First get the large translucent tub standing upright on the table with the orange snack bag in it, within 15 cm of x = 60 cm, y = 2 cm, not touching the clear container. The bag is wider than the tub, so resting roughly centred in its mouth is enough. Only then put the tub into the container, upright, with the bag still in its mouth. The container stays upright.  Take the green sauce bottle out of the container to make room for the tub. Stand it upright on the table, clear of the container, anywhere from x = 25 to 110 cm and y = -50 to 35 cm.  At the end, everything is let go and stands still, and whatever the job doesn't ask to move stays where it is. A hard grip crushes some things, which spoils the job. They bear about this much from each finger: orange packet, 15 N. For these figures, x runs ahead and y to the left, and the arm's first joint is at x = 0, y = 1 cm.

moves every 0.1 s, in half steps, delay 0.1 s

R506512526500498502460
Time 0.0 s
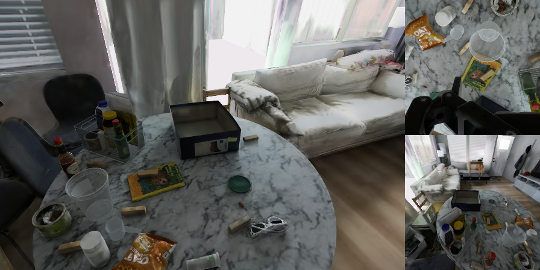C535 R396552344529596507429517568088e328502232

R512522552499494506460
R517532576496492507460
R520538591496490509471
R518538599493488511480
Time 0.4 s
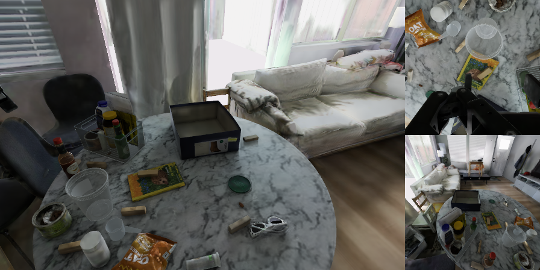C535 R398556351527596507427516566056e331497237

R519536601495488511490
R521534602495488511500
R521532602495488511500
R524532600495488511500
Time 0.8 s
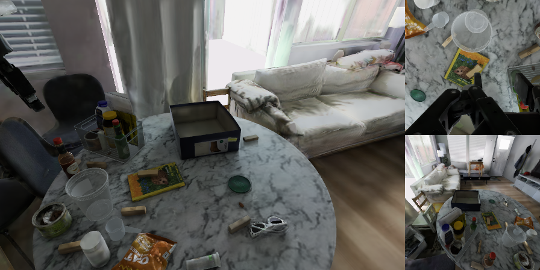C535 R401562364522597507423513563045e339489249

R524530600495488511500
R526532601495488511500
R526532601496488509500
R528532601496488509500
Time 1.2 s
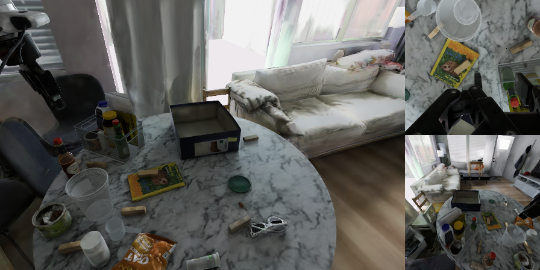C535 R403567377517598506420511559045e348484263

R528532601494486509500
R529532601494486509500
R532532600494486507500
R534534600494486507500
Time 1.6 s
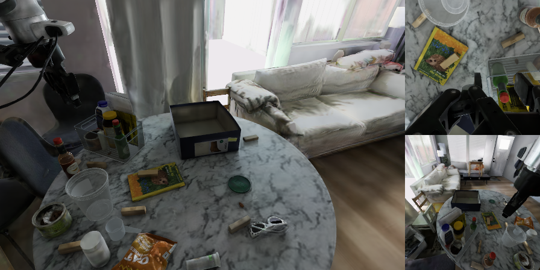C535 R405573390512599504416507554045e358482276

R534534600496488507500
R532536600496488507500
R532538598497486505500
R533544596497486505500
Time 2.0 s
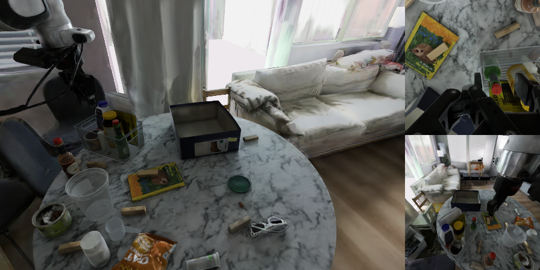C535 R408579403507600503414505550045e367483290

R531548594496486507500
R525536570497490505500
R523538561497490503500
R519536550497490503500
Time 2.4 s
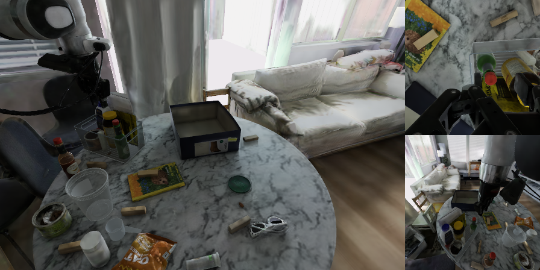C535 R411586413503600502411502546045e375487301

R516534545498490501500
R515524534498492501500
R512524526498492500500
R512522519500492500500
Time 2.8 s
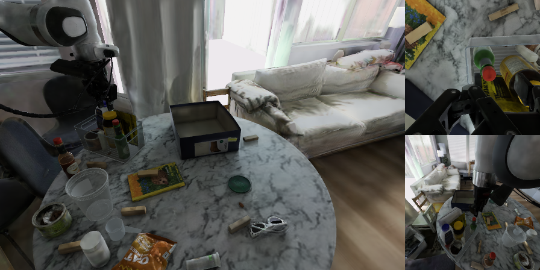C535 R412591418501600501410500544045e380490306

R508520516500492500500
R509518514500494500500
R509518512500494500500
R509516512500494498500
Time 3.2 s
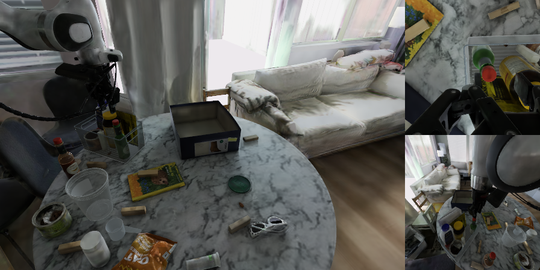C535 R413594419499600500410500543045e381492309

R509516512500494498500
R509516512500494498500
R508510510500494498500
R508504508500494498500
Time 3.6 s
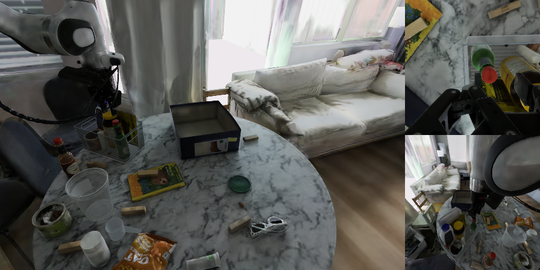C535 R413597420499600500409499542045e382493310

R507500506
R507496506
R507496506
R507496506
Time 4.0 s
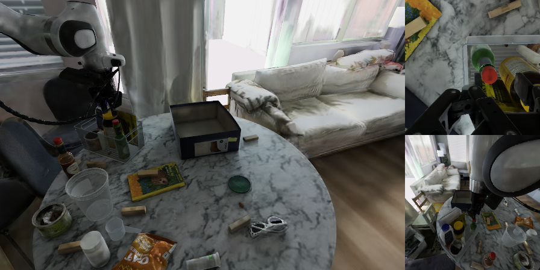C535 R413597420499600500409499541045e383493311

R505498503
R503500503
hold
hold
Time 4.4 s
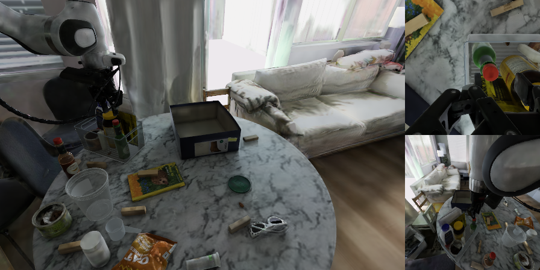C535 R414597421500600500408500540045e383493311

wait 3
R504524501
R507550504
R506548501
R504558499
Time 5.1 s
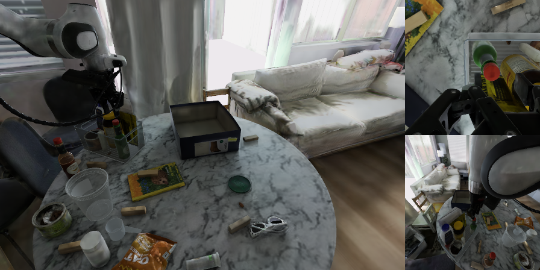C535 R414601422500600500408500539045e384494312

R505556495
R506552493
R504538491
R503532488
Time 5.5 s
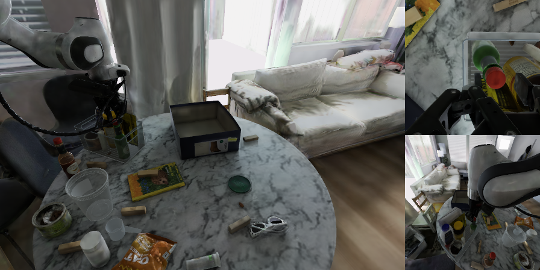C535 R415609423499600500408499539045e386497315

R501528488
R501526486
R501526486
R501524486
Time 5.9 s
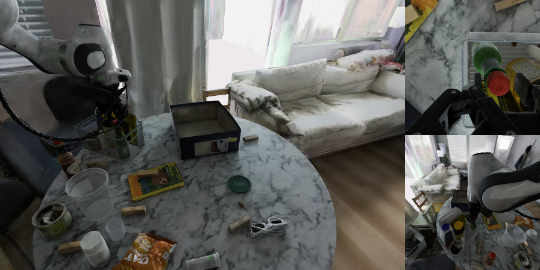C535 R415612423499600500408499538045e387498317

R501524486
R501524486
R501520486499506498500
R501514488499506498500
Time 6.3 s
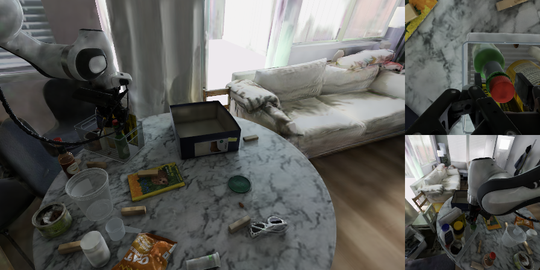C535 R415616423499600500407499538045e388499317

R501508488499506498500
R501504488499506498500
R501502488499506498500
R501502488499506498500
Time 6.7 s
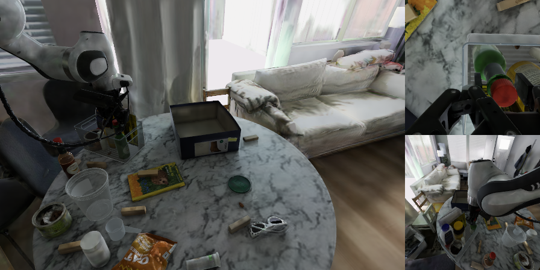C535 R415616423499600500408499538045e388499318

R498502489
R498500491
R497498493
R499496494
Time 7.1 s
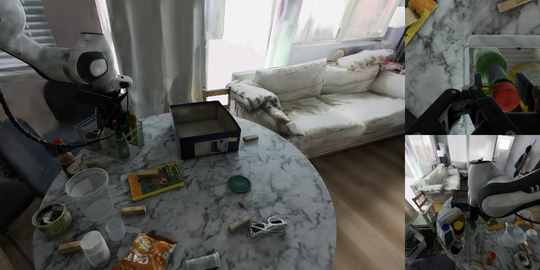C535 R415617422499600500408499540045e388499318

R499494494
R501494496
R500496498
R500498498
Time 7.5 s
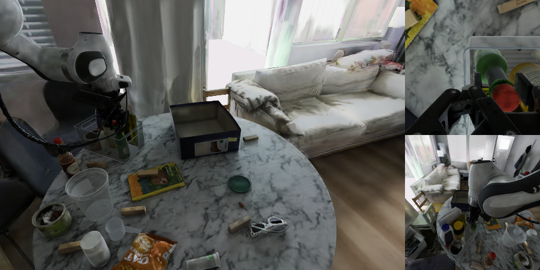C535 R415616422500600500408500540045e387499317

hold
hold
hold
R500500502500500500460
R500500502500500500460
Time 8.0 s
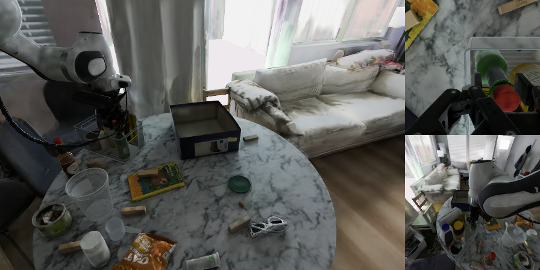C535 R415616421500600500408500540043e387499317

R500500502500500500460
R500500502500500500467
R500500502500500500472
R500500502500500500472
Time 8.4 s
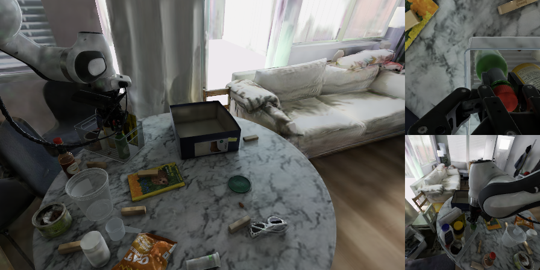C535 R415616421500600500408500540028e387498317

R499452506500500500472
R498404510
R495358511
R493326513
R487314513
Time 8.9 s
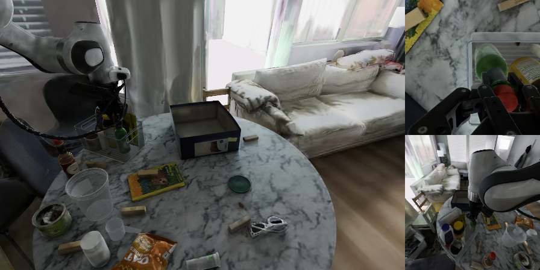C535 R416604423502600500409502541028e385496314

R483318512499500506490
R477332501498498508490
R474344488498498508490
R468400462498506510490
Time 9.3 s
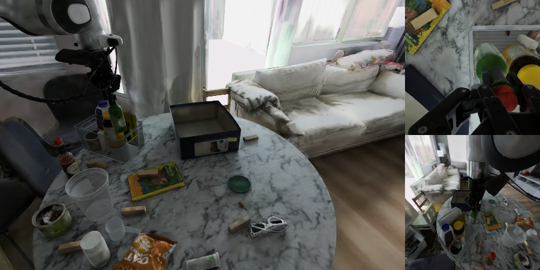C535 R415578423504600500409503542028e380491308

R465452438500512510490
R463502423500518508490
R466534410498524508490
R468548408501528506490
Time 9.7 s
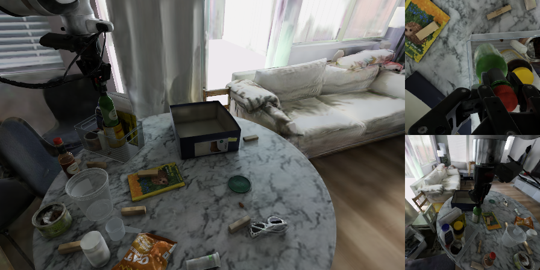C535 R411575415502600499413502548028e376487302

R468550410503528505490
R470546411503528503490
R468544410505530503490
R469542415506530501490
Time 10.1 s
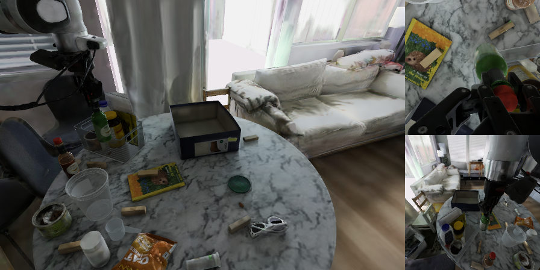C535 R407584402501600497420502560028e371484294

R470544417506530501490
R473550424506524501490
R473556430505518503490
R479564442505512503490
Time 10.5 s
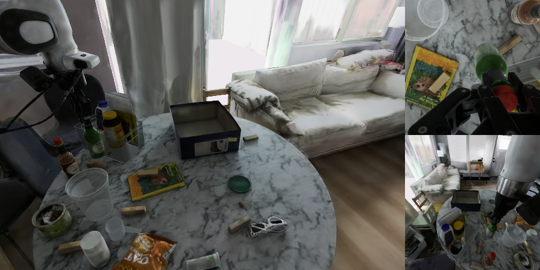C535 R404594391501600498428502569028e366483288

R482570453505508503490
R487570468506504501490
R490562481506502501490
R494552492
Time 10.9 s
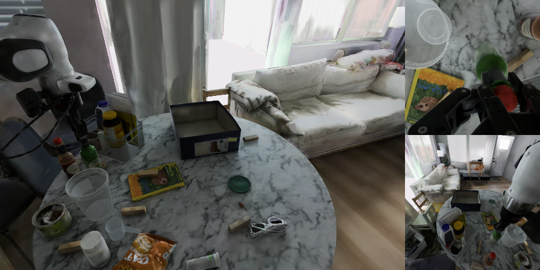C535 R402606383501600498429502571028e365482286

R495530503
R497524512
R498520516
R500520516
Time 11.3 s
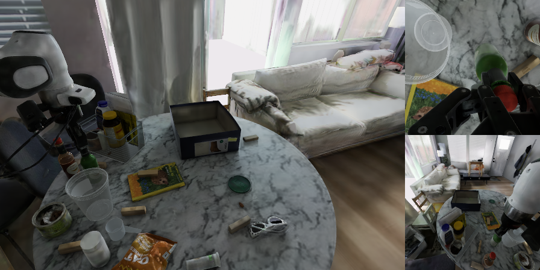C535 R401611382501600499430501571028e366482287

R500520516
R501518515
R501516515
R503516515
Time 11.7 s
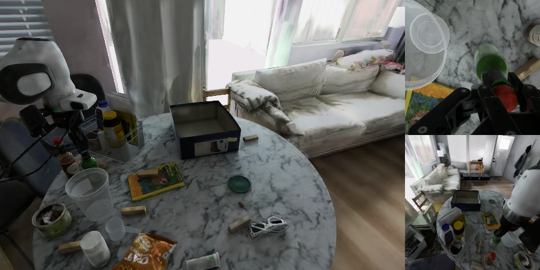C535 R400615382500600500430500571028e367483289

R503516515
R503510515
R503504515
R503500513
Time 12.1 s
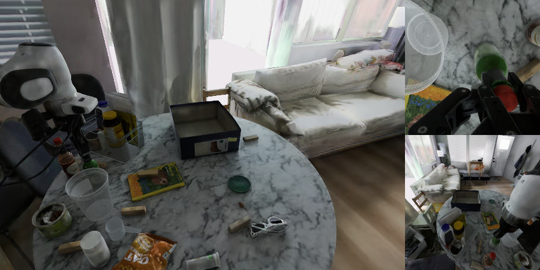C535 R400617382500600500430500571028e368483291

R503500513
R503500513
R504500511
R504500511
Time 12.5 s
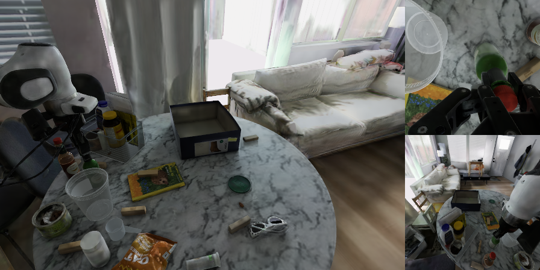C535 R401617383501600500430500571028e368483291

R502500509
R501500506
hold
hold
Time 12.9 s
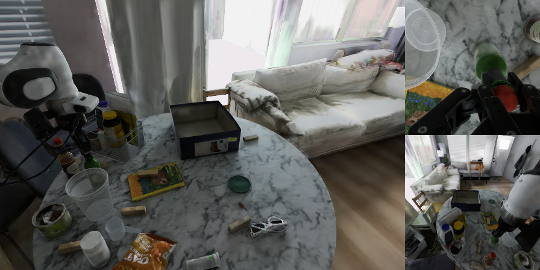C535 R401617384500600501430500571028e369484292

hold
R499500496
R499500496
R499498496498500501518
R499498496498500501518
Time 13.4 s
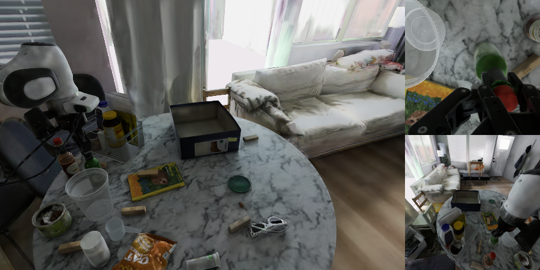C535 R401617384500600501430500571028e369484292

R499498496498500501518
R499498496498500501511
R499498496
R499498496
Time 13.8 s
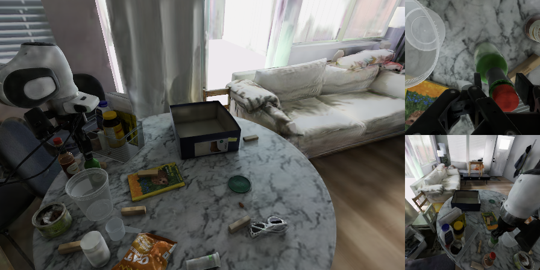C535 R401617384500600500430500571046e369484292

hold
hold
hold
hold
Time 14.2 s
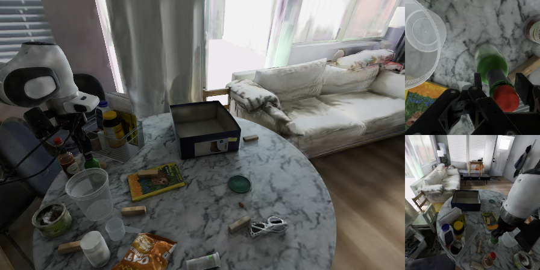C535 R401617384500600499430500571046e369484292

R500458500
R500414500
R505380487502504500500
R511364472506506501500
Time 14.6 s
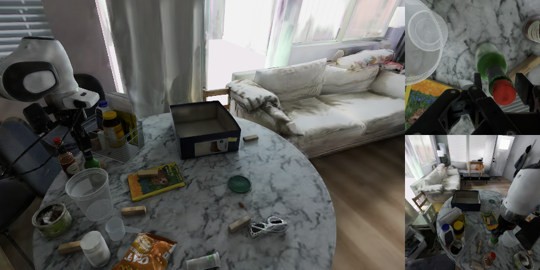C535 R401610384500600498431501572046e367483288

R519396447508510502500
R526436426508514502500
R529478412507516504500
R529504404507518504500
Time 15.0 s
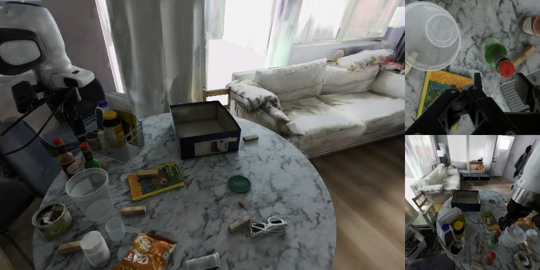C535 R406596377499600500437499577046e360481278

R527514404507518504500
R526514406509518504500
R527510410512518503500
R529510412514518501500
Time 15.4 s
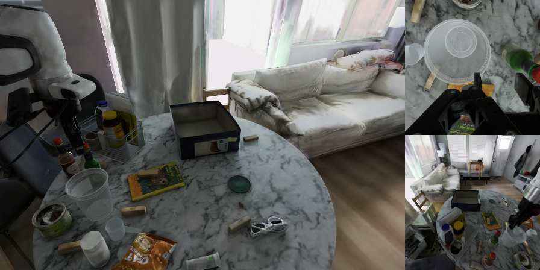C535 R411598364496600501445498584046e356482271

R530510415514518501500
R532512417515518499500
R520510441513512499500
R518512449513510497500
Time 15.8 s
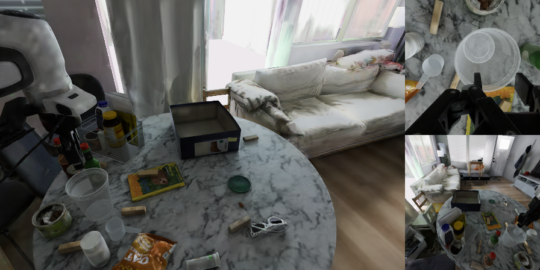C535 R416599352494600503454495589046e352482266

R514516456513508497500
R516518457511508496500
R514516466511506496500
R510518474511504496500
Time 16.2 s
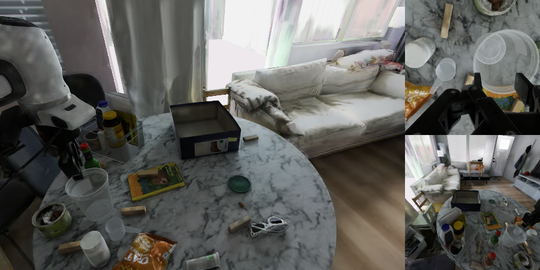C535 R419601345494600505459493591046e350483263

R508520481509500496500
R508522485509500496500
R507522487509498496500
R507522489509498498500
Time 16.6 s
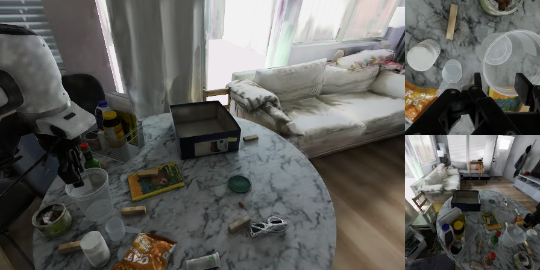C535 R420603343495600506460493591046e349483262

R507522489509498498500
R509522490507498497500
R508520494507498496500
R507518497507498496500
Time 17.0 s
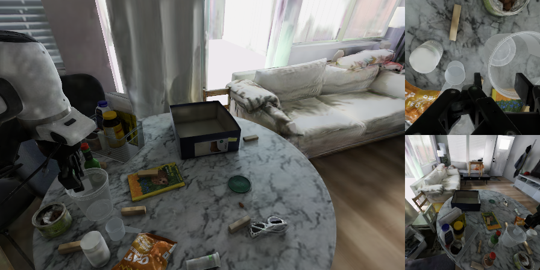C535 R420605341494600506460492591046e349483262

R506514499507498497500
R506512499507498497500
R506510501507498497500
R506510501507498497500
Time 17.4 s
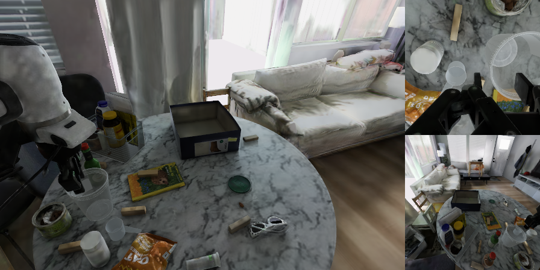C535 R420606341495600506459492591046e350483262

R504508501507500497500
R502506500
hold
hold
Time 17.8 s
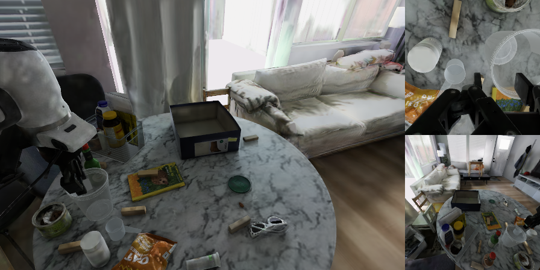C535 R421607341496599509459490591046e350483262

hold
hold
hold
hold
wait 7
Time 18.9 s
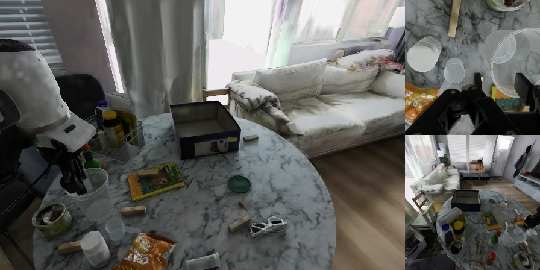C535 R421607341496599510459490591046e350483262

hold
R496524501498500501484
R493544504498500501484
R494556507498500500487
R495550511
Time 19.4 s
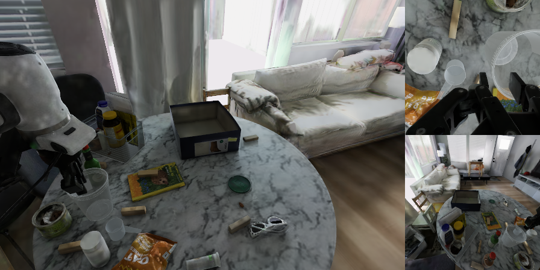C535 R421610341496599509460490591029e351483263

R497546512
R497542514
R499538514
R497536514
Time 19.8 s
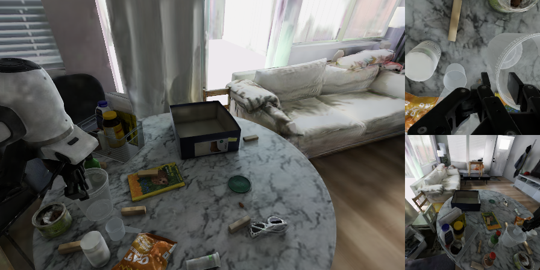C535 R420615341496600509460490591029e354482267

R497532514
R497530512
R497530512
R497530512
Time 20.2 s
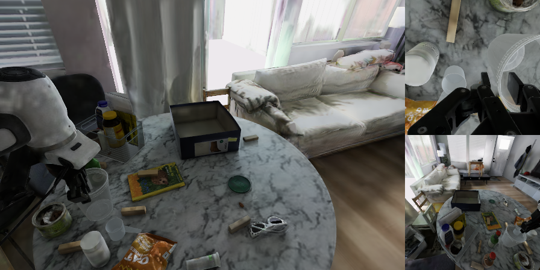C535 R420619341496600509460490591029e357481269

R497524512
R497518512
R498514510
R498510510
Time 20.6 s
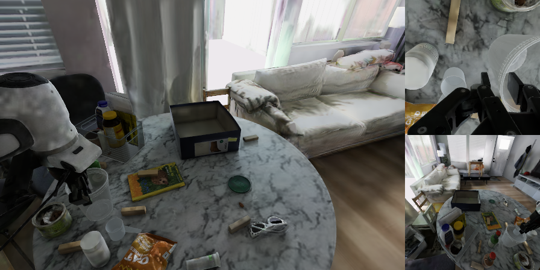C535 R420621342496600509460490591029e359481271

R498508510
R499504506
R501502504
R503500503
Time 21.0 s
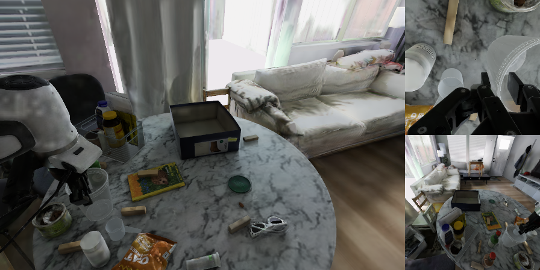C535 R419622342496600509459491591029e360481272

R503498503
R503496503
R501498502
hold
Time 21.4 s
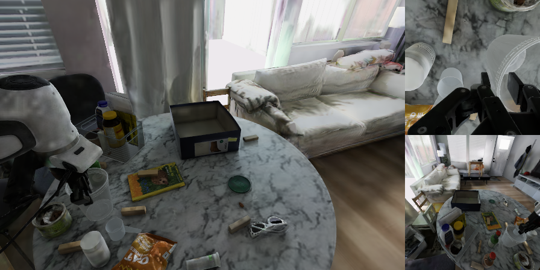C535 R420622343497600509459491591029e360481272

hold
hold
R500498500500500502470
R500498500500500502470
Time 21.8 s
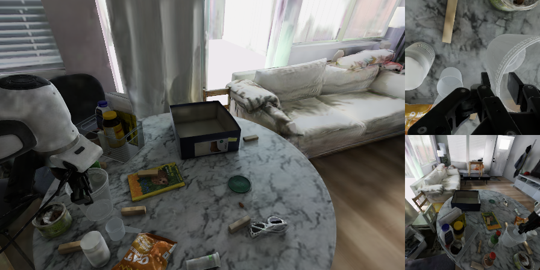C535 R420622343496600509459490591027e360481273

R500498498500500502473
R499500498500500502483
R499500496500500502493
R499500496
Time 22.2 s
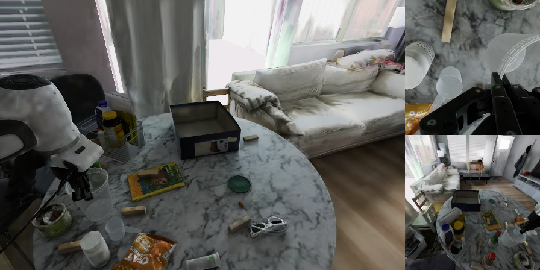C535 R420622343496600509459490591004e360481273

R499500496
R499500496
R499500498
hold
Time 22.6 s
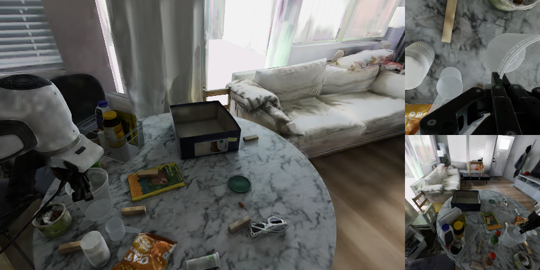C535 R420622343496600509459490591004e360481273

hold
R498452500
R498404500
R502358500
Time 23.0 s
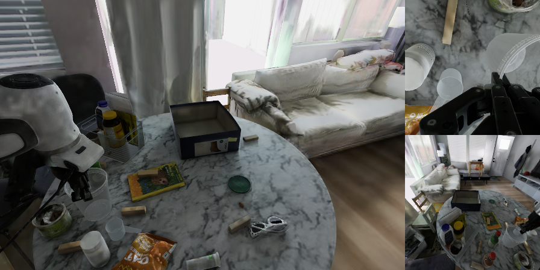C535 R419619343493599508459490591004e357482270

R507330497501500494496
R509320490502502492496
R508324483500504490496
R514332491498506489496
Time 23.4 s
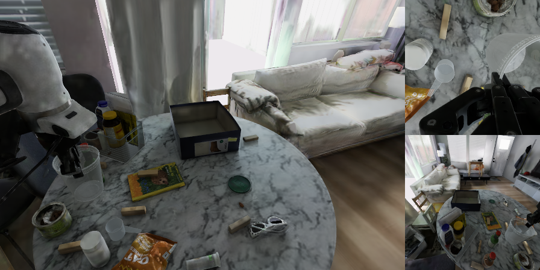C535 R418594345491599510457487589004e347484260

R520340501496506491496
R533378524494508490496
R545414545494508492496
R543456543493508494496
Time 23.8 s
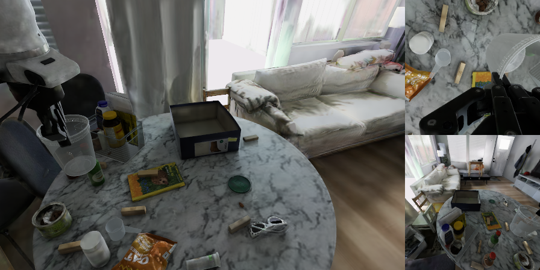C535 R420573348493599513457486589004e342486255

R548486559491506496496
R551502572491506496496
R556506585491506496496
R559508596491506494496
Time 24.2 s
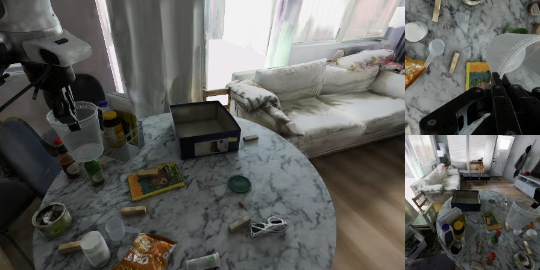C535 R424570356492599512457486589004e349484261

R564510602494506492496
R567510606496506493496
R567516606496506491496
R565520606496506491496
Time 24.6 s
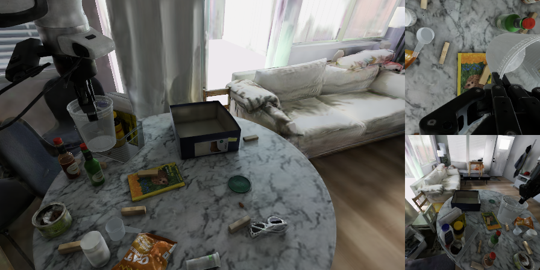C535 R430571369492599510457487589004e359482272

R563528605496506491496
R562534605498506491496
R560540604498506491496
R560546603498506491496
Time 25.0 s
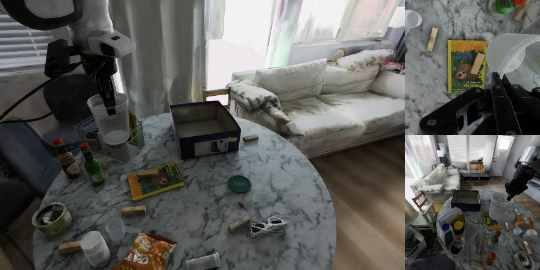C535 R436575382492599510457488589004e369482283

R559552600498506491496
R557554600498506491496
R555558599500506492496
R553560597500506492496
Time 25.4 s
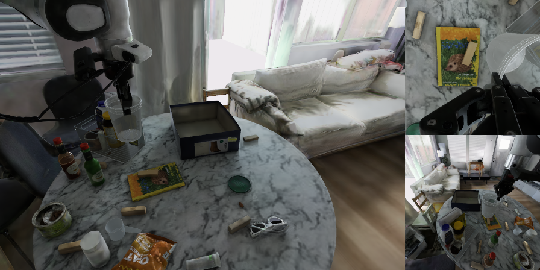C535 R442582393492599509457489590004e378485293

R550566592500506492496
R549572590500506492496
R543580580500506492496
R540588573502506492496
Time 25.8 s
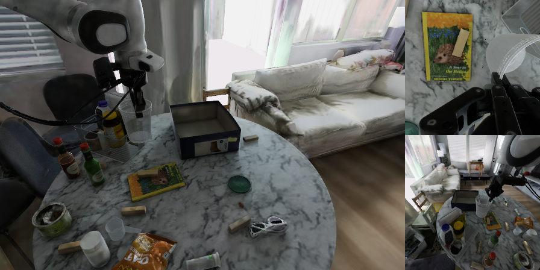C535 R447591403492599508457489590004e387491303

R533594561502506492496
R529598552502506492496
R521594540500506492496
R517582531500504492496
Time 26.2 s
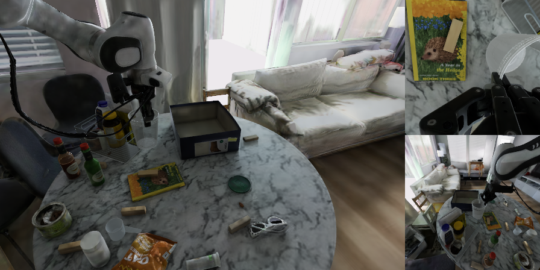C535 R450606409492599508458489590004e393496310

R514568526502504492496
R513544522502504492496
R512536519502504490496
R510530517502504490496
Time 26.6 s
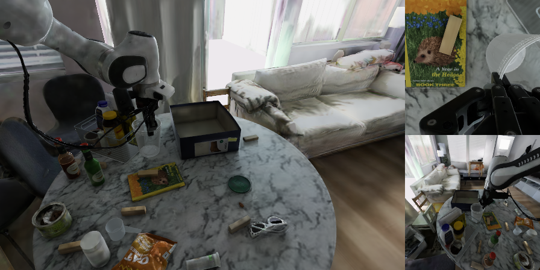C535 R451614410492599508458489590004e396500313

R510530517502504490496
R509530514502504492496
R507528512502506492496
R507526512502506492496
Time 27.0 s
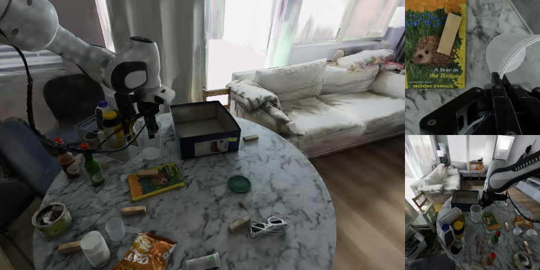C535 R451618411492599508457489590004e397501315

R507526512502504490496
R507526512502504490496
R508520510502504492496
R506516510502504492496
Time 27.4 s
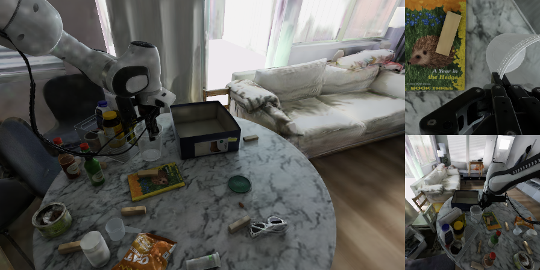C535 R451621411492599508458489590004e398502316

R506510508502504492496
R508506510502504490496
R508504510502504490496
R506506508502504492496
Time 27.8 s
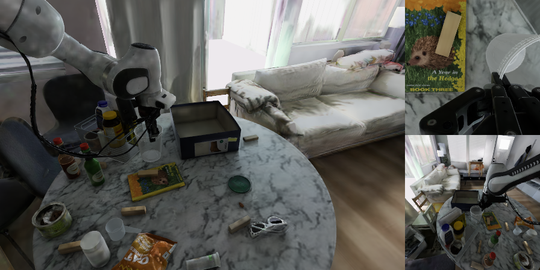C535 R452621411493599508458489590004e398503316

R503506505501504494496
R500506502
R498504500
hold
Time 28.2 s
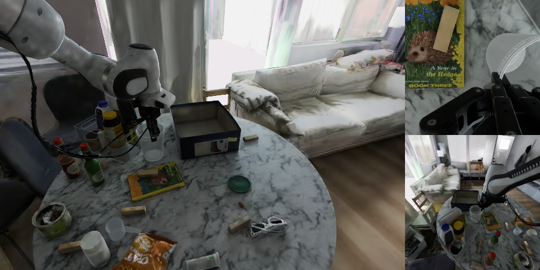C535 R452622412495599509459490591004e398503316

R497500497
R497500495
R497500495
R497500495
R497500495
R497500495
R497500495
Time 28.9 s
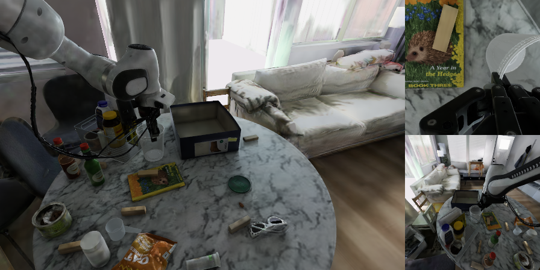C535 R452622412496599509459490591004e398503316

R497500495
R499500496
R499500498
hold
R499498498500500500526
R499498498500500500526
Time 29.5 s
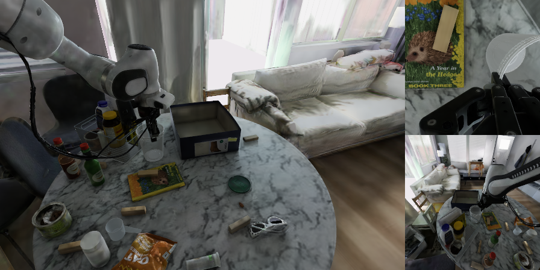C535 R452622412496599509459490591005e398503316

R499498498500500500525
R503494503500500500515
R505490505500500500506
R505490505
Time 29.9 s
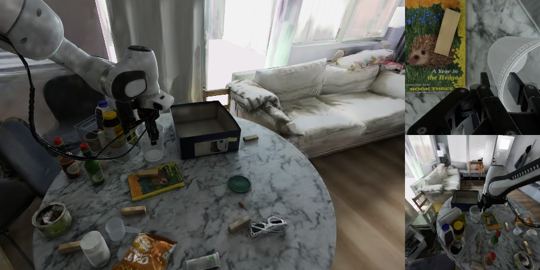C535 R451623411495600509459490591030e398503316

R503494505
R503496505
hold
hold
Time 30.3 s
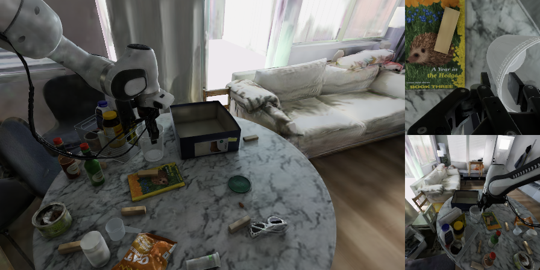C535 R452621412496600509459490591030e397502316

hold
hold
R501504502
R501504502
R501506502
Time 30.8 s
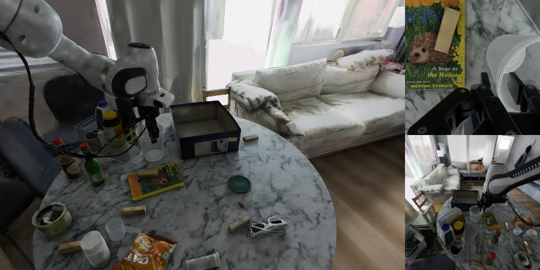C535 R452621412495600509459490591030e398502316

R501506502
R501504502
hold
hold
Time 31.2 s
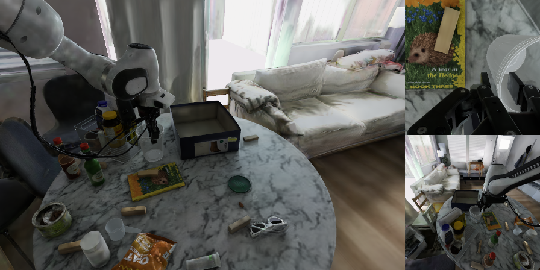C535 R452622412495600508459490591030e398503316

hold
hold
hold
R499454498500500498540
R499408496500500498540
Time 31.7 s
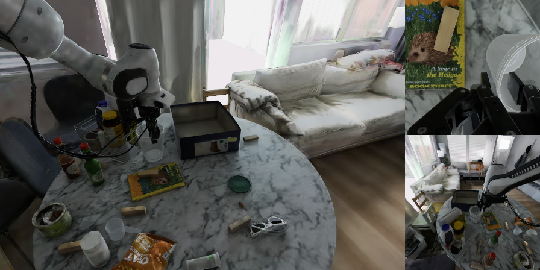C535 R452621412495600509459490591032e397502315

R500392475500510498540
R501392453502520499540
R500428430502534500537
R495466415502544500528
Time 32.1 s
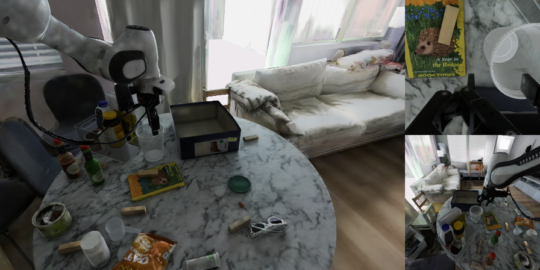C535 R455607410498600509466490593069e394498311

R491494407502550500519
R486506410504552501510
R489508415506554499500
R489506417509554498500
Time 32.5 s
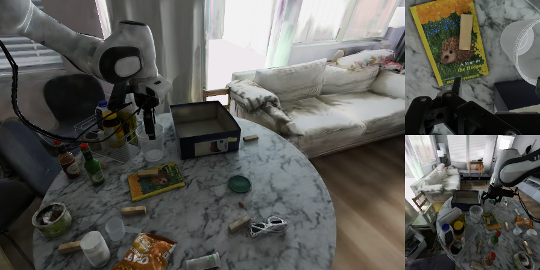C535 R456607399500600507490493599088e391493306

R491504418509554498500
R491502418509554498500
R491500418509554496500
R492500420509554496500
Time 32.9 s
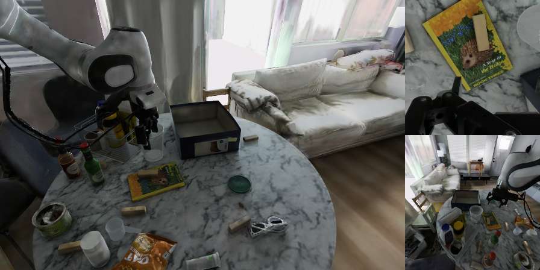C535 R457609388503600507517492598088e387490301

R492502420509554496500
R493502418509554496500
R495502417508554494500
R495502417508554494500
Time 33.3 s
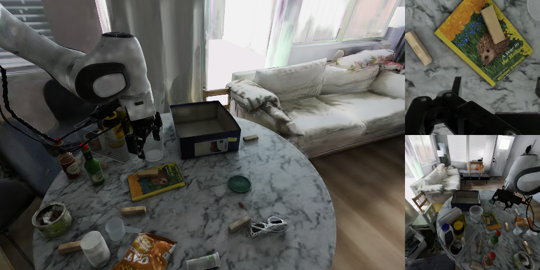C535 R457610378505600508543491590088e384487296

R497500417508554494500
R497500417508554494500
R497500417508552494500
R497500417508552494500
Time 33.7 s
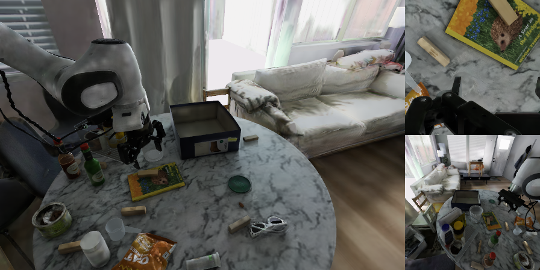C535 R459612368509599506565490575088e381485292

R497502417508552494500
R496502419508554494500
R496502419508554494500
R496500421508552494500
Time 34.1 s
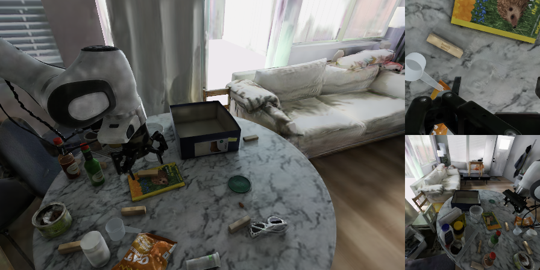C535 R460613357511599504583488555088e379484288

R496500421508552494500
R498500421508552494500
R498500423508552494500
R498502423508552494500
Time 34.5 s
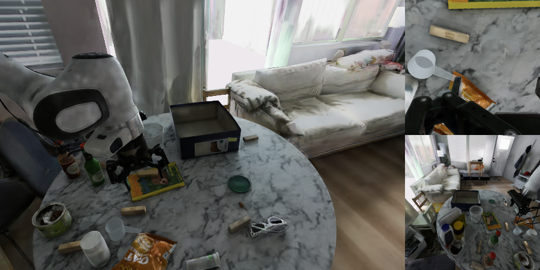C535 R461614346513599501594487530088e377483284

R497502425508552494500
R495502425508552494500
R497504425508552492500
R497504427508552492500
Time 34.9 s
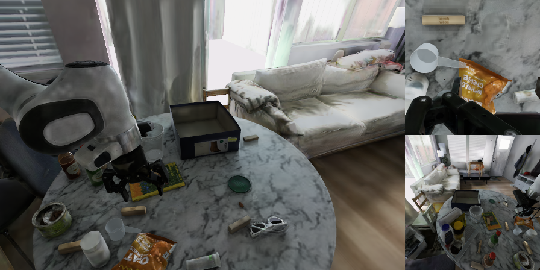C535 R462616335514599497599486504088e375482282

R497514427508548492500
R494520429508542494500
R494536437508528494500
R494542447507514496500
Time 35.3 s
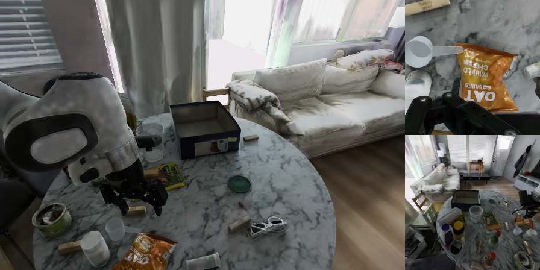C535 R463619325515599494597484482088e375482280

R495546460507506496500
R495534476507502496500
R497534487505502495500
R497530493505500495500
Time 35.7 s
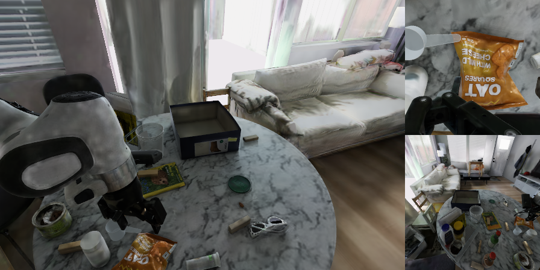C535 R463625319515599494597484480088e378483281

R497530495505500497500
R497528495505500497500
R497524495505502497500
R499522496507502496500
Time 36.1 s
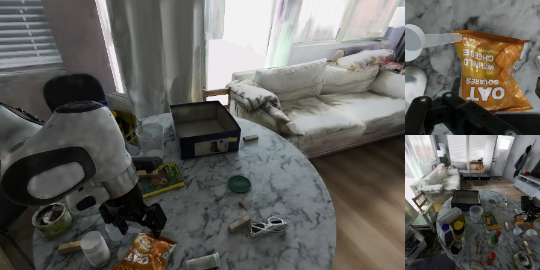C535 R463629319515599494597484480088e381484282

R499522496507500496500
R499520496505500495500
R497516495505500497500
R497508497505500497500
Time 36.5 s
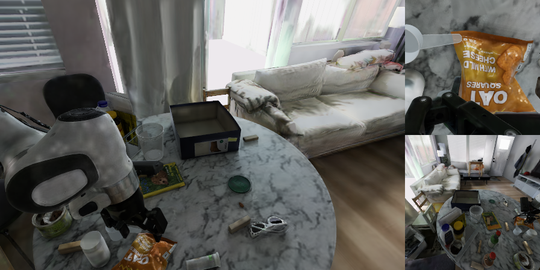C535 R463632319515599494597484480088e383484283

R499504498505500495500
R498500500507500496500
R498500500507502496500
R499500498507502496500
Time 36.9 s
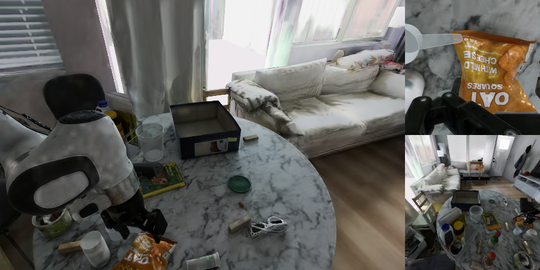C535 R463632319516599494597483480088e384484284

R497500497
R494498499
R496498499
R496496501
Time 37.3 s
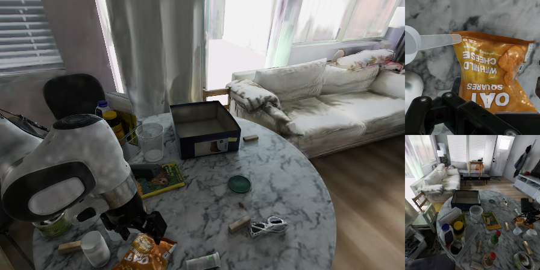C535 R463633318517598496596483479088e384484283

R498494501
R498494500
R498494500
R498496500
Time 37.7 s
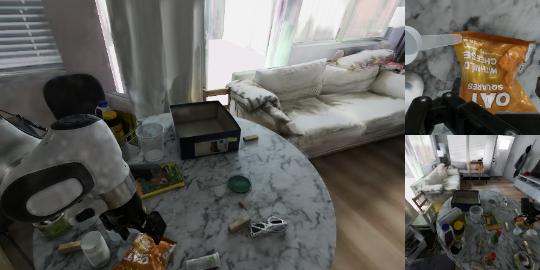C535 R463632318517598497596482479088e383484283

hold
hold
hold
hold
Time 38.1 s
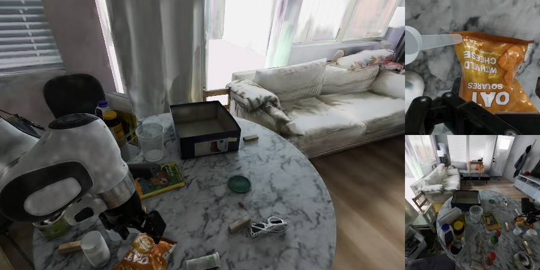C535 R462632318517598497596482478088e384484283

hold
R503524503
R507546506
R511564507
R515572508
R519570507
R522552509
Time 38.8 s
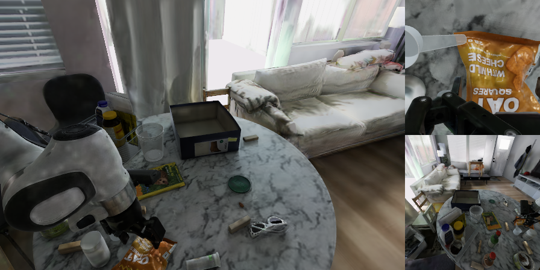C535 R462639318516599497596483478088e388486286

R524544510
R524538512
R522536511
R520536511
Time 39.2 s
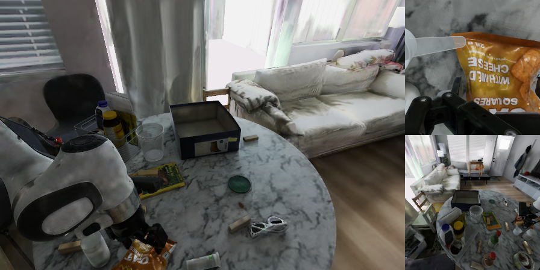C535 R463643318516599497596484478088e393489289

R518534510e532524540
R518534510e529524542
R518534510
R518528512
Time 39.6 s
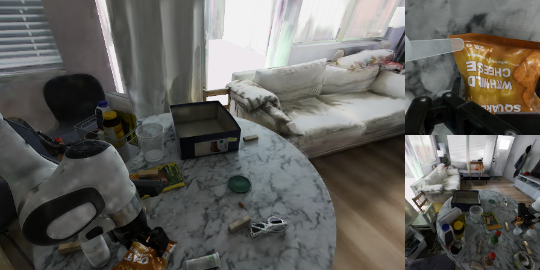C535 R463646318516599497596483477088e396490291

R519522508
R517518506
R517514506
R515512508
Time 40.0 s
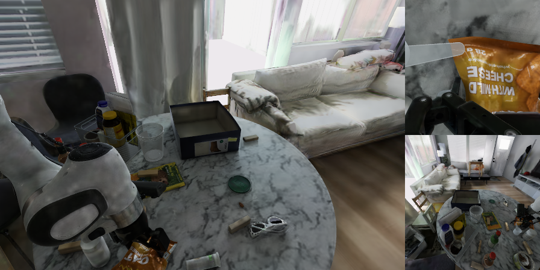C535 R464648318517599497596483477088e397491293

R513512507
R507510504
R503506503
hold
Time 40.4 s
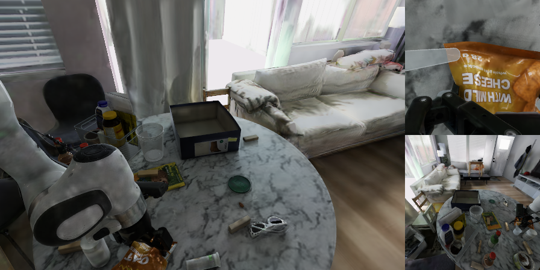C535 R465649319517598497596483479088e398492295

hold
hold
R499496498
R499496498
R498496500
R498496500
R498496500
R498496500
R498496500
R498496500
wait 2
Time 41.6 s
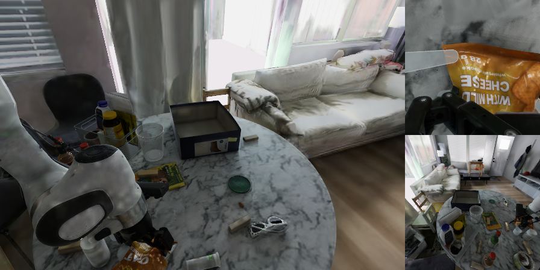C535 R466649319517598497596482479088e399493295

R496500499
R497500497
R495500497
R495500497
R497500497500502502470
R498500500500502502470
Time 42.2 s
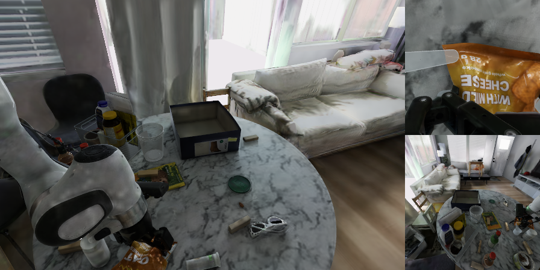C535 R466649319517598497596483478085e399492295

R498498500500500502473
R498500500498500501483
R498500500498500501493
hold
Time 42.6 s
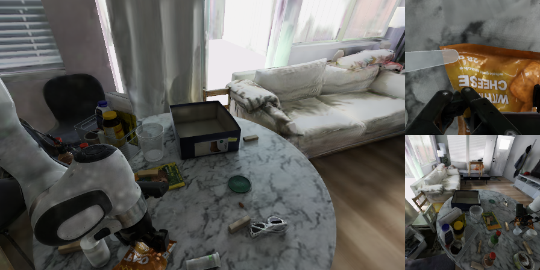C535 R466649319517598497596483478058e398492295

hold
hold
hold
R502458500
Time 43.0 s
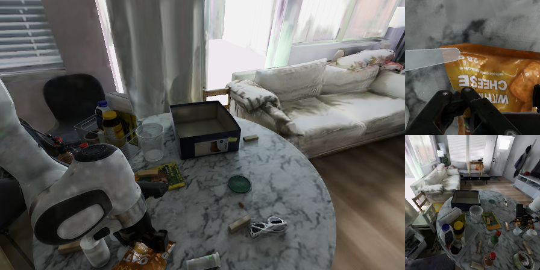C535 R465649319516599496596483478058e397491294

R502416500
R503378503
R504354501
R498346500
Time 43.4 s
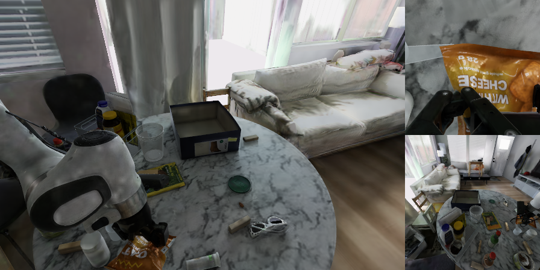C535 R466637319516599494596483478058e389487288

R493348496
R491394496
R490438498
R490480498
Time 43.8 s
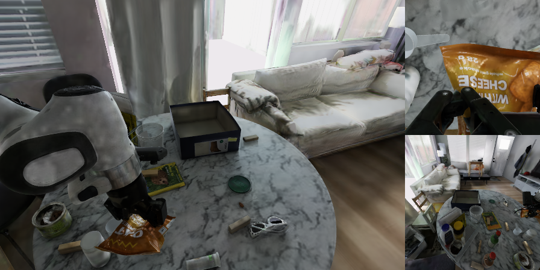C535 R466618319517598495596482478058e376482278

R492502498
R496508501
R501506502
R503504503
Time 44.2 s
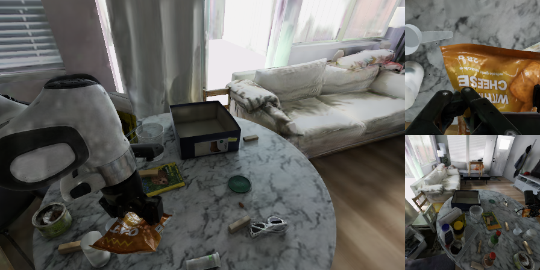C535 R465617319516599495596483478058e373482276

R505502503
R506502501
R505502503
R505502503
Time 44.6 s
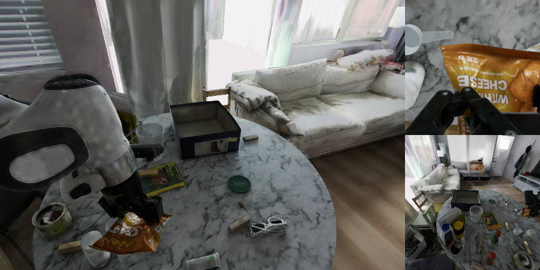C535 R465617318516599495596484478058e373482276

R505502503
R505502503
R504502501
hold
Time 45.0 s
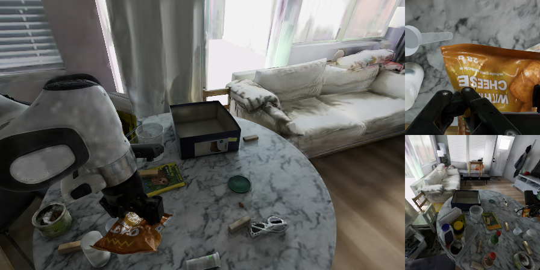C535 R465618319516599496596483478058e374482276

hold
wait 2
R498498518500484500500
R494494534498468500500
R491492547498456501500
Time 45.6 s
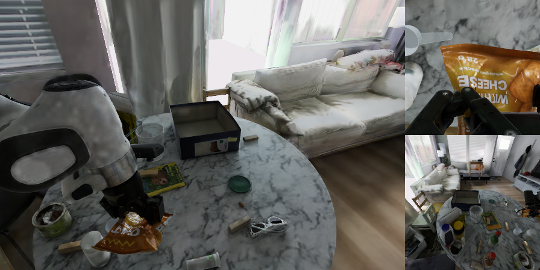C535 R465618320517598497597483484058e374482277

R489492557496450501500
R488490561496448501500
R490490561496448501500
R490490561495446503500
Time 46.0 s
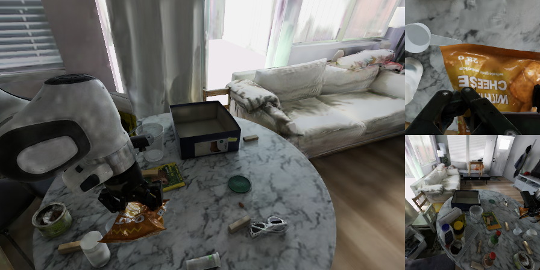C535 R463616328517598500598483510058e374482278

R492492562493446503500
R492492560493446503500
R490492559493446503500
R488492559493446504500
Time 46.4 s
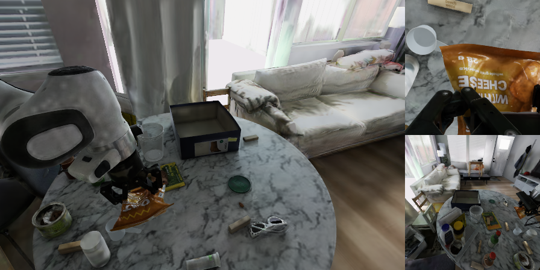C535 R462615336517598503591483537058e374482279

R488492559493446504500
R487492556491448504500
R487492556491448504500
R485492556490446506500
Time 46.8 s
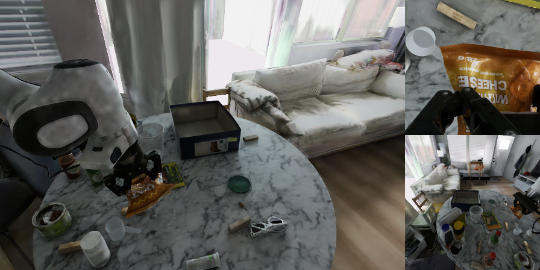C535 R461614345517598506578484561058e375482281

R485492556490446506500
R485492554488446505500
R485492554488446505500
R485492554488446505500
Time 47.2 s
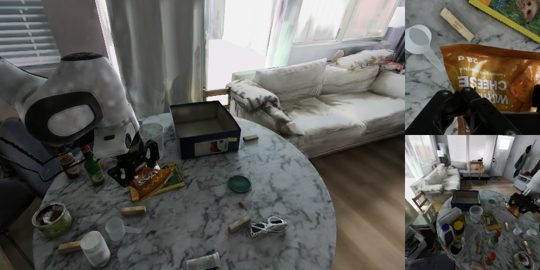C535 R459613353514599507558486581058e377483284

R485490556490446506500
R485490556491446504500
R485492556491446504500
R483492554488448505500
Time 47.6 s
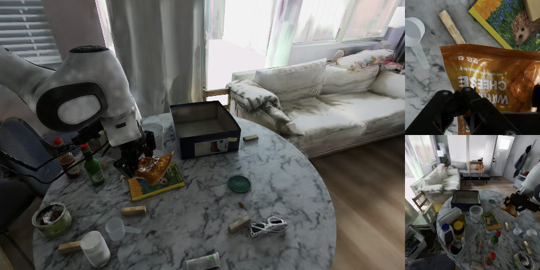C535 R457611361512599508533488594058e378484287

R483492554488448505500
R485492556488446505500
R485492556488446505500
R485492556488446505500
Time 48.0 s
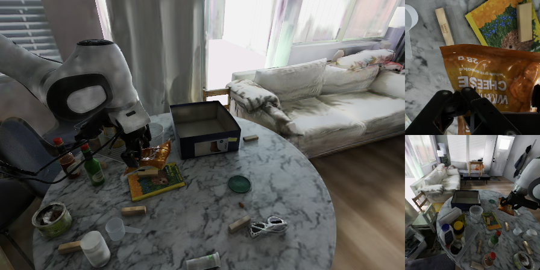C535 R455610369510599508506491599058e379485290

R485492554491446504500
R485492554491446504500
R485492554491446504500
R485492554488446505500
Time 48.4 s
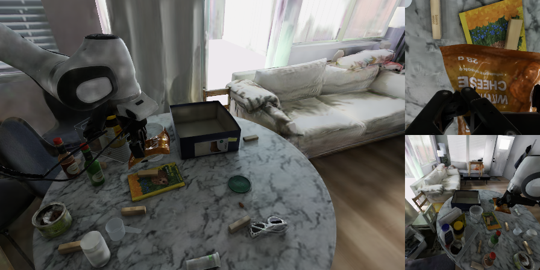C535 R454609377508599508479493597058e381486294

R485492556488446505500
R487492556488446505500
R487492556489446504500
R487492556489446504500
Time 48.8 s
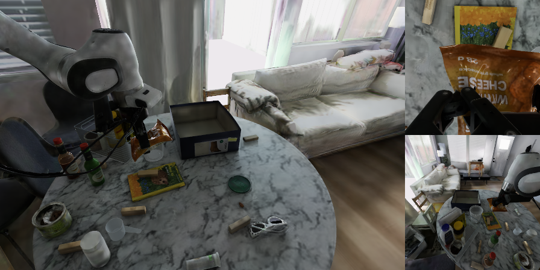C535 R452608385505600507452496588058e383488298

R487492555489448504500
R487492555489448504500
R487492555489446504500
R487492555489446504500
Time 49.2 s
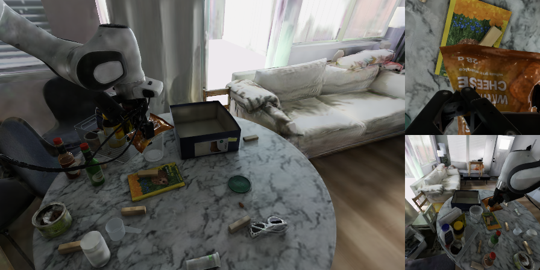C535 R450607394503600506430498572058e385490303

R489490555489446504500
R490490553489446504500
R491490553489446502500
R491490566489458502500
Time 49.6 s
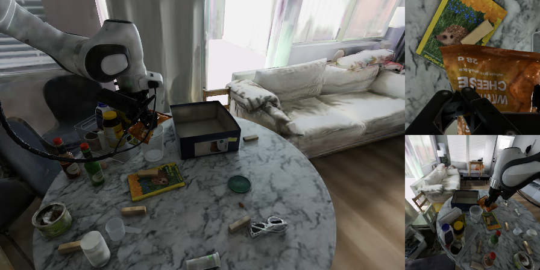C535 R448605402500600504413498550058e387493307

R488488577490470500500
R493492564490482500500
R495508567490490498500
R496520561490494498500
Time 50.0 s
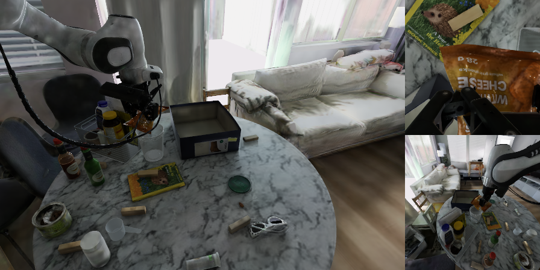C535 R445604413498600504408497539058e389496313

R499528555489496495500
R501536537489498495500
R505538522489502495500
R506536508491504496500
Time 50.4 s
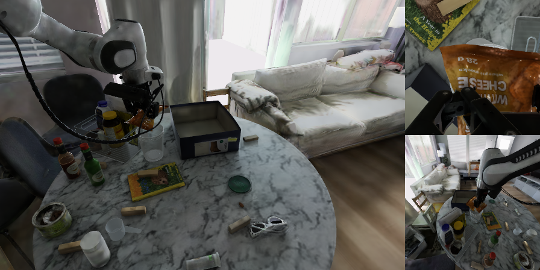C535 R443609420497600504407496536058e391501318

R510530502491504494500
R508522500492504492500
R510518502494504492500
R507518504494504492500
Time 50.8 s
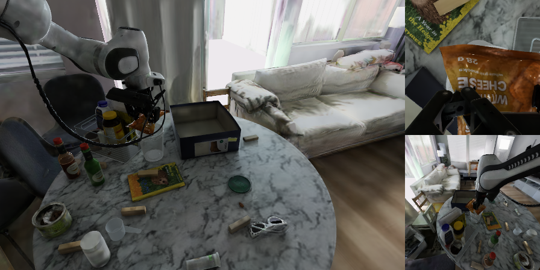C535 R443613420496600502407496536058e393503320

R507518504496504493500
R507520506496504491500
R507514504496504491500
R508510502496504491500
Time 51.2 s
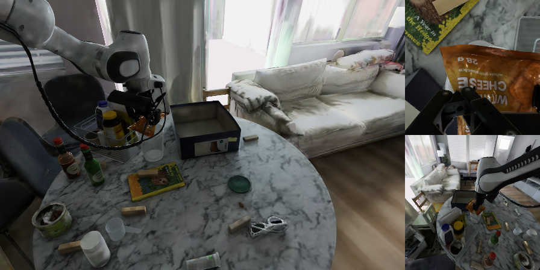C535 R443616421496600502407496536058e393504321

R506504501494504492500
R506502499494504492500
R506500499494504492500
R506500499494504492500
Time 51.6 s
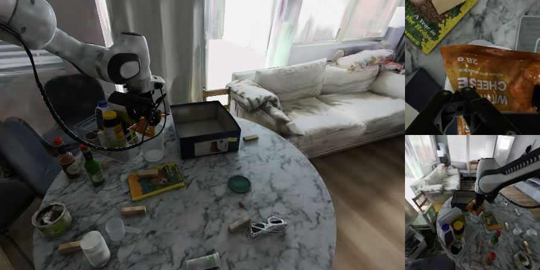C535 R444616421497600502407497536058e393505322

R504500501495504495500
R502500500497504497500
hold
R503500495
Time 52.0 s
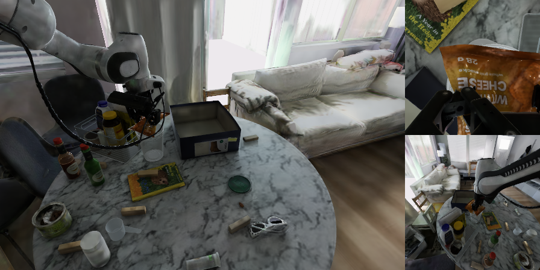C535 R444616422500600501407499538058e393505322

R501500494
R501500494
hold
hold
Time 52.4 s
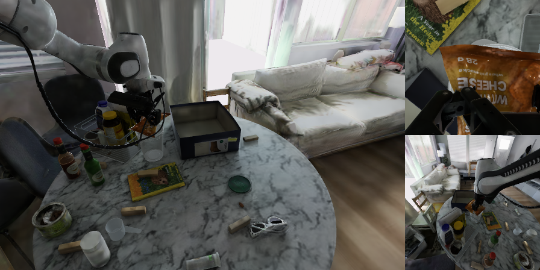C535 R444617421500600500408500538058e393505322

hold
hold
R498498500500498500512
R498498500500498500512
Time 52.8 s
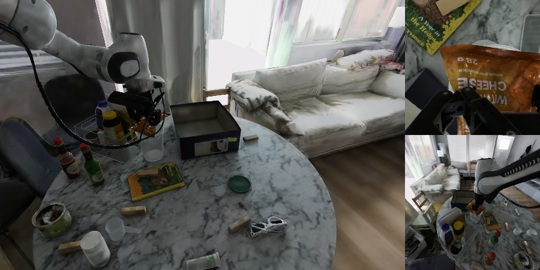C535 R444617421500600500408500538060e393505322

R500498500500498500509
hold
hold
hold
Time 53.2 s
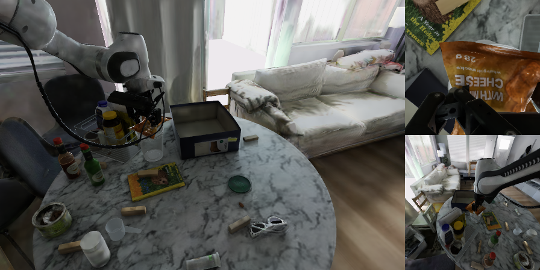C535 R444616421500600500408500538070e393505322

hold
R500460498
R500420498
R520412494504500507500
R540416489508502516500
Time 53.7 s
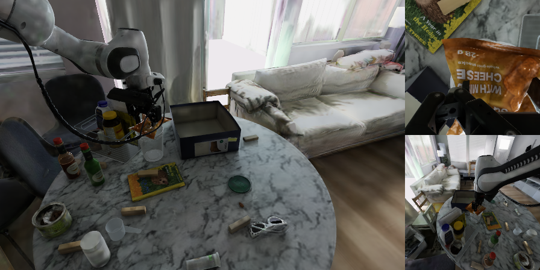C535 R445610421500600499407500538070e393504321

R553450484511502523500
R555480484512502526500
R547502491511502523500
R524510504510500519500
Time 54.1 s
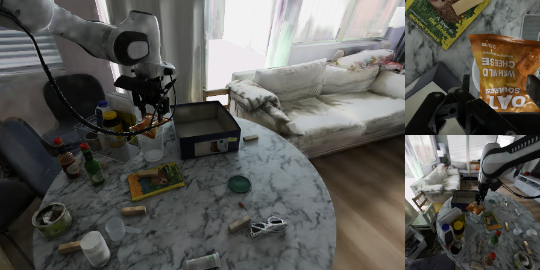C535 R455603417492600503408491539070e396504319

R516512512508500516500
R509510514508500516500
R511506515509500514500
R514504511509502514500
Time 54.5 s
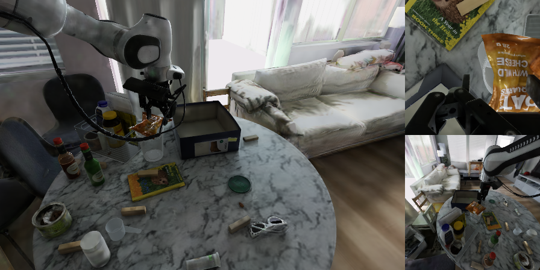C535 R458604416487599504409486539070e399506319

R516504510509502514500
R514504510509502514500
R514504510509500514500
R509502512509500512500
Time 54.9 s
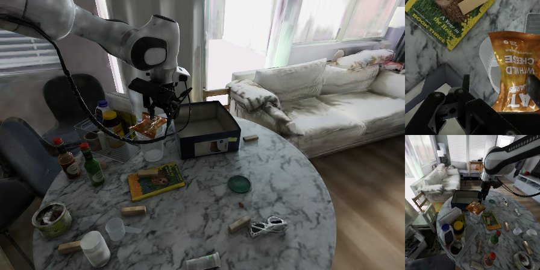C535 R460604416483598505410483540070e402507319

R503502513508500510500
R499502514508500508500
R495500513506500508500
R495500513507500506500
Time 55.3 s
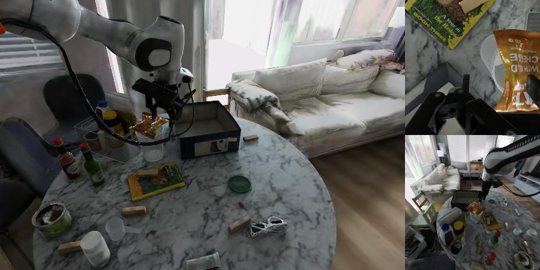C535 R462605416482598506410481539070e403508319

R495500511507500506500
R498502508505500505500
R501502506
R501502504
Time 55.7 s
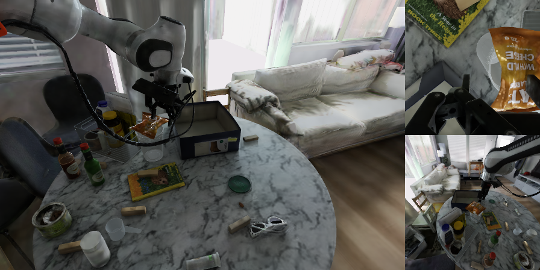C535 R461605417479598508411478539070e404509319

hold
hold
hold
hold
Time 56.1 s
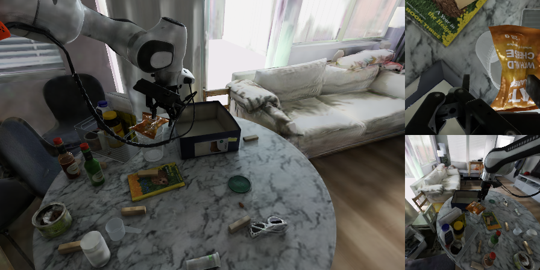C535 R461605418479597509411477539070e404509319

hold
hold
R496524501500502500460
R491542502500502500460
R489556504500502500460
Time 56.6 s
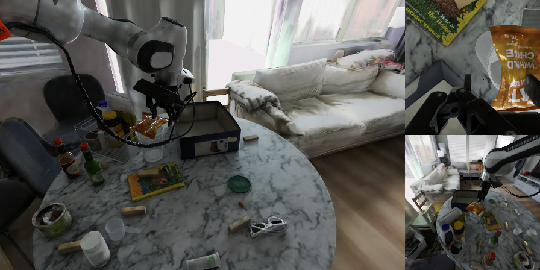C535 R461606418478597508411477539057e405510319

R491548504500502498460
R493544504503502497465
R493536504503502497475
R491532502503502497485
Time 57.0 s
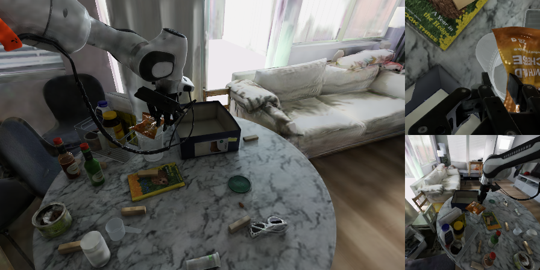C535 R460613418477597508411476539019e406512321

R491530502501500496494
R493528503
R493526503
R495526503
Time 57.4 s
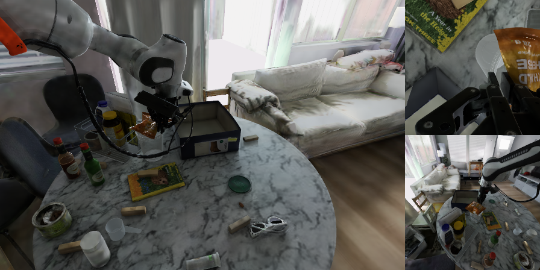C535 R459616419477597508411476539013e406513321

R496526501503502495500
R496520499503502495500
R496516499
R497510497
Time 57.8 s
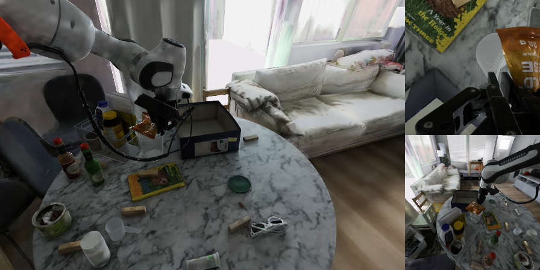C535 R458619419477597508411476539013e406514322

R496506499
R496506499
R496504499
R497504497
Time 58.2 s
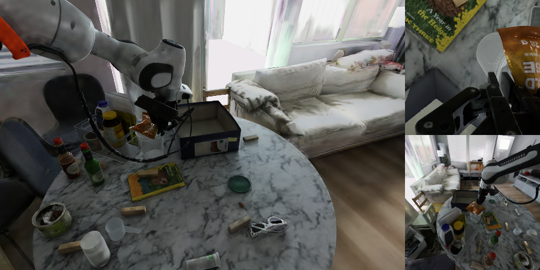C535 R458619419478597509411476539013e406513322

R495500495
R496496493
R497494493
R499494496
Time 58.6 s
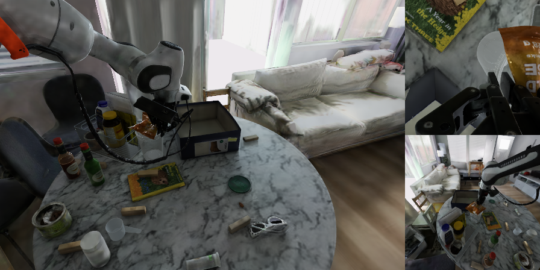C535 R458620419479597510411477539013e406513322

R500496498
hold
hold
hold
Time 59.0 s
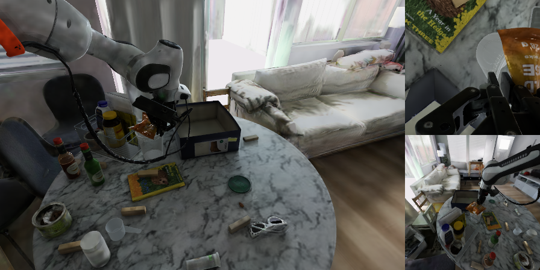C535 R458619419479597510411477539013e405512321

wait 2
R502502500498500500487
R502500500498500500487
R502500500498500500490
R502500500500500500495
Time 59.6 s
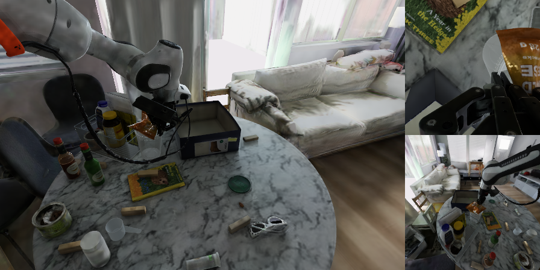C535 R458619419479597509411477539004e405512321

hold
hold
R502454500499500498496
R502408500497500495496
R502366500496500493496
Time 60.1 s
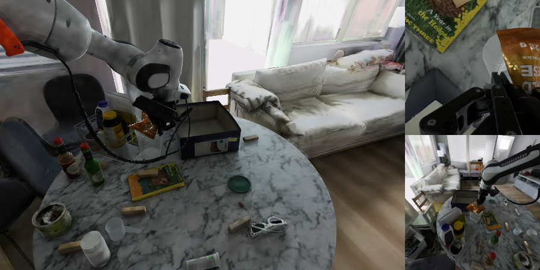C535 R458617419480598510411478539004e404511320

R499338496494500490496
R497332493492500490496
R498336491490500489496
R479358493492500492496
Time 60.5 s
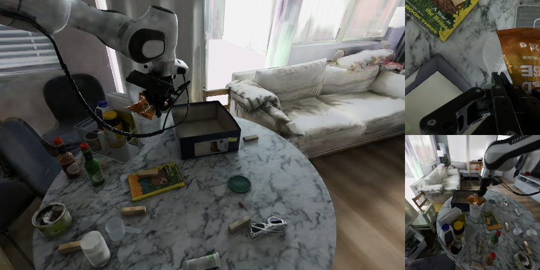C535 R458592420485598508410483539004e400505317

R461378499493500496496
R436424501
R421460504
R411492504
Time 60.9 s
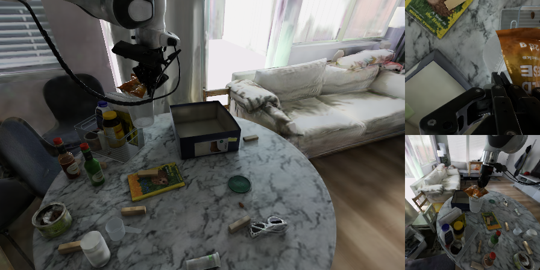C535 R451576421486599508410484540004e395501315

R406510498
R411514493
R424510492
R438508492
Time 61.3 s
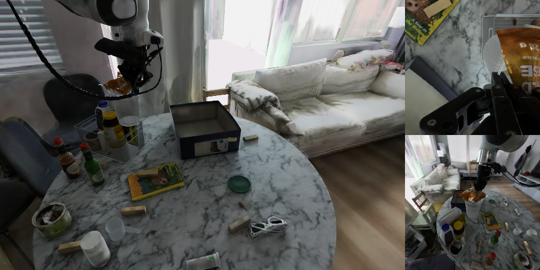C535 R437578423484599505410484540004e391498314

R461504491
R469502491
R475502494
R474502496
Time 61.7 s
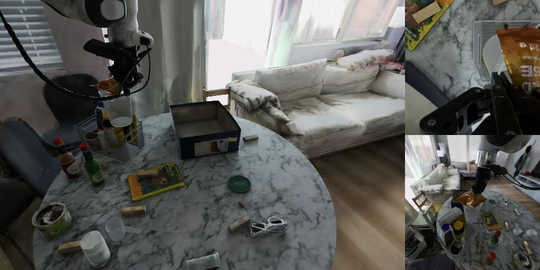C535 R431579423484599505410484540004e388496313

R476502496
R478502497
R480502497
R480502497
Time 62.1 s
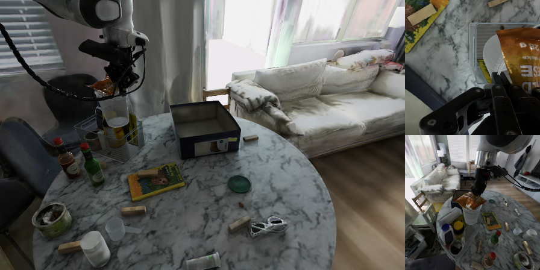C535 R427579423485599505410484540004e387495312

R480502497
R486500499
R490498498
R497498497
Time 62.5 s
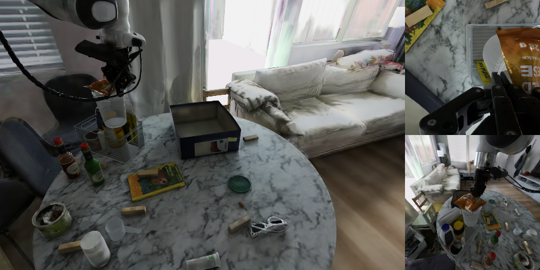C535 R425579423485599505410484540004e386495311

hold
hold
hold
hold
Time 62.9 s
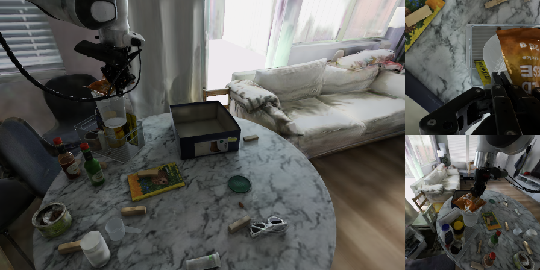C535 R425579423485599505410485540004e386494311

hold
hold
hold
hold
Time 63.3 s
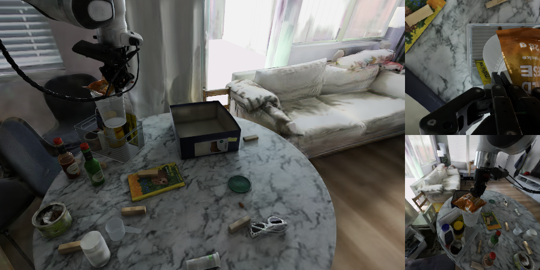C535 R424579423487599505409486540004e385494310

hold
hold
hold
hold
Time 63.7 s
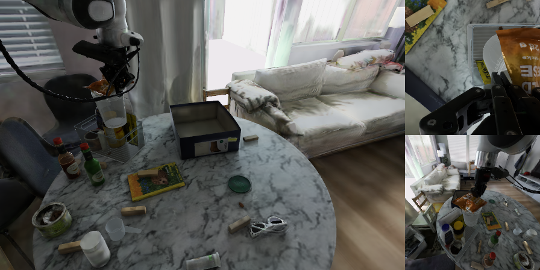C535 R425579422487599505410486540004e385494310

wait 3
R500526502
R500552502
R500576502
R500590502
R501594502
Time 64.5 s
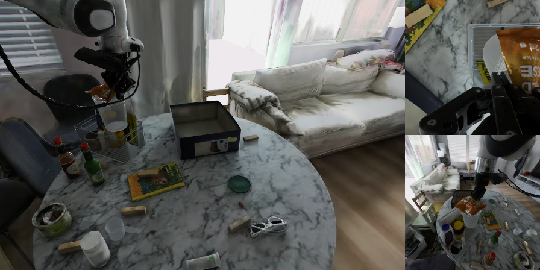C535 R425587422487599506410486541004e386494311

R501592502
R501588502
R501586502
R501582504
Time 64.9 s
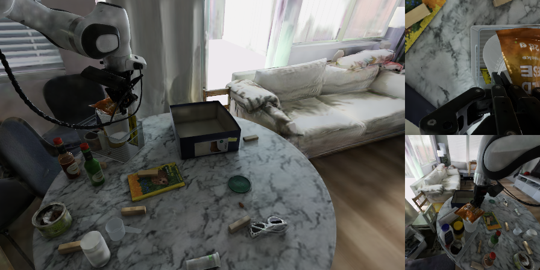C535 R425600422487599505410486541004e388497314

R501574504
R501562506
R501542506
R501534506
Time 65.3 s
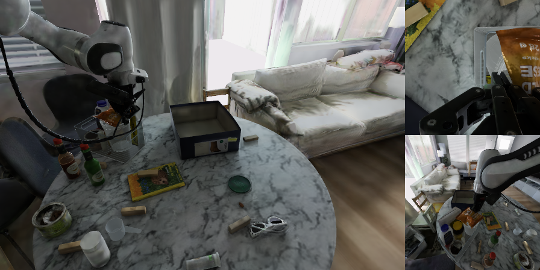C535 R425610422487599505410486541004e390499316

R501528506
R501528506
R501528506
R501528506
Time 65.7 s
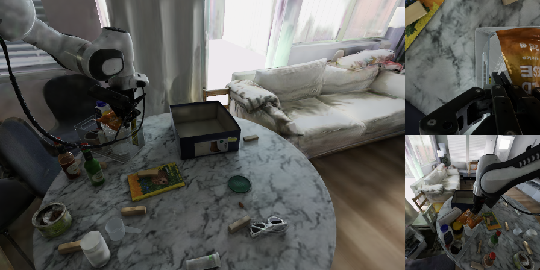C535 R425613422487599505410486541004e390500317

R501528506
R499528506
R499526506
R499520504
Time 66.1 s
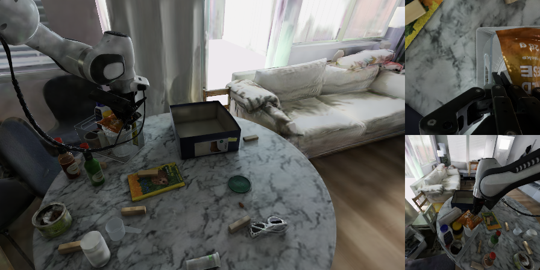C535 R425616422487599505410486541004e391501318

R499514504
R499512504
R499510504
R499510504
R499508504
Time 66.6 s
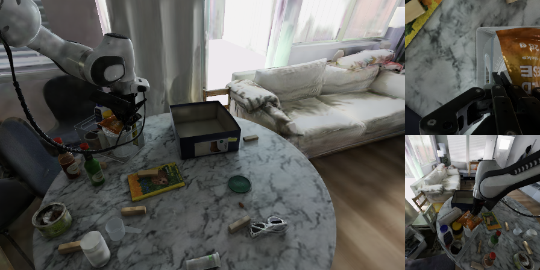C535 R425617422487599505410486541004e391501318

R499506504
R500504502
hold
hold
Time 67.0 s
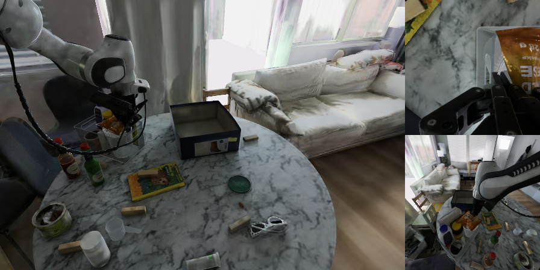C535 R425618422487599506409486540004e392501319

R500498502500500500514
R500498502500500500508
R500498502500500500507
hold
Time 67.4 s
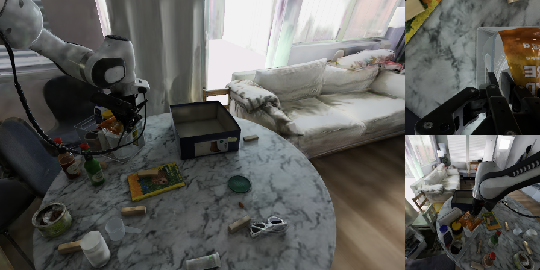C535 R425618422487599506409486540011e392501319

R504468499
R509438498
R512406493
R514382485
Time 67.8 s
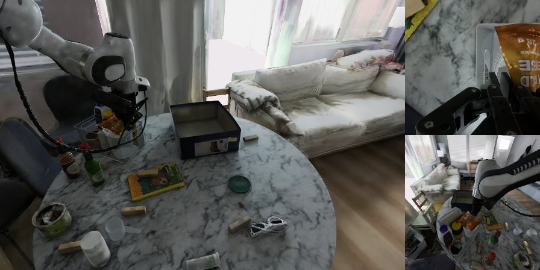C535 R426614424487599506409486539011e391500318

R510404482
R504438482
R498472483
R493492484
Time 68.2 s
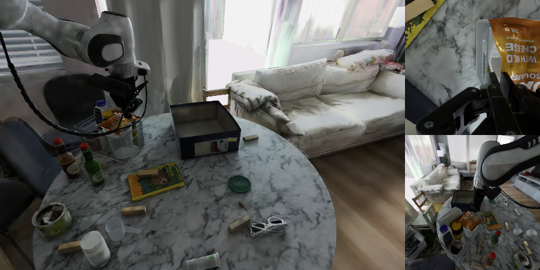C535 R428602423488599507409487540011e389498315

R493496486
R495496486
R495496488
R496494491
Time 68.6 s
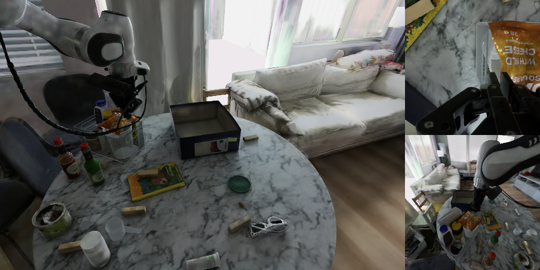C535 R427602422488599505409486540011e389498315

R496494493
R497494495
R497496497
R497498497
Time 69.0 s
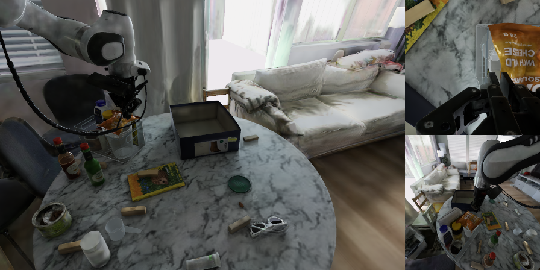C535 R427602422487599505409486540011e389497314

R497500497
hold
hold
hold
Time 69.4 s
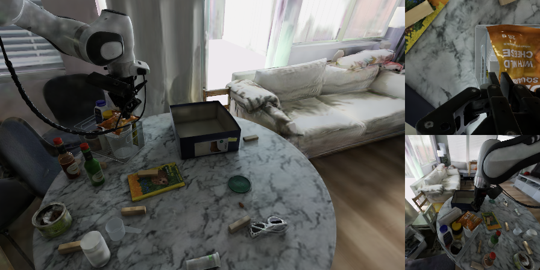C535 R427602422487599505409486540011e389497314

hold
hold
R506466499500500500540
R511430498500500500540
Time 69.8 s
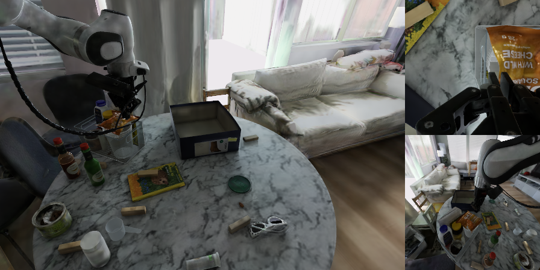C535 R427601421487599505409486540014e389496313

R515400495500500500540
R519380496500500500540
R514410501500500500540
R509448504500500502540
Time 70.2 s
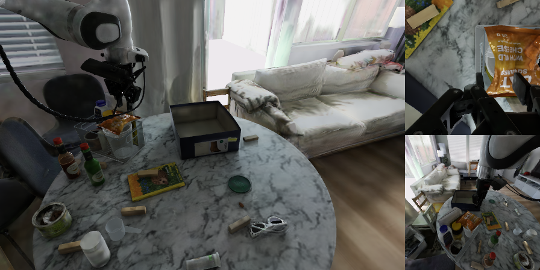C535 R429586420488599506409486540050e387494310

R504484507500500502537
R504502509500500502528
R506506510500500502519
R506506510500500502510
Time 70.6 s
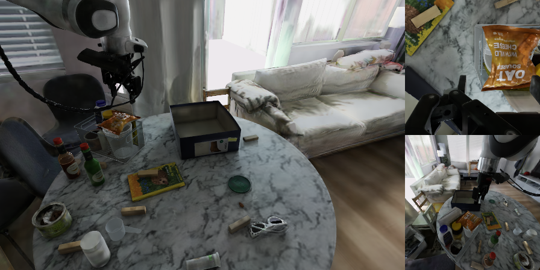C535 R429584420487599506409486540087e386493309

R506506510
R504504509
R504500509
R503498507
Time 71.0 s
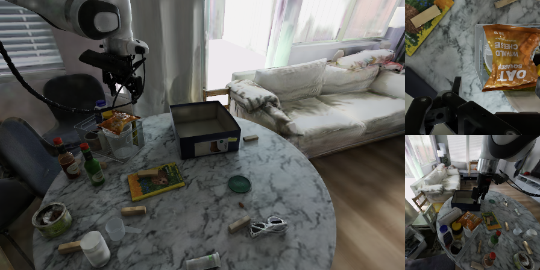C535 R429585420487599506410485540088e387494310

R501496504
hold
hold
hold
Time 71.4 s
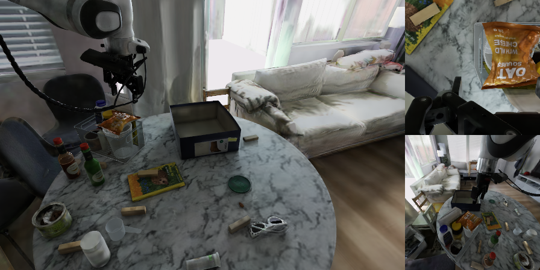C535 R429584421486599506410485540088e387494310

hold
hold
hold
hold
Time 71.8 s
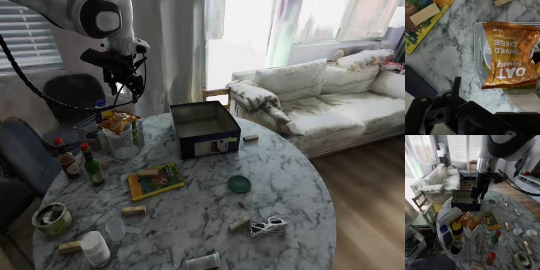C535 R429584421486599506410485540088e387494310

hold
hold
hold
hold
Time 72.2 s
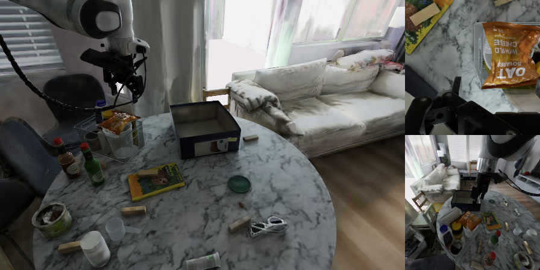C535 R429584421486599506410485540088e387494310

hold
hold
hold
hold
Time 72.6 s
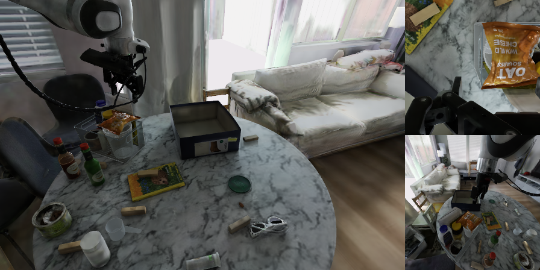C535 R429584421486599506410485540088e387494310

done
